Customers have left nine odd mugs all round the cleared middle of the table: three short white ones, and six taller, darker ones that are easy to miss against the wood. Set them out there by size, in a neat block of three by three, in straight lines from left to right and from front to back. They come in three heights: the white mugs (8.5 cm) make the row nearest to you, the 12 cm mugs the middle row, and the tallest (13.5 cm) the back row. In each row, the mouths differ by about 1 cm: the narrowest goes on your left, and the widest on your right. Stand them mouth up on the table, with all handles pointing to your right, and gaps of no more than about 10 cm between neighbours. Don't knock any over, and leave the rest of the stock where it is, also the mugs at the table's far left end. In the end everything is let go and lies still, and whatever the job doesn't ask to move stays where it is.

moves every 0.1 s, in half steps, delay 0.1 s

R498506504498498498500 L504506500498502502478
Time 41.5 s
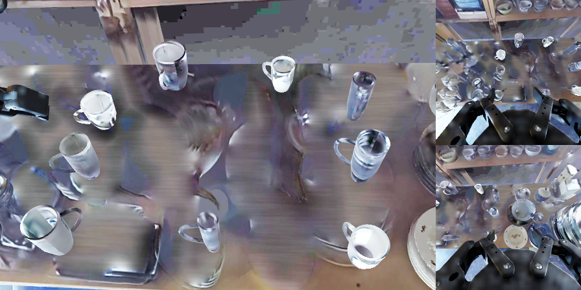C554 R595610337502588548600502491088 L418613351506588547600498491087

R495512507498496498500 L510510499498506502478
R483540524491482491500 L536538494493520511479
R471566540486470486500 L555562489490532517495
R455600564477452479500 L590596481483552526500
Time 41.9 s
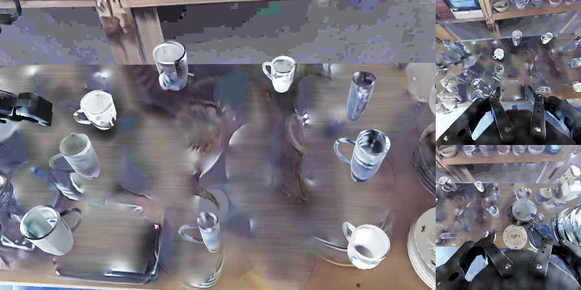C554 R593617340503590544600497501088 L423618350505590543598503481065

R447616577473442477500 L608612477479562529500
R440628588469432478500 L626624475475574529500
R438628588469430480500 L628624474475576527500
R436628588470428484500 L630624474473578523500
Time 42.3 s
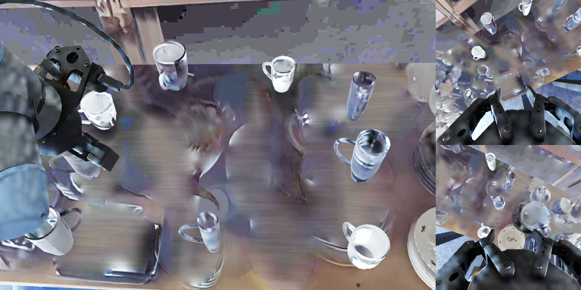C554 R583639355501596528590487541088 L444640346504596527579514440065

R436626588472428485500 L630624474472578521500
R438624588473428489500 L626624475474578517500
R440624586473430491500 L624624475475578513500
R448608573475442495500 L602606478479564509500
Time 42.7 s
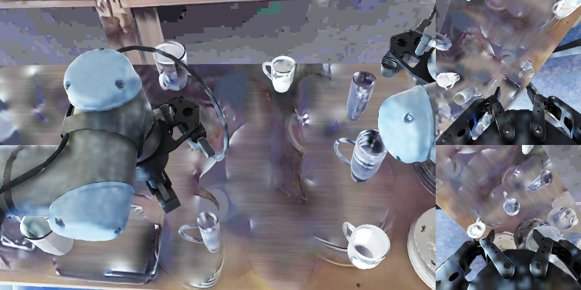C554 R572662371500600510561492579088 L468662341501600509539508408065

R457594560480452498500 L584590482481552506500
R474556537488470501500 L549554490488530503500
R485532522494482501500 L530532494492518501500
R495508507 L508508499
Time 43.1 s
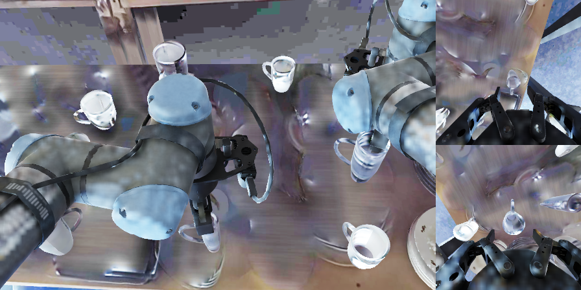C554 R566674379500600500541500591088 L479675339500600500515500401065

R497504504 L504504500
hold
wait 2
R498506502 L502506500502504500500
R498514502 L502512500502508500500
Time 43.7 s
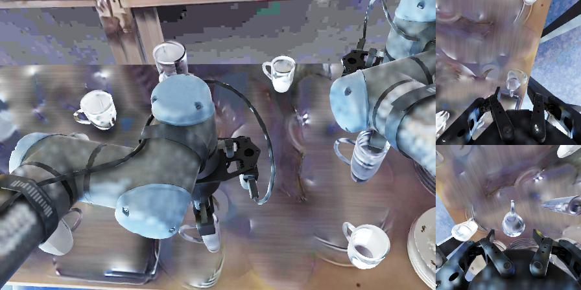C554 R566675379500600500540500591088 L480675339500600500514500401065

R498532502 L502530498500512500500
R500546502 L500544498500512500500
R500554500 L500554498500508500500
R500554500 L500554500
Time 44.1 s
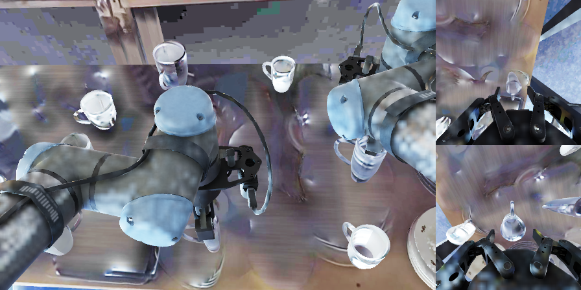C554 R565682380500600501540500591088 L480682339500600501507501400065

R502544498 L500544500
R502534498 L500534498
R502520498 L500518498
R500514498 L500512500
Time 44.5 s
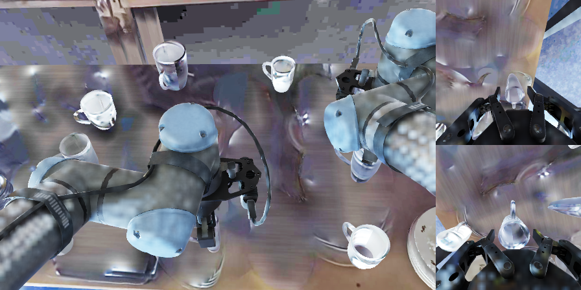C554 R566688380500600501540500591088 L480689338500600501507501400065

R500508500498500500460 L500506500498500500460
R502506498498500500460 L500504500498500500460
R502502500500500500460 L500502498500500500460
R502500498500502500460 L500500500500500500460
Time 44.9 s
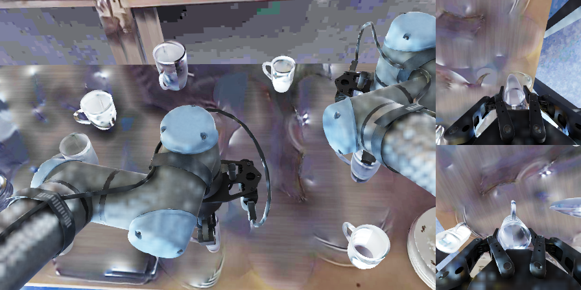C554 R565689380500600500540500592067 L480689338500600500507500400041

R502500498500502500460 L500500500500500500460
R500500498500500500460 L500500500500500500460
R500500498500500500460 L500500500500500500460
hold
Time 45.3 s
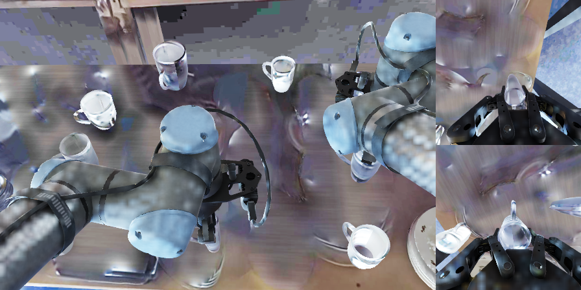C554 R566689380500600500541500591067 L480689339500600500507500400041

hold
hold
hold
R500492500 L500490500
R500482502 L500478502
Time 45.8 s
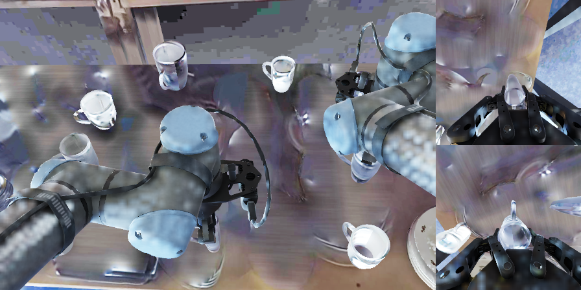C554 R566689380500600500541500591067 L480689338500600500507500400041

R495458507500510500490 L496456515500488500490
R488440514500520500490 L493440525502476500490
R473448527500546500490 L483452556502446500490
R460470539502566500490 L477474579502424500490
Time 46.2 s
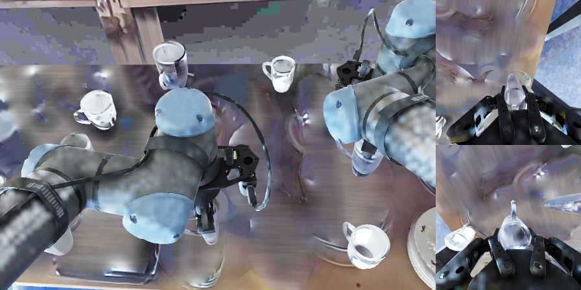C554 R564681381500600499552500585067 L479680343500600500521500402041

R446490553502592500490 L467494609500396500490
R438496558500606500490 L464498619500384500490
R433500564500616500490 L461500630500376500490
R433500564500618500490 L461500630500376500490
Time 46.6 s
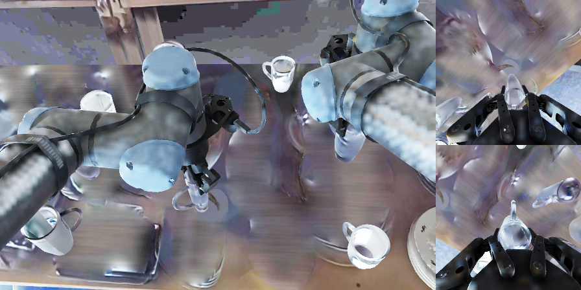C554 R553679391500600500593500537067 L472680364500600500580500440041

R433502566500618500490 L461498630500376500490
R433500566500618500490 L459500628500376500490
R431502565500618500490 L461500630500376500490
R431500565500618500490 L461500630500376500490
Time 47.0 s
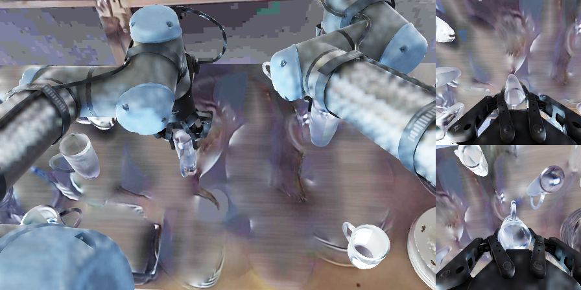C554 R541679403500600500593500462067 L465680387500600500599500515041

R433502564500618500490 L461500630500376500490
R433500564500618500490 L459502628500376500490
R435502562500614500490 L461502624500380500490
R439502560500610500490 L462500619500384500490
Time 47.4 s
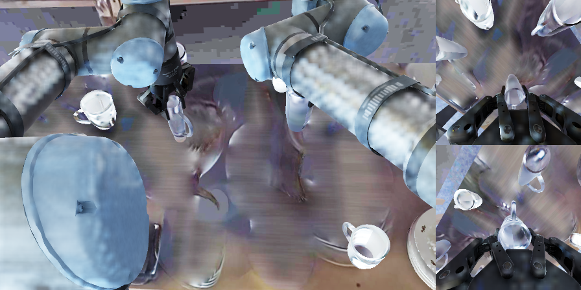C554 R529679415500600500541500409067 L458680411500600500559500581041

R451512548500588500490 L470510598500404500490
R460522537500568500490 L475520580500424500490
R477526523500538500490 L485526546500456500490
R486524514500520500490 L491524527500476500490
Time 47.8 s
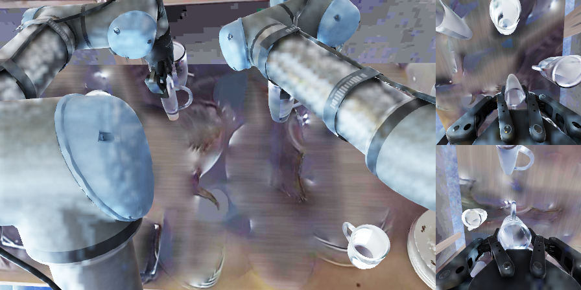C554 R521683422500600500495500400067 L454682427500600500511500599041

R495512507 L497514508500492500490
R497506504 L498506504
hold
hold
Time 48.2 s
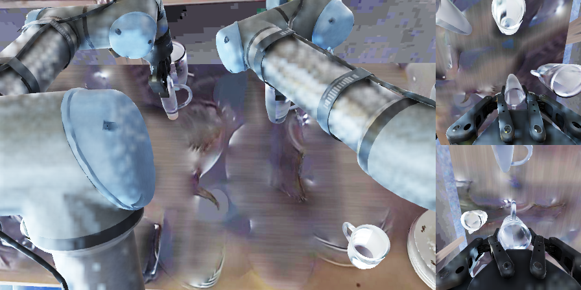C554 R521684423500600500493500400067 L453684428500600500507500600041

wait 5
R500506500 L500504500
R500512500 L500510500
R500518500 L500518500
R502524498 L500524500
R502520498 L500520500
R502516498 L500516500
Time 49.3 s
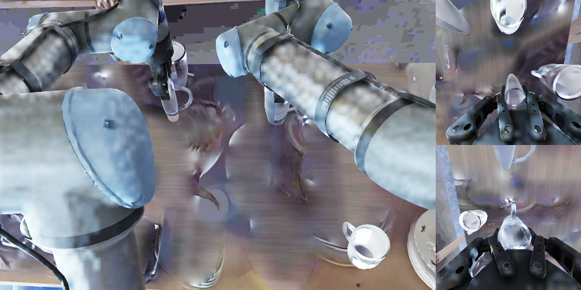C554 R521688423500600500493500400067 L453687428500600500507500600041

R502510500 L500510500
R502510498 L500510500
R502506498500502500521 L500506500500500500524
R502506498500502500521 L500506500500500500524
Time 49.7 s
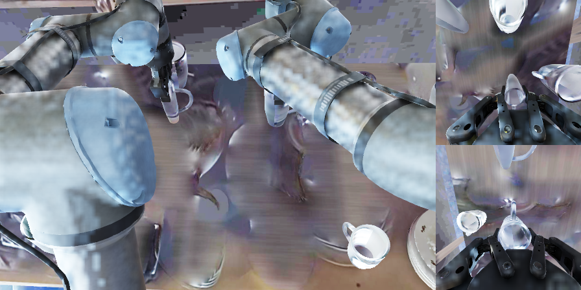C554 R521689423500600500493500400067 L453689428500600500507500600041

R502502500500500500521 L500504500500500500524
R502502498500500498514 L500502500498500500518
L500502498498500500505
hold
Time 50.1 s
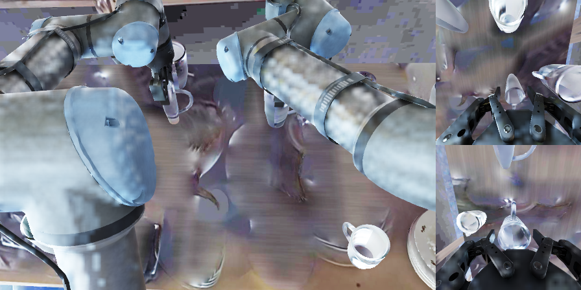C554 R521689423500600500492500400088 L453689428500600500507500600065

hold
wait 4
R500488500 L500492500
R500474500 L500482500
R500442502 L500454500
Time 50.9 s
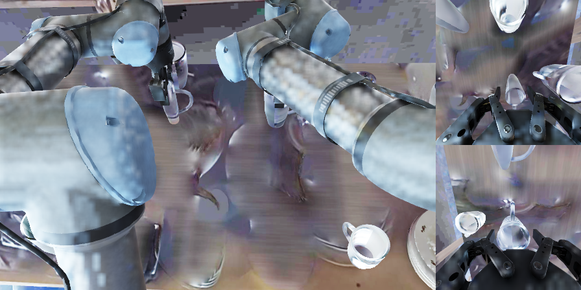C554 R521688422501600499492500400088 L453688427500600500507500600065

R500420502500498502500 L500432502
R506432483500486502500 L503434508502492500500
R514460466500474502500 L504450514502484502500
R529486426502448500500 L510474535502458504500
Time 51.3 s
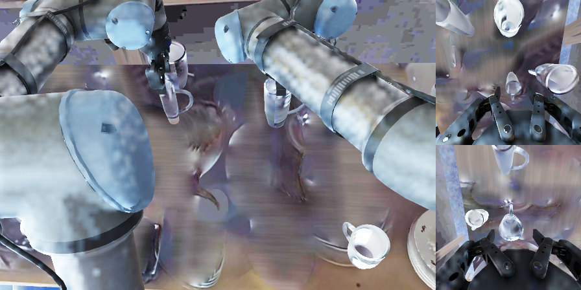C554 R522677419500600499500499400088 L453678428500600500502500600065

R538492399502430500500 L514488553502436504500
R548494367502410500500 L522502578505404505473
R552494361500402502500 L525502590505388505473
R553496355500396502500 L528502595507380507474
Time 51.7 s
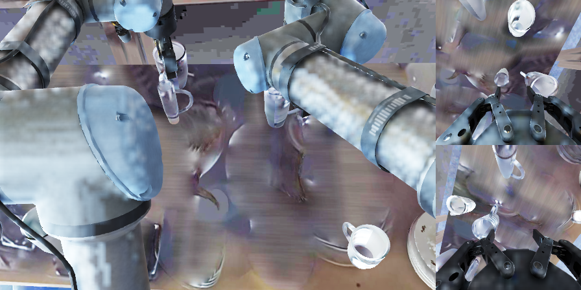C554 R531677398500600500549499413088 L457676441496600502451496587048

R553496355500398502500 L527504591509384505490
R553496353502398500500 L523506574509406505500
R555496352502398500500 L517506560508426503500
R555496352502398500500 L510508533504458502500
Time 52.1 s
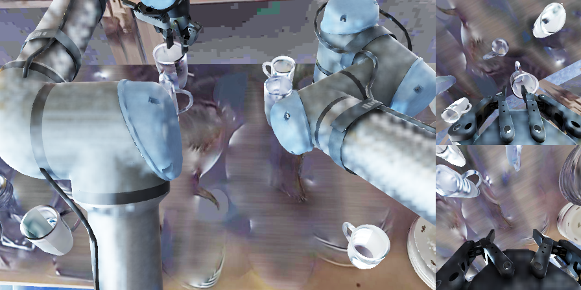C554 R541677370500600500592500462088 L461676456491600503409491541038

R555496354500398502500 L506508519502476500500
R553508357500400502500 L502508504500494500500
R553522359500400500500 L502504502
R544546380502416500500
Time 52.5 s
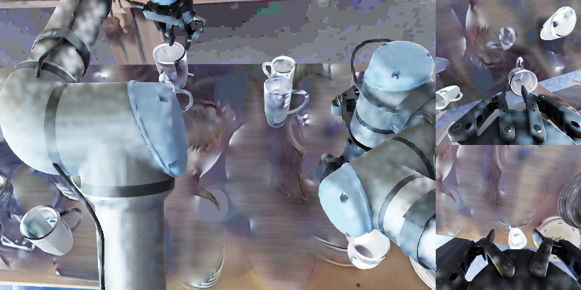C554 R551678343500600499597500525088 L461678458491599503405490531038

R537560403502430500500
R521552443500460502500
R512534468500476500500
R501512492500494500500
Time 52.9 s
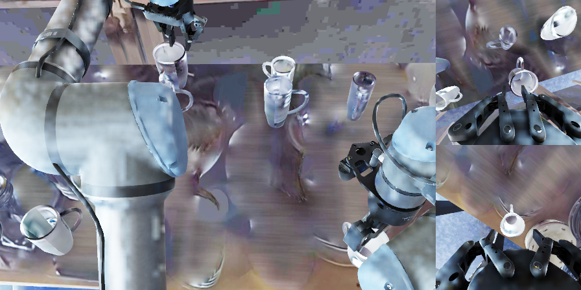C554 R556687330500600500584500555088 L461678458490599503406490531038

R500506496
hold
hold
hold
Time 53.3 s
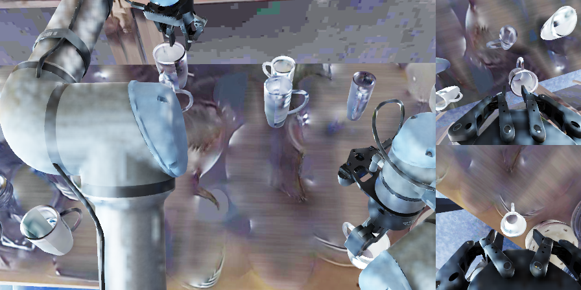C554 R556688329500600500583500556088 L461677458491599503406490531038

R498504504 L500506502
R499512506 L500514502
R499530506 L500532502
R501542506 L500550500
R500550504 L500560500
R502550502 L500560500
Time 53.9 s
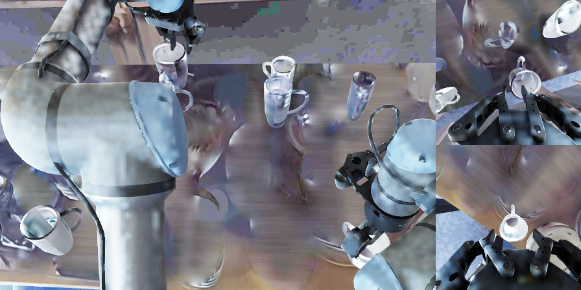C554 R556695331500600500583500556088 L461683459491599504406490531038

R502542500 L500550500
R502532500 L500538498
R500518500 L500524498
R502512500 L500518498
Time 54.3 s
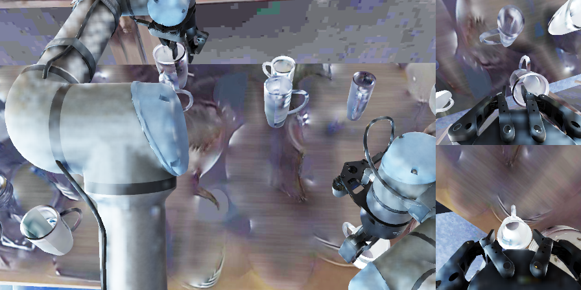C554 R556701330500600500583500556088 L461690459491599504406490531038

R500506500500500500460 L500512500498498500462
R500504500500500500460 L500512500498498500462
R500502500500500500460 L500510498498500500463
R500502500500500500460 L500506498500500500480
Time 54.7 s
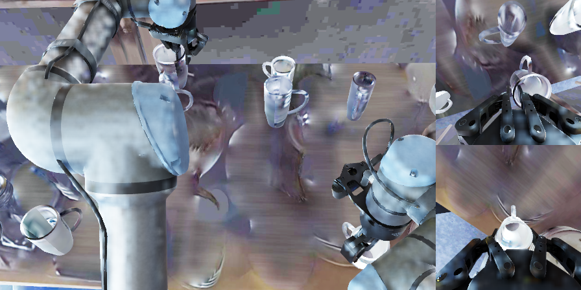C554 R556701331500600500583500556073 L461691459490599503405490531009

R500502500500500500460 L500506498500500500491
R502502500500500500460 L500506498498500500491
L500506498498500500491
L500506498
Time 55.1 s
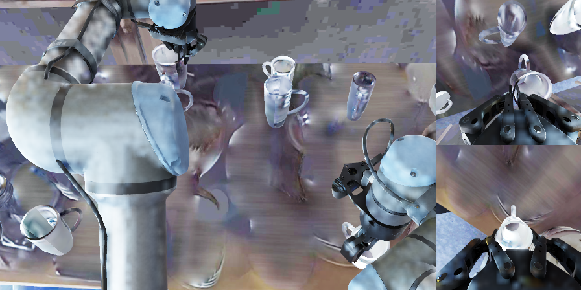C554 R556701331500600500583500556073 L461691459490599503405490531009

L500506500
L500506498
L500504498
L500504498
L500504498
L500504498
L500506498
L500498498
L500492498
L500456498
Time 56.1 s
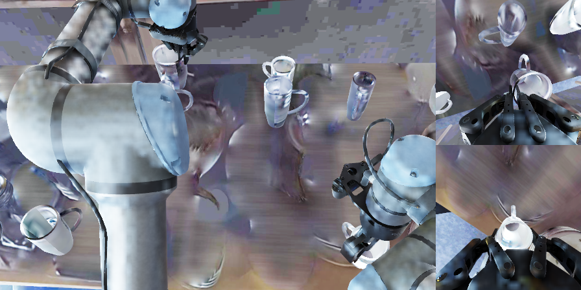C554 R556701331500600500583500556073 L462691458490599503405490531009

L500422502
L507380495502492500491
L514362486502486500491
L536352461500466500491
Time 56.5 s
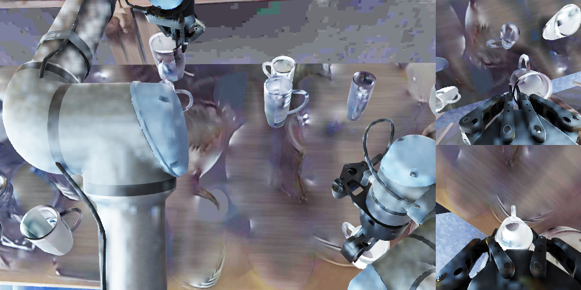C554 R556701331500600500583500556073 L463673457490599502404490527009

L554356443500452500491
L577386418500430500491
L588410409502420500491
L595460400500412500491
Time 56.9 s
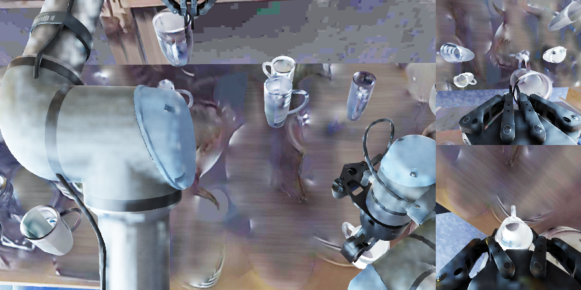C554 R556701331500600500583500556073 L475652444490599498401490488009

L596492398500412500491
L596540396500412500491
L598560397502412500491
L598590397500412500491
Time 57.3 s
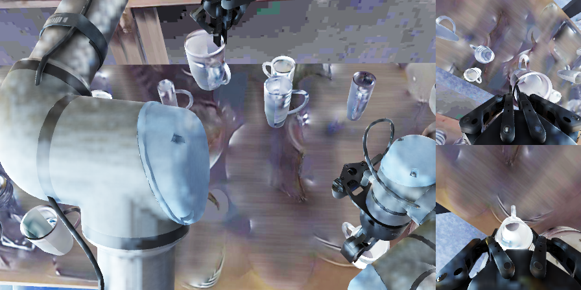C554 R556701331500600500583500556073 L493657425492599493423490437009

L598600397500412500491
L595608400500414500491
L593606404500418500491
L575588422500432500491
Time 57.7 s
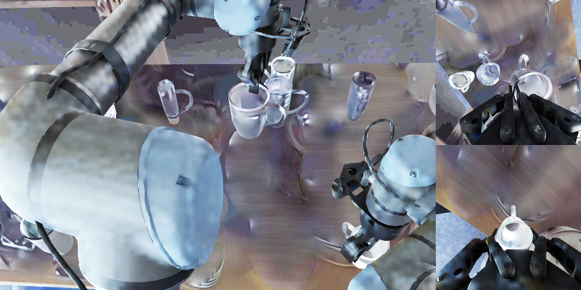C554 R556701331500600500583500556073 L510676407497599490468489406009

L561572438500446500491
L534540466500470500491
L520522479500484500491
L505504495
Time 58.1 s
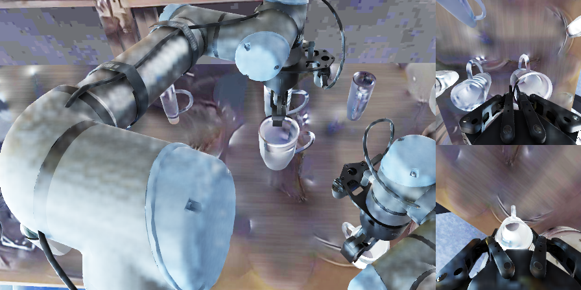C554 R556701331500600500583500556073 L518686399499599489492489401009

L504504498
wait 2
L502504502
L502508502500504500491
L502516500500512500491
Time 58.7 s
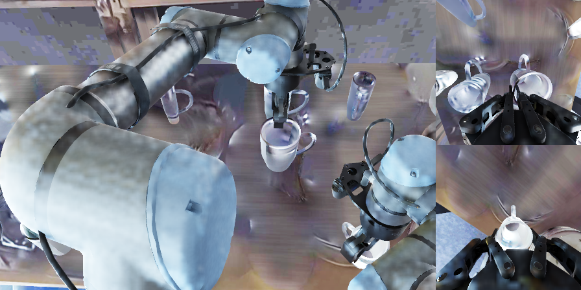C554 R556701331500600500583500556073 L519687398499599489492489401009

L502520500500518500491
L502518500500514500491
L502514500500510500491
L500510500
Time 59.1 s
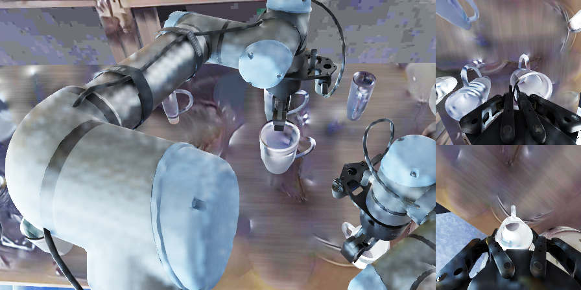C554 R556701331500600500583500556073 L519690398498599490484489402009

L500508500
L500506500500500500529
L500504500500500500529
L500504498500500500529
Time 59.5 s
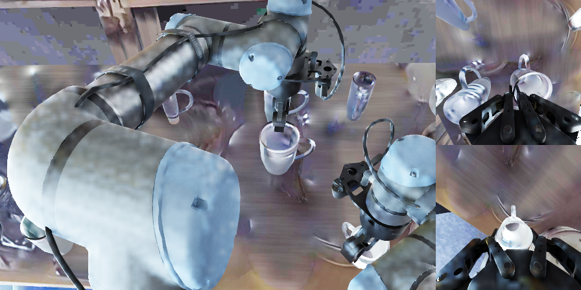C554 R556701331500600500583500556073 L519691398498599490483490402020

L500502498500500500518
L500502498500500500505
hold
hold
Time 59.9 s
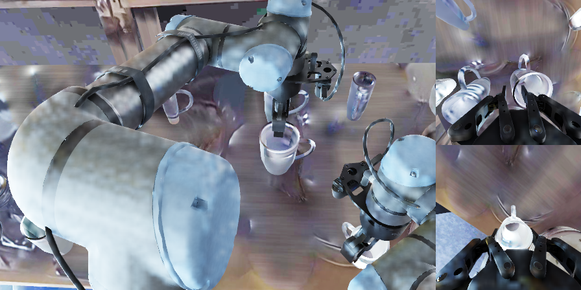C554 R556701331500600500583500556073 L519691398498599490483490402038

R500490498 L500488500
R500478498 L500476500
R485454506500514500490 L496446500
R469440514500526500490 L494426501500502500500
R433452526500556500490 L470438500500518498500
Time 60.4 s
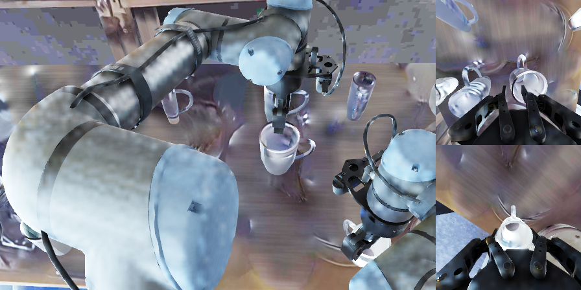C554 R554695331500600500587500549073 L519684398498599490482489402038

R408476535500578500490 L445466499500534496500
R379496545500606500490 L403490494501560494540
R365498551502616500490 L376494493503576492540
R357498553502622500490 L352498492503590492540
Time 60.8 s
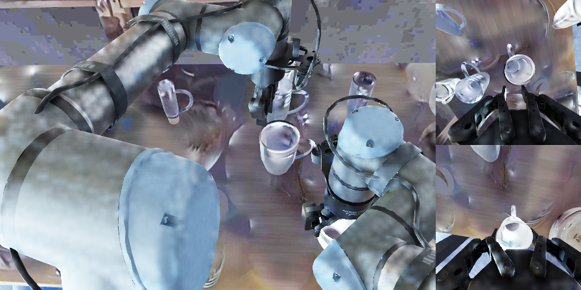C554 R534692338500600500600500491073 L504679397498600491451491413052

R355498554500622500490 L346498490503594492536
R357498553500624502490 L342498491503596492523
R357500552500624500490 L342498489503596492510
R361500551500620500490 L342498491503596494500
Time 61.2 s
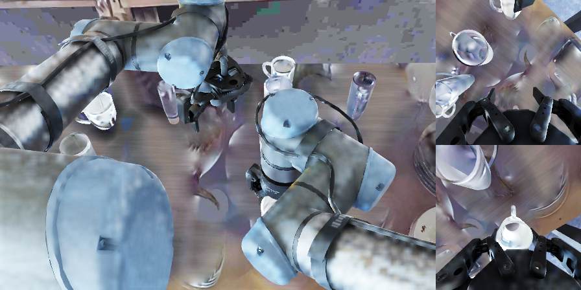C554 R508692348500600500564500423073 L476679395499600493410496457087

R363500551500616500490 L342500489503598494500
R388510542500596500490 L342500489503598494500
R409520533500580500490 L342500489503598494500
R448526518500546500490 L342498489503596496500
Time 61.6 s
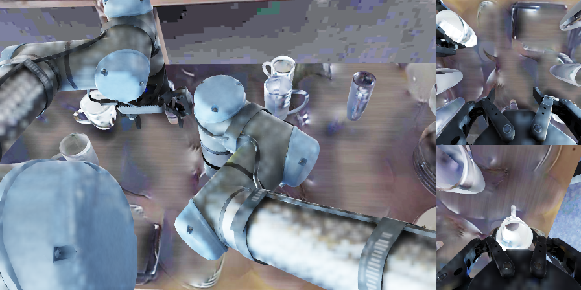C554 R487693356500600500504500400073 L447679393500600495402500518087

R467524512500526500490 L342498489505596495500
R490514503500506500490 L345500488504596498500
R494506503 L347500488504594498500
L372500491504580500500
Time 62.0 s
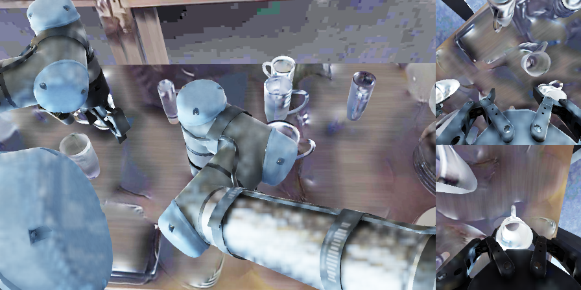C554 R483697357500600500493500400073 L418679391500600498431501572087

L392500493504564498500
L439500495502538498500
L464500498500520500500
L490500499500506500500
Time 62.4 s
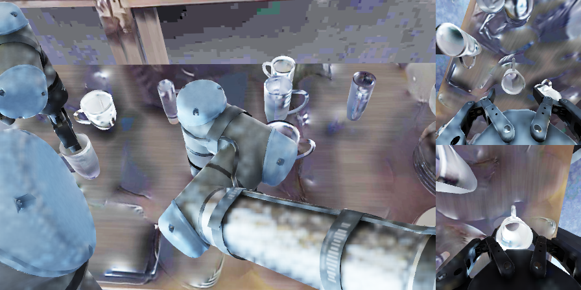C554 R483697357500600500493500400073 L404679390500600500455501589087

L494500501
hold
hold
hold
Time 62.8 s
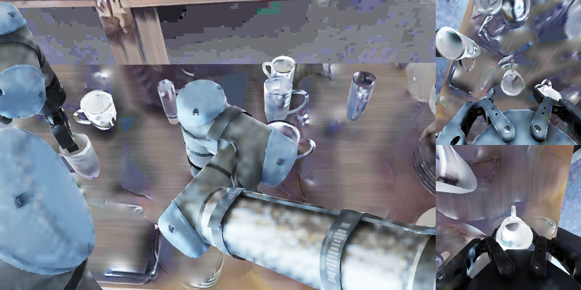C554 R483697358500600500493500400073 L403679390500600500456500590087

R500504500 L500506500500502500500
R500510500 L500512500500504500500
R500518500 L500532498500506500500
R502526500 L500544498500506500500
R502524500 L500552496
R504518500 L500550498
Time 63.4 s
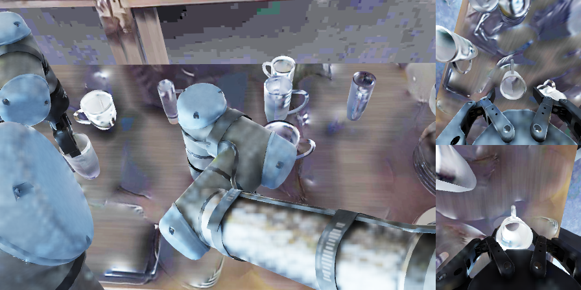C554 R482699358500600500493500400073 L403686390500600500459500591087

R504512498 L500542498
R504510498 L500532500
R504508498498500498515 L500520500
R504508500498500498515 L500512500
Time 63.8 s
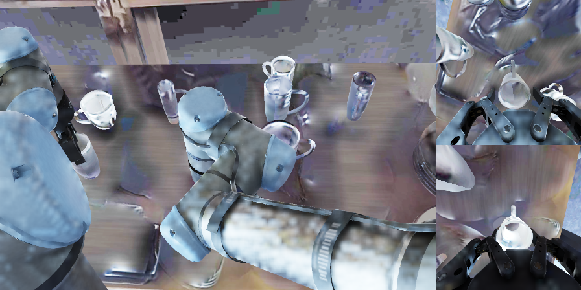C554 R482701358500600500493500400073 L403692390500600500459500591087

R504506500500500500515 L500506498500500500460
R502504500500500500509 L502504498500500500460
R502504500 L500504498500500500460
L500502500500500500460
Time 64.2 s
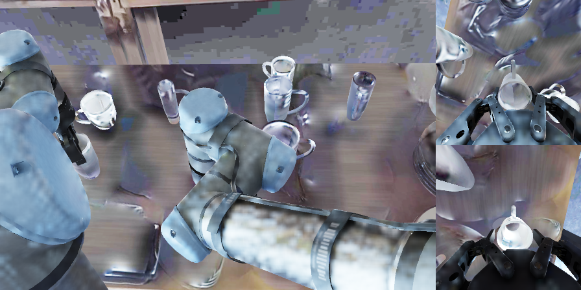C554 R482701358500600500493500400088 L403693390500600500459500591068

L500502500500500500460
L500502500500500500460
L500502500500500500460
R502492500 L500490500
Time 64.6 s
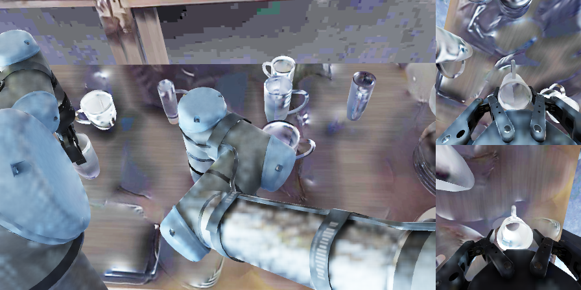C554 R483701358500600500493500400088 L403693390500600500459500591068

R502482500 L502480500
R502438500 L508456501500488500490
R500400502 L514438502500476500490
R507370521500504502500 L535448504500444500490
R514370537500506500500 L549472506500422500490
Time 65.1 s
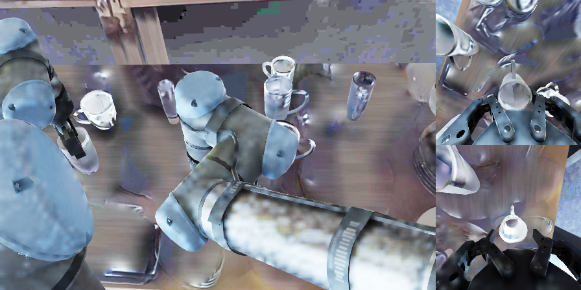C554 R483687358500600499493499400088 L406684390500600499446501584068

R533402577500510500500 L567492508500394500490
R547438603502512500500 L573494507500384500490
R562476633502516500500 L579496507500374502490
R565490639500518500500 L579496507500374502490
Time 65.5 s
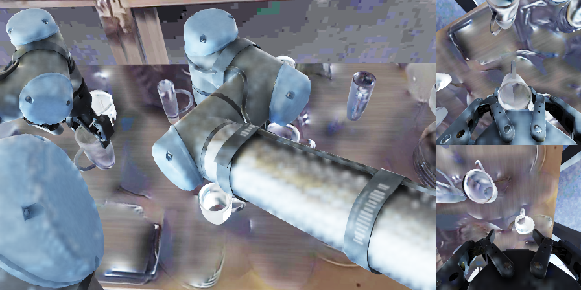C554 R491673375500600500485500401088 L419684391500600499404501528068

R568500645500518500500 L580498509500374502490
R568500645500518500500 L580498509500374500490
R568500645500518500500 L580498509500376500490
R570500647500518500500 L580498509500374500490
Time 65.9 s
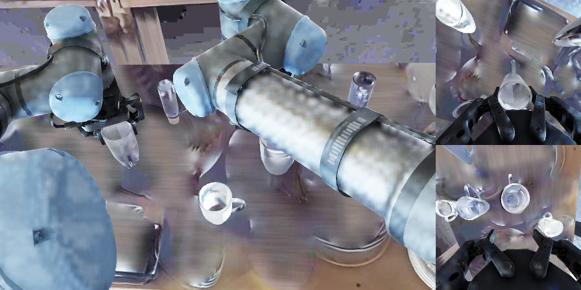C554 R503673402500600500474500404088 L433683392500600499414500449068

R568502645500518500500 L578500509500378500490
R568502645500518500500 L575500507500380500490
R568502645500520500500 L563508506500404500490
R568504645500518500500 L551518506500422502490
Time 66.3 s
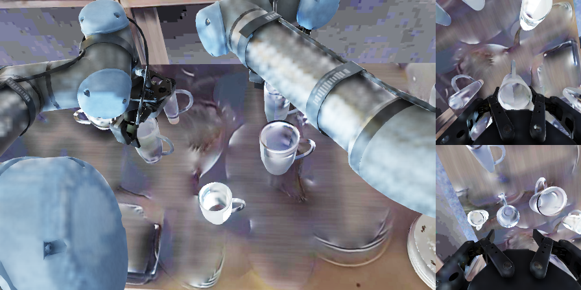C554 R516673429500600500463500407088 L447684393500600499472499404068

R560524628500516500500 L529524505500456502490
R554546612498514500500 L516522502500474500490
R535568574498510500500 L504512502500494500490
R524576549500508500500 L504506500
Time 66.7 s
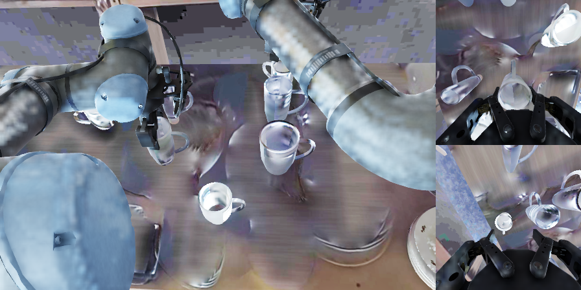C554 R526680451500600500454499411088 L451688394500600499493499400068

R508560517
R505538507
R500514500
R500506500
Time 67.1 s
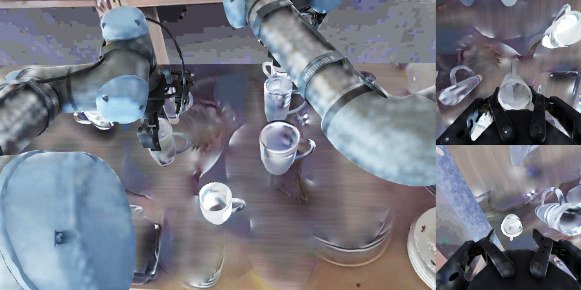C554 R527688453500600500453500412087 L451688394500600499493499400068

hold
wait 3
R500506502 L500506500
R500512502 L500510500
R500532502 L500518500
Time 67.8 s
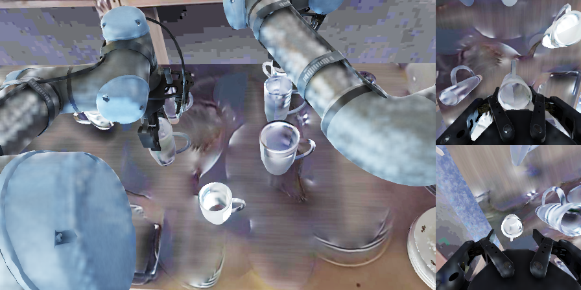C554 R527689453500600500453500412087 L451688394500600500493500400068

R500544502 L500522500
R500554502 L500520500
R500552500 L500516498
R502542500 L500510498
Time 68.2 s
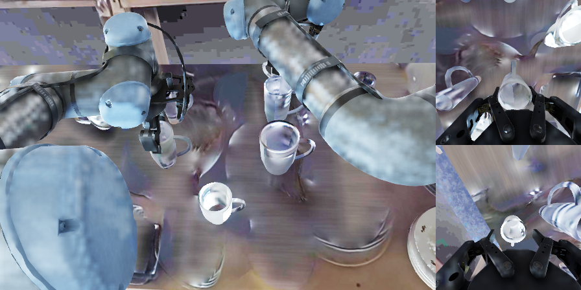C554 R527697453500600500453500412087 L451691394500600500493500400068

R502532500 L500508498
R502518500 L500504500500498500519
R502514498 L500504498500498500519
R500506500498498498460 L500504498500500500519
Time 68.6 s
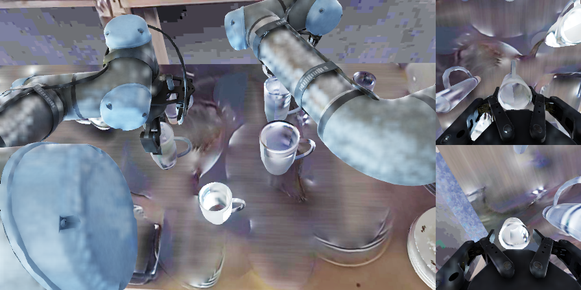C554 R527701453500600500452500412087 L451692394500600500493500400073

R500504500500498498460 L500504498500500500514
R500502500500500500460
R498502498500500500460
R498498500500500500460
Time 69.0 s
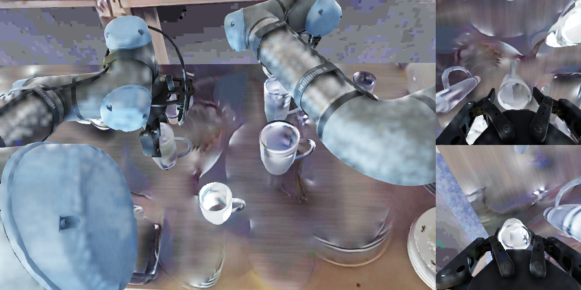C554 R527702453500600500453500412063 L451693394500600500493500400087

R500498500500500500460
R498500500500500500460
hold
hold
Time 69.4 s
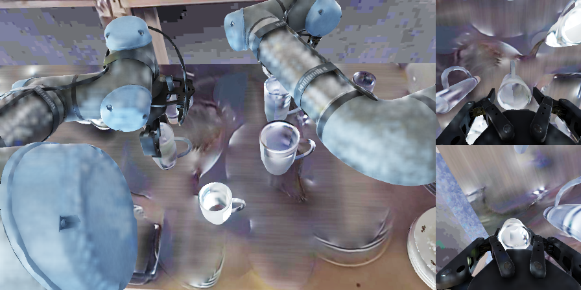C554 R527702453500600500453500412063 L451693394500600500493500400087

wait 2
R500494500 L500490500
R500486500 L500482500
R500448500 L500452500
R500414502 L500428502
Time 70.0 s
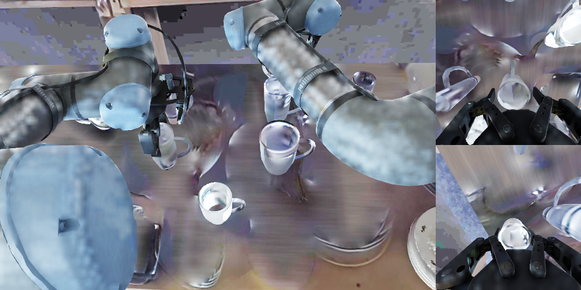C554 R527700453501600499453499412063 L451690393500600499493499400087

R498372500 L493428495500510500500
R498358498 L486446488500518500500
R486348486500514500490 L464472468500544500500
R477354473500524500490 L448484454502564500500
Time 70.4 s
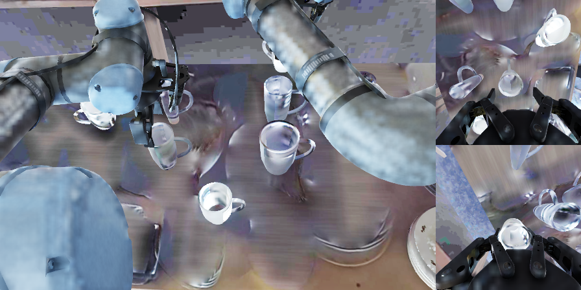C554 R526676453501600499452500413063 L449680391500600499482499402087

R451386443502550500490 L423496433500594500500
R434412421502564502490 L414496424502610500500
R417454399502584500490 L405498415500620498500
R410474392500590500490 L407498415502618498500
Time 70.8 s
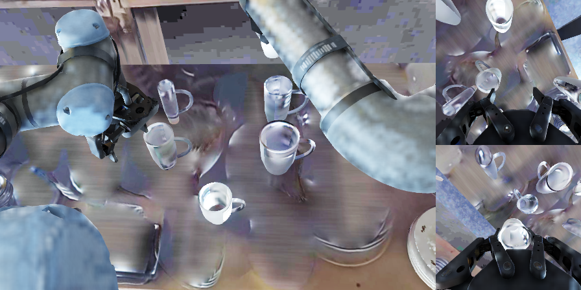C554 R515660440500600500422500437063 L434680378500600500425500433087

R441492429500560500490 L439498443500578500500
R441492429502560502490 L439496443502580500500
R432494418502570500490 L430496438500586500500
R439494425500560500490 L437498443500578500500
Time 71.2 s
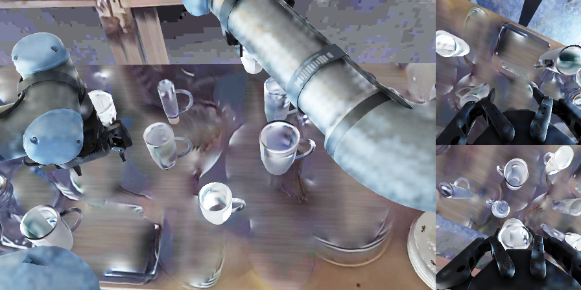C554 R502660424500600500402500478063 L420679366500600500401500485087

R439492429500560500490 L439498445500576500500
R467496460500534500490 L463500464500550500500
R439496427500560500490 L439496445500574500500
R467496460502534500490 L464498466500548500500
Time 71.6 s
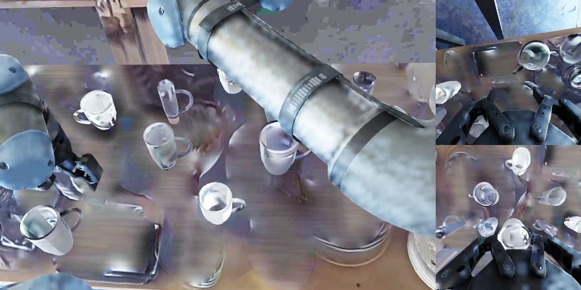C554 R494659414500600499400500508063 L412679357500600499403500525087

R439496427500560500490 L439498445500574500500
R432494418502570500490 L434500439500584500500
R403502385500596500490 L427498432500592500500
R406508386502596500490 L443498446502572500500
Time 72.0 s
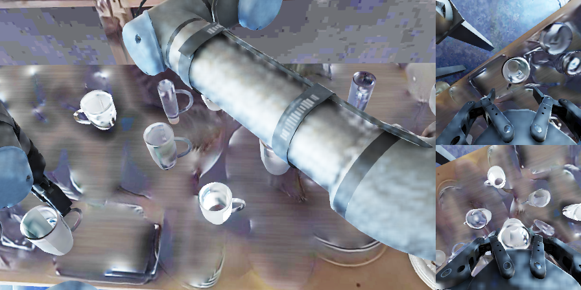C554 R480659398501600500414501551063 L399679346500600500429500570087

R406538386500594502490 L468498470500542500500
R403560385500594502490 L482500482500524500500
R406590386500594500490 L496500497500506500500
R406602390500594500490 L498498498
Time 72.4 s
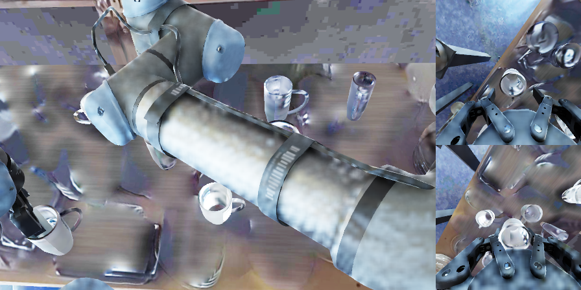C554 R462670377500600499459500591063 L395679342500600500444500583087

R422612405500580500490
R434616419500568500490
R458598449500542498490
R474584469500526500490
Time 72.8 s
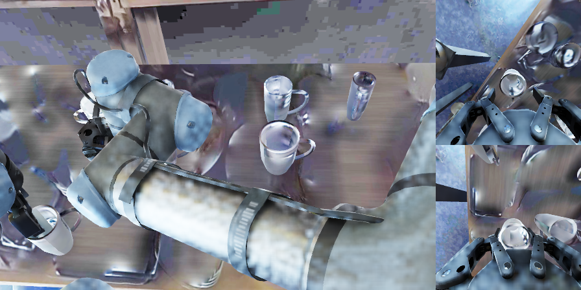C554 R449690361500600500503500600063 L395679342500600500444500583087

R493550489500508500490
R497530494
R500508500
R500504500
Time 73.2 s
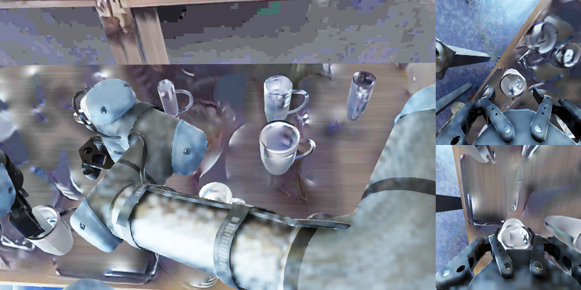C554 R448697360500600500507500600063 L395679342500600500444500583087

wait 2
R502506500 L500506500
R502512500 L500514500
R502520500 L500532500
R500522500 L500544502
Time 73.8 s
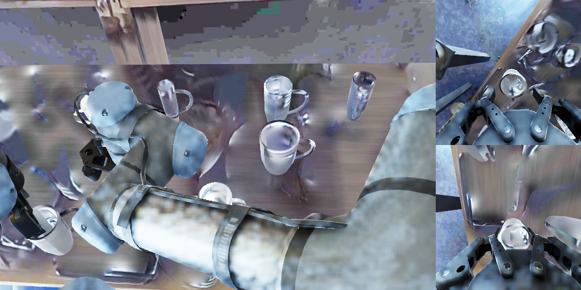C554 R448698360500600500507500600063 L395681342500600500444500583087

R500520500 L500552500
R500516500 L502550500
R500510500 L502542500
R500506500 L500532500
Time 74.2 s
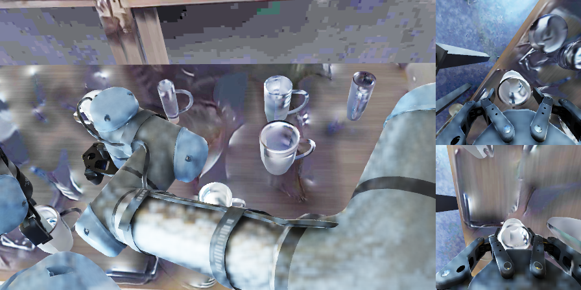C554 R448701360500600500507500600063 L395690342500600500444500583087

R500504500500500500524 L500518500
R500504500500500500524 L502512500
R502502500500500500524 L502506500500502500460
R502502500500500500517 L502506500500502498460
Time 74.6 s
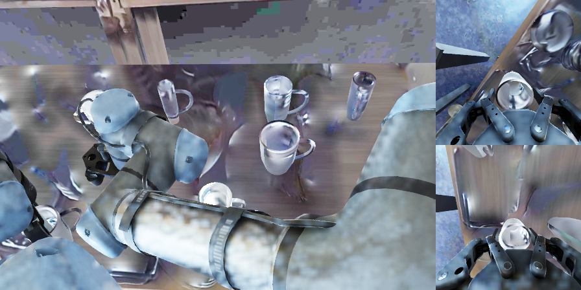C554 R448702360500600500507500600083 L395693342500600500444500583086

L500502500500502500460
L500502500500500500460
L500502500498500500460
L500502500498500500460
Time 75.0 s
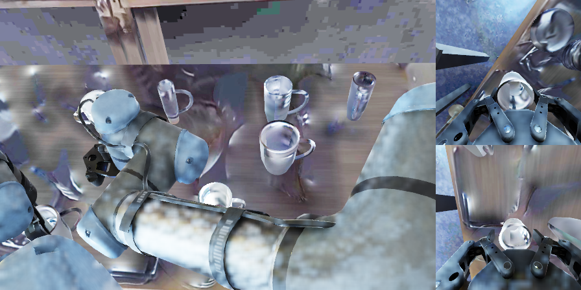C554 R448702360500600500507500600087 L395693343500600500444500583077

hold
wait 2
R500490500
R500482500
R500442502 L502494498
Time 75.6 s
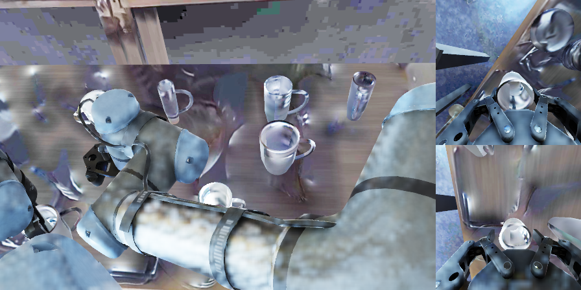C554 R449701360500600500507500600087 L395693343500600500444500583077

R498408502 L502486498
R513382510500496500500 L511444505
R528380517500492500500 L516410512502504500490
R563410535500482500490 L548370530502512500490
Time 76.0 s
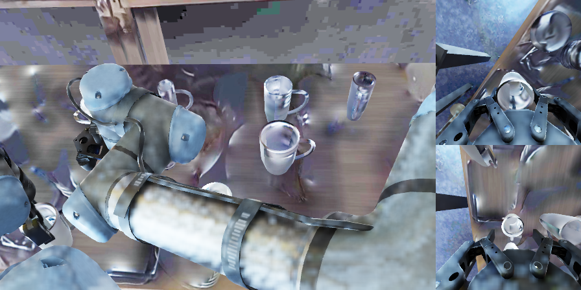C554 R451683361500600499504501600087 L397684343500600499445501583077

R588442548500474500490 L574358541500518500490
R618478562500466500491 L608364561500522500490
R629490567500462500500 L621384566500526502490
R638498572500460500500 L634430574500528500490
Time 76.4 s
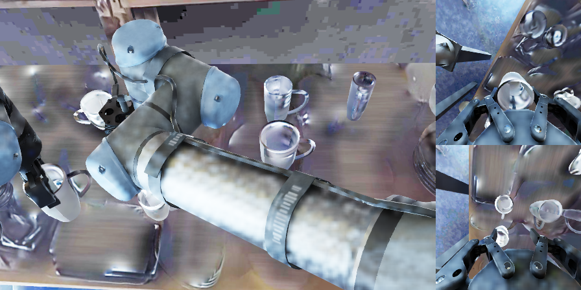C554 R470676371500600499485501599077 L414661353500600500456501590077

R636498572500460500500 L636462574500530500490
R638498572500460500500 L636492574500528500490
R636500572500460500500 L636494574502530500490
R638500572502460500500 L636498576502528500490
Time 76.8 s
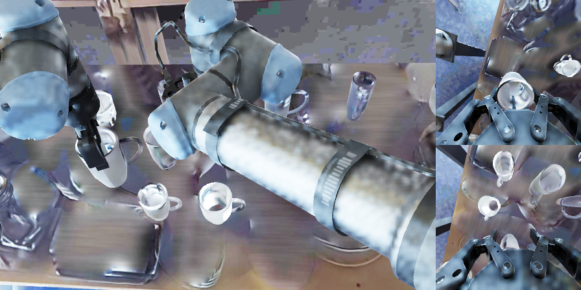C554 R495676385500600499460501592077 L439656366500600500473500596077

R636500572502460500500 L636498576500530500490
R638498572500460500500 L638500576500528500490
R636498572500460500500 L636500574500530500490
R636500572500460500500 L629514569500528500490
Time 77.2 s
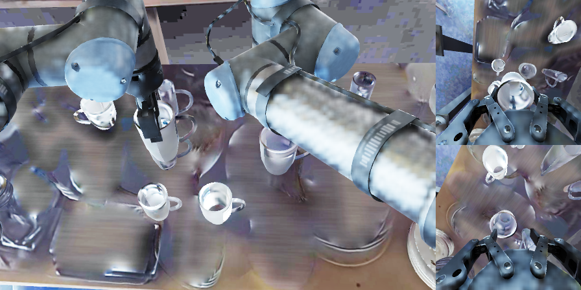C554 R520675398500600500438500578077 L464656380500600500492500600077

R636502572500460500500 L623524568500526500490
R638500574500460500500 L597558553500520500490
R638502572498460500500 L574582541500516500490
R633502571498460500500 L537610520500508500490
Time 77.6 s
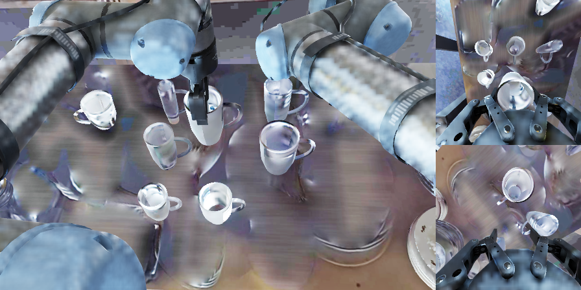C554 R545675411500600500420500560077 L482665390500600500505500600077

R631502569500462500500 L519618510
R610502557500468500500 L504606500
R590502548500474500500 L504590500
R552502528498484500500 L502554500
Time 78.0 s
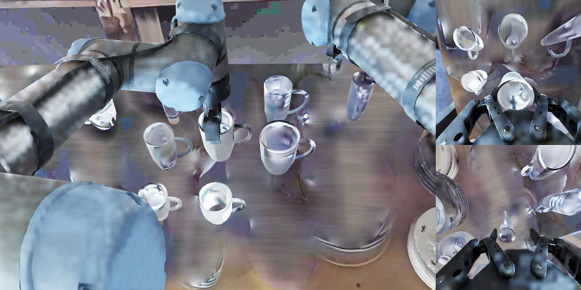C554 R566675422500600500409500541077 L484684391500600500507500600077

R530502516500492500500 L502532500
R507502505 L502510502
R504502503 L502506500
hold
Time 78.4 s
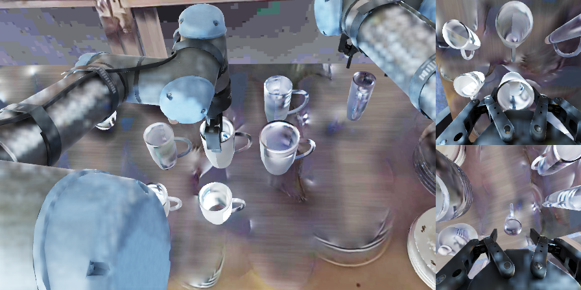C554 R570675424500600500407500538077 L484688391500600499507501600077

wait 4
R500508500 L500506500
R500514500 L500512500
R502532500 L500520500
R502544500 L500522500
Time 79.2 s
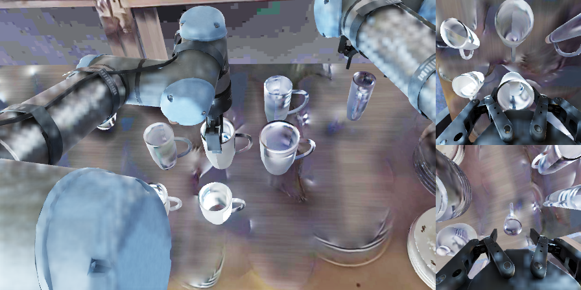C554 R570677424500600500407500538077 L485689391500600500507500600077

R502554498 L500518500
R500552498 L500514500
R500544498 L500510500
R500534498 L500508498
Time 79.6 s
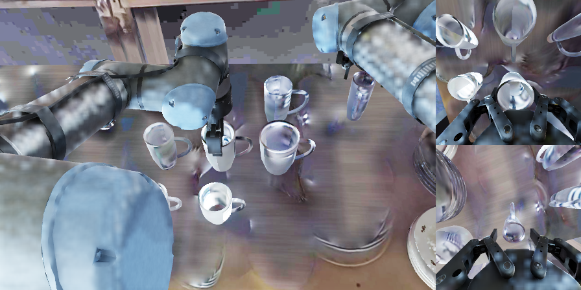C554 R570686425500600500407500538077 L485692391500600500507500600077

R500520498 L500504498500502500514
R500512498 L500504500500502500510
R500506498498500500460 L500502500500502500510
R500506498498500500460 L500502500500500500507
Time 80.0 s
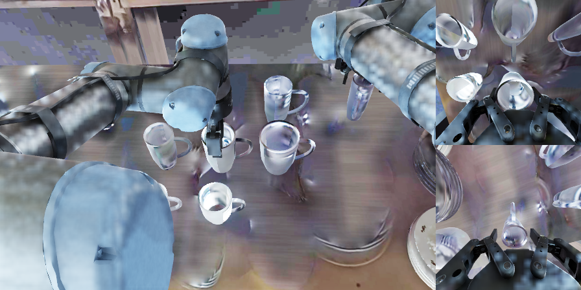C554 R570689425500600500407500538076 L485693391500600500508500600087

R500504498498500500460
R500500498500500500460
R500500498500500500460
R500500498500500500460
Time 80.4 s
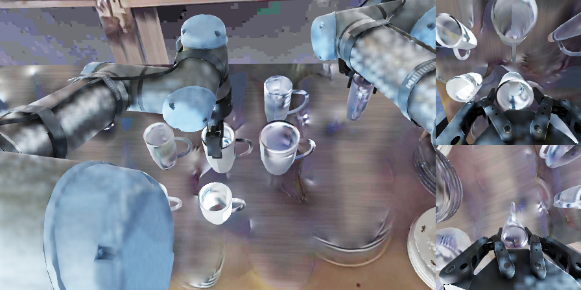C554 R570689424500600500407500538053 L485693391500600500507500600087

R500500498500500500460
hold
R500494498 L500490500
R500488498 L500482500
R494456499500496500490 L498446500
R486426504502492500490 L496418502
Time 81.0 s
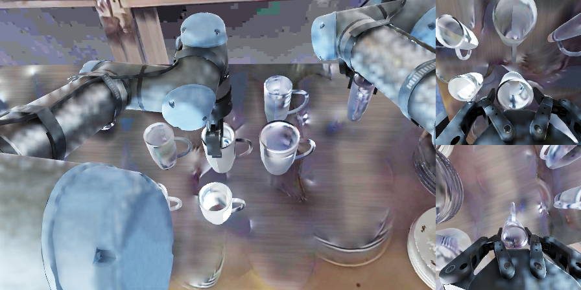C554 R570688424500600499407500538053 L485690391500600499507501600087

R458386505502474500490 L479412513500496500500
R436370504500460500490 L462430523500492500500
R400358502500438500490 L429462543498486500460
R383360502500426500490 L406480556498484498460
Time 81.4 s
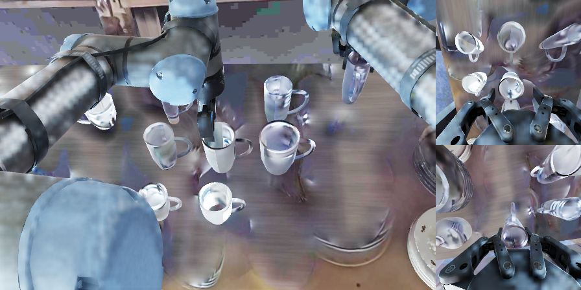C554 R560666424500600499401501516053 L479677395500600499503501600086

R363380502502414500490 L381496569496480498460
R363400502502410502490 L373498570496480498468
R359446501500408500490 L368500574496478498484
R359470501500410500490 L368500572496478498492
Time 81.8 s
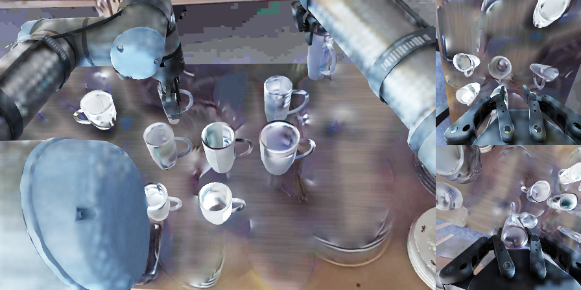C554 R535647425500600500408500460053 L456676407502600497491504599037

R357494501500410500490 L370500574496476498500
R359500503500410500490 L370500572494478501500
R359514503500410500490 L370500574494478501500
R361528501500412500490 L368500574494478501500
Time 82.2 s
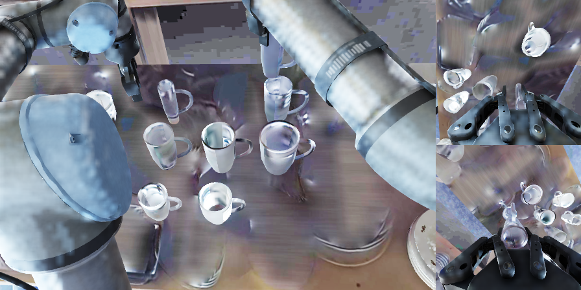C554 R510647425500600500445500416053 L433676421503600494477507597038

R377556501500422500490 L372508572496476498500
R391576501500432500490 L373516570496478498500
R426598501500454500490 L396538557496482500500
R450608500500468500490 L415554547496486500500
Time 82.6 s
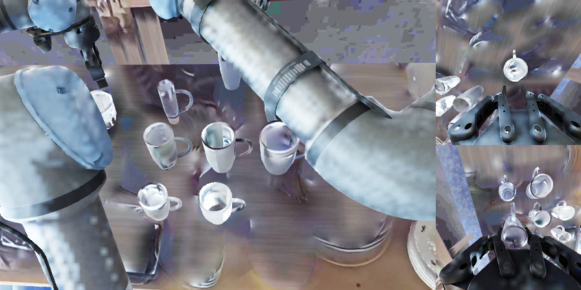C554 R489659425500600500487500401053 L410679434504600492464509593038

R480610500500486500490 L451548524496492500500
R488606499500494500490 L470530516
R498590500 L493512505
R498574500 L494506503
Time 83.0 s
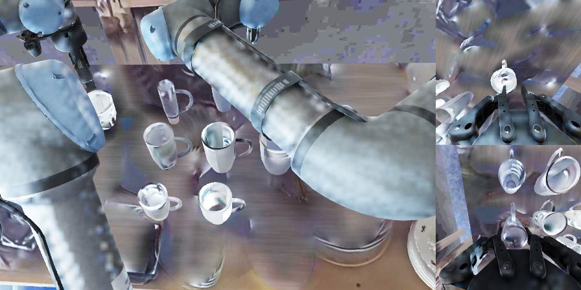C554 R487679425500600500492500400053 L404686437504599490460511591038

R498544500
R498526500
R498508500
R498504500
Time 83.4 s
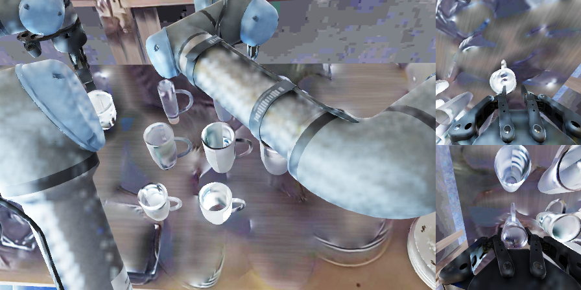C554 R487684425500600500492500400053 L404686437504599490460511591038

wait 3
R498506500 L498506500
R498512500 L498514498
R498520500 L498532498500498500500
R498522500 L498546498
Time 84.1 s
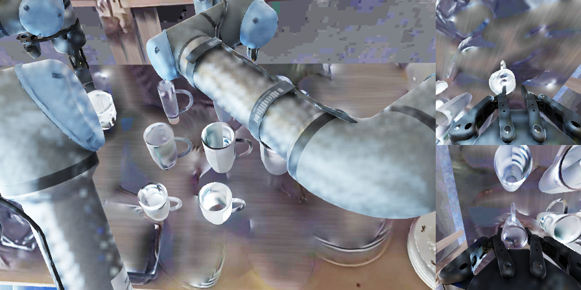C554 R487686425500600500492500400053 L403688437504599490460511591038

R498520500 L498554500
R500514500 L500552500
R500510498 L502542498
R500508498 L502532498
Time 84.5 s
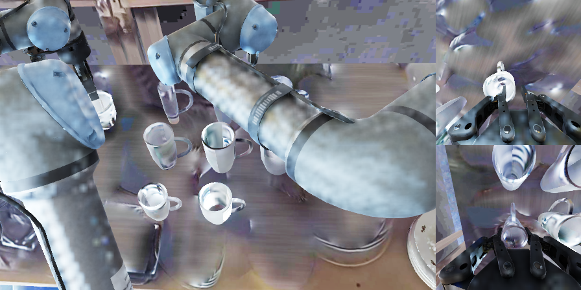C554 R487689425500600500492500400053 L403697437504599490460511591038

R500506500500500500525 L502520500
R498502500500500500525 L500514500
R500502500500500500525 L500506500500500500462
R500502500500500500517 L502504498500500500462
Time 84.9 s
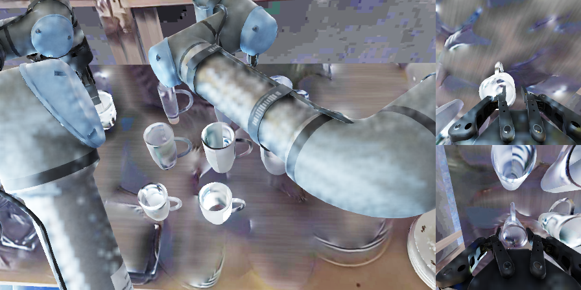C554 R487689425500600500492500400073 L403700437504599490460511591037

L502502498500500500463
L502502498500500500479
L500500500502500500490
L500500500502500500490
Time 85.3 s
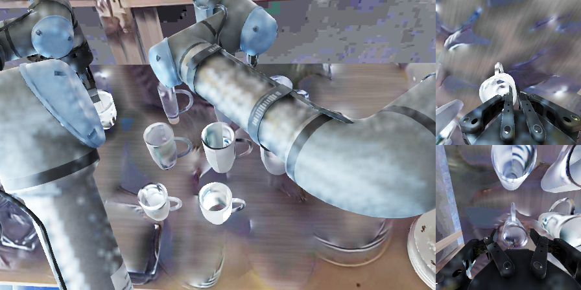C554 R487689425500600500492500400078 L403700437504599490460511591009

L500500500500500500490
hold
hold
hold
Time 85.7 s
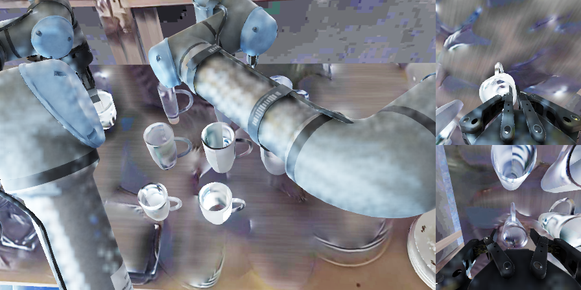C554 R487689425500600500492500400078 L403700437504599490460511591009

hold
R500492500 L502494500
R500482500 L502486500
R500440500 L507450495500496500490
R500398500 L513414492502492500490
R515358490 L537374471502474500490
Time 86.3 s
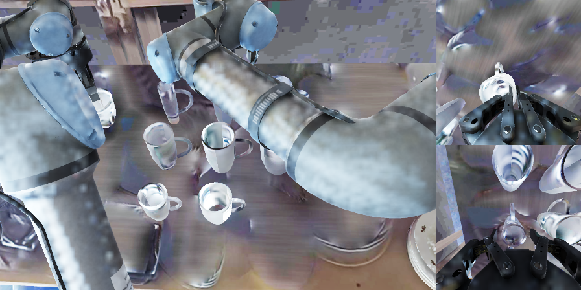C554 R487681425501600500492500400078 L404694436505599490457511590009

R532346480 L559360455502462500491
R569360457500500500510 L588362431500442500491
R596382442500500500510 L601376421500434500491
R621432421500500500510 L614416410500424500491
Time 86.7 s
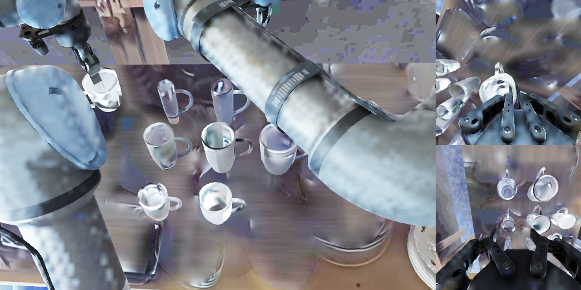C554 R497657418501600499492499400088 L417670425507599492431511572009

R629462416 L614446410500424500491
R635488413 L616480407500422500491
R635488415 L614488410500424500491
R635492413 L616496407502424500491
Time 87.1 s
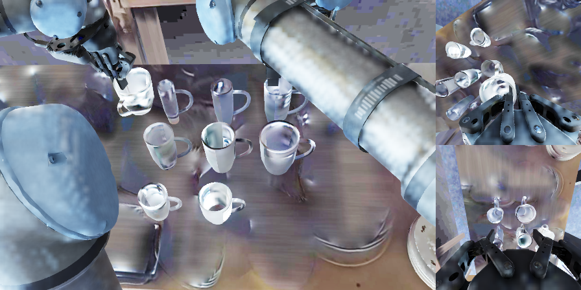C554 R521653402501600499493499400088 L438664408510599496405511530009

R635492413 L616494409502424500491
R635494413 L616496409502422500491
R637494413 L616496409500422500491
R637494413 L616496409500422500491
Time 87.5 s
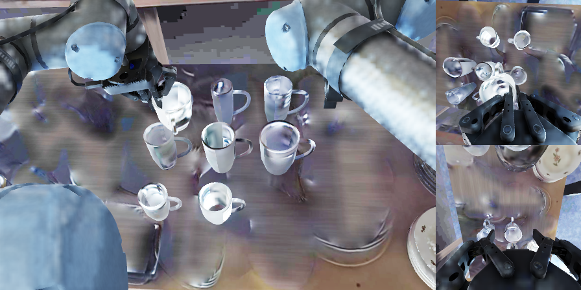C554 R546653386501600499493499400088 L460664392510599502402510481009

R635494413 L614496410500424500491
R631494416 L614496410500424500491
R631494416 L614498408500424500491
R610494428 L614498408502422500491
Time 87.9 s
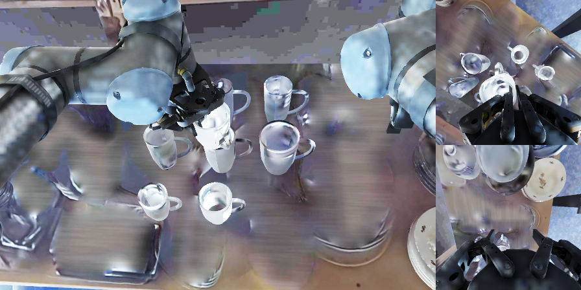C554 R570653370501600499493499400088 L481664375508599506423510437009

R592496441 L614500408502422500491
R554498465 L614516410502424500491
R534498478 L612532410500424500491
R511496493 L601564419500432500491
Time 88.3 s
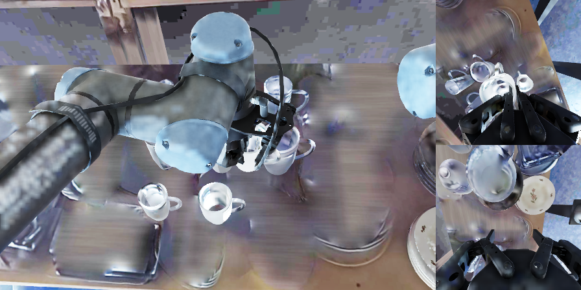C554 R582653363501600499493499400088 L502666358504599510462511408009

R505496495 L588586429500440500491
L560606450500460500491
L540610467500474500491
L516598486500488500491
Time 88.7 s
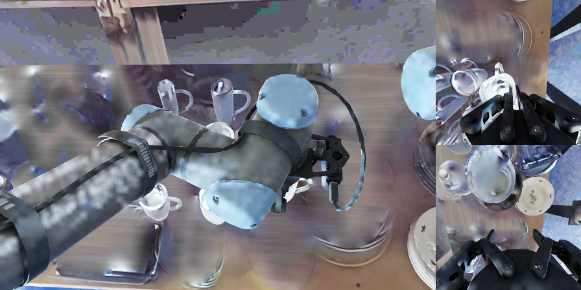C554 R583653362501600500493500400088 L515684348501599511491511401009

L507582495
L500548500
L500526500
L500506500
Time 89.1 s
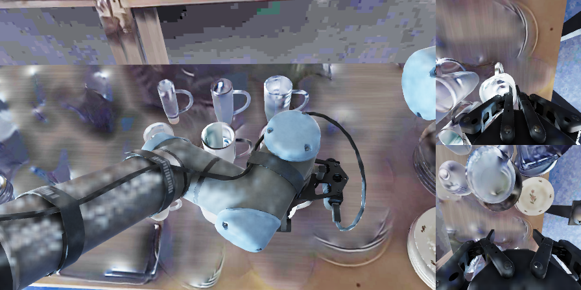C554 R583652362501600500493500400088 L516695347501599511493511401009

hold
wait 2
L500506500
L500512500
L500518500
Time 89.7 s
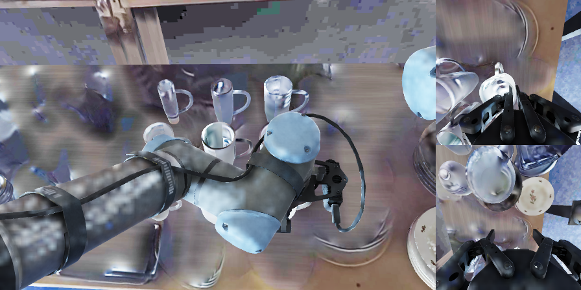C554 R583652362501600500492500400088 L515696347501599511493511401009

L502520500
L502518500
L502514500
L500508500
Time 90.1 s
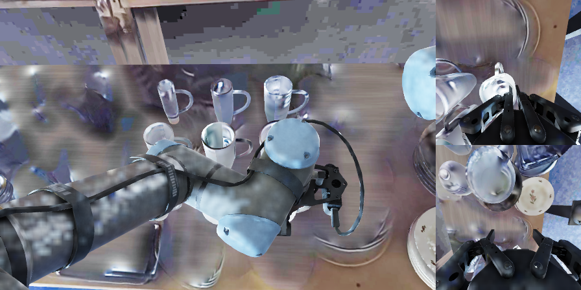C554 R583652362501600500492500400088 L516699347501599511493511401009

L500506500
L500502500500500500529
L500502500500500500529
L500500500500500500529
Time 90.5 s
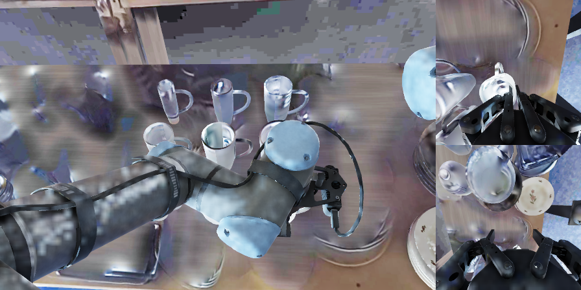C554 R583652362501600500492500400088 L516700347501599511493511401020

L500500500500500500517
L500502500500500500505
hold
hold
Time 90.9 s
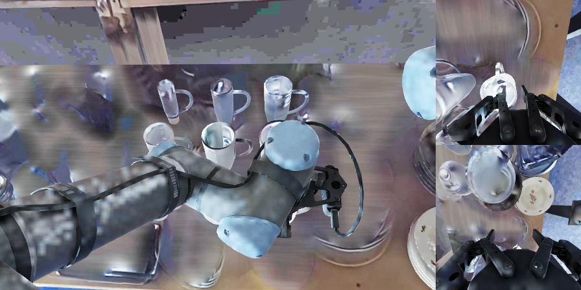C554 R583652362501600500492500400088 L516700347501599511493511401038

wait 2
L500492500
L500482500
L496440500
L494404501
L470364504
L448352504498500500500
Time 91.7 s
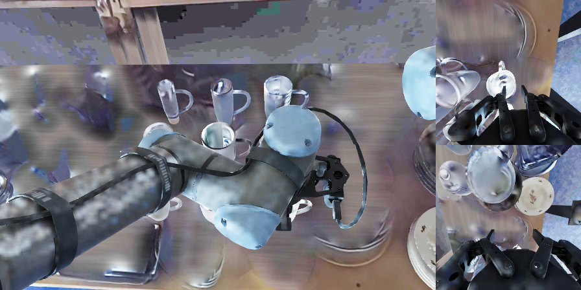C554 R583652362501600500492500400088 L514686347500599511493511401038

L406354507496500498540
L380368506494500499540
L354410506494500499540
L348444506494500501536
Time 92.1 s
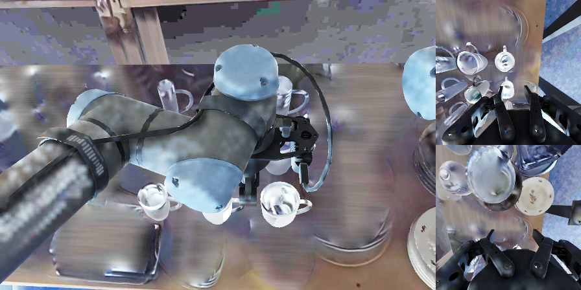C554 R583652362501600500492500400088 L494662348501600507493507400064

L343482505494500501523
L344492507494500501510
L345500505494500501500
L348498506494500501500
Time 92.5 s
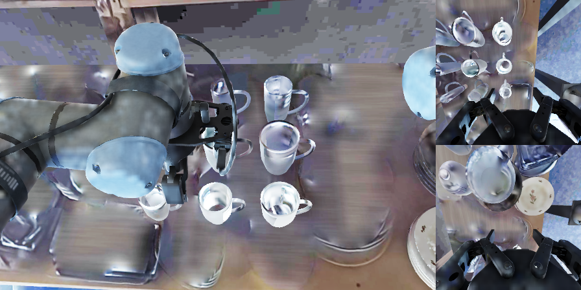C554 R583652362501600500492500400088 L465659349500600503493503400087

L373498503
L396498503496500498500
L440500501
L464500500
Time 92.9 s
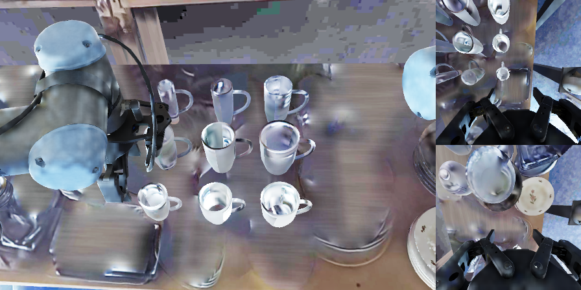C554 R583652362501600500492500400088 L444659349500600500493500400087

L492500501
L496500500
hold
hold
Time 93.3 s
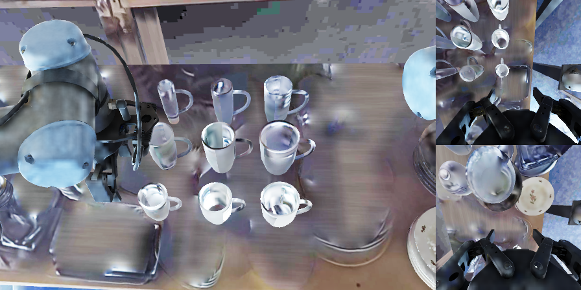C554 R583652362501600500492500400088 L443659349500600500493500400087

hold
hold
hold
hold
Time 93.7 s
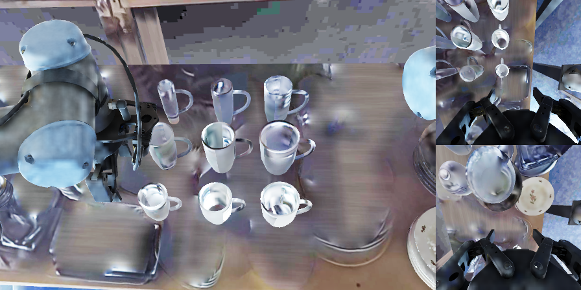C554 R583652362501600500492500400088 L443659350500600500493500400087

hold
hold
hold
hold
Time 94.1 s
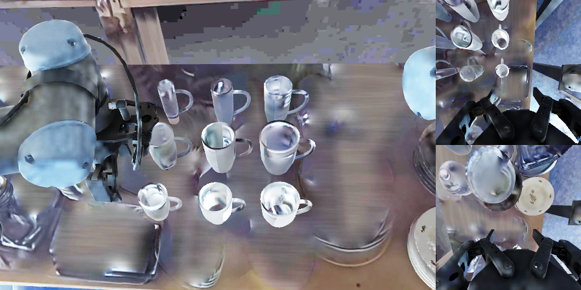C554 R583652362501600500492500400088 L443659350500600500493500400087

hold
hold
hold
hold
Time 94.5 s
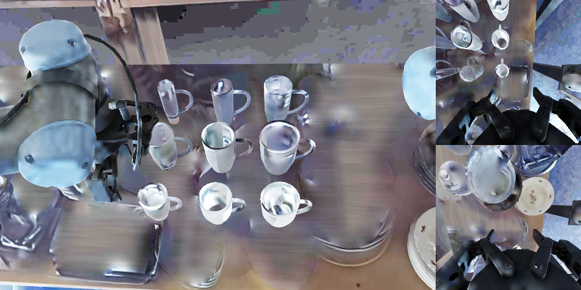C554 R583652362501600500492500400088 L443659350500600500493500400087

done
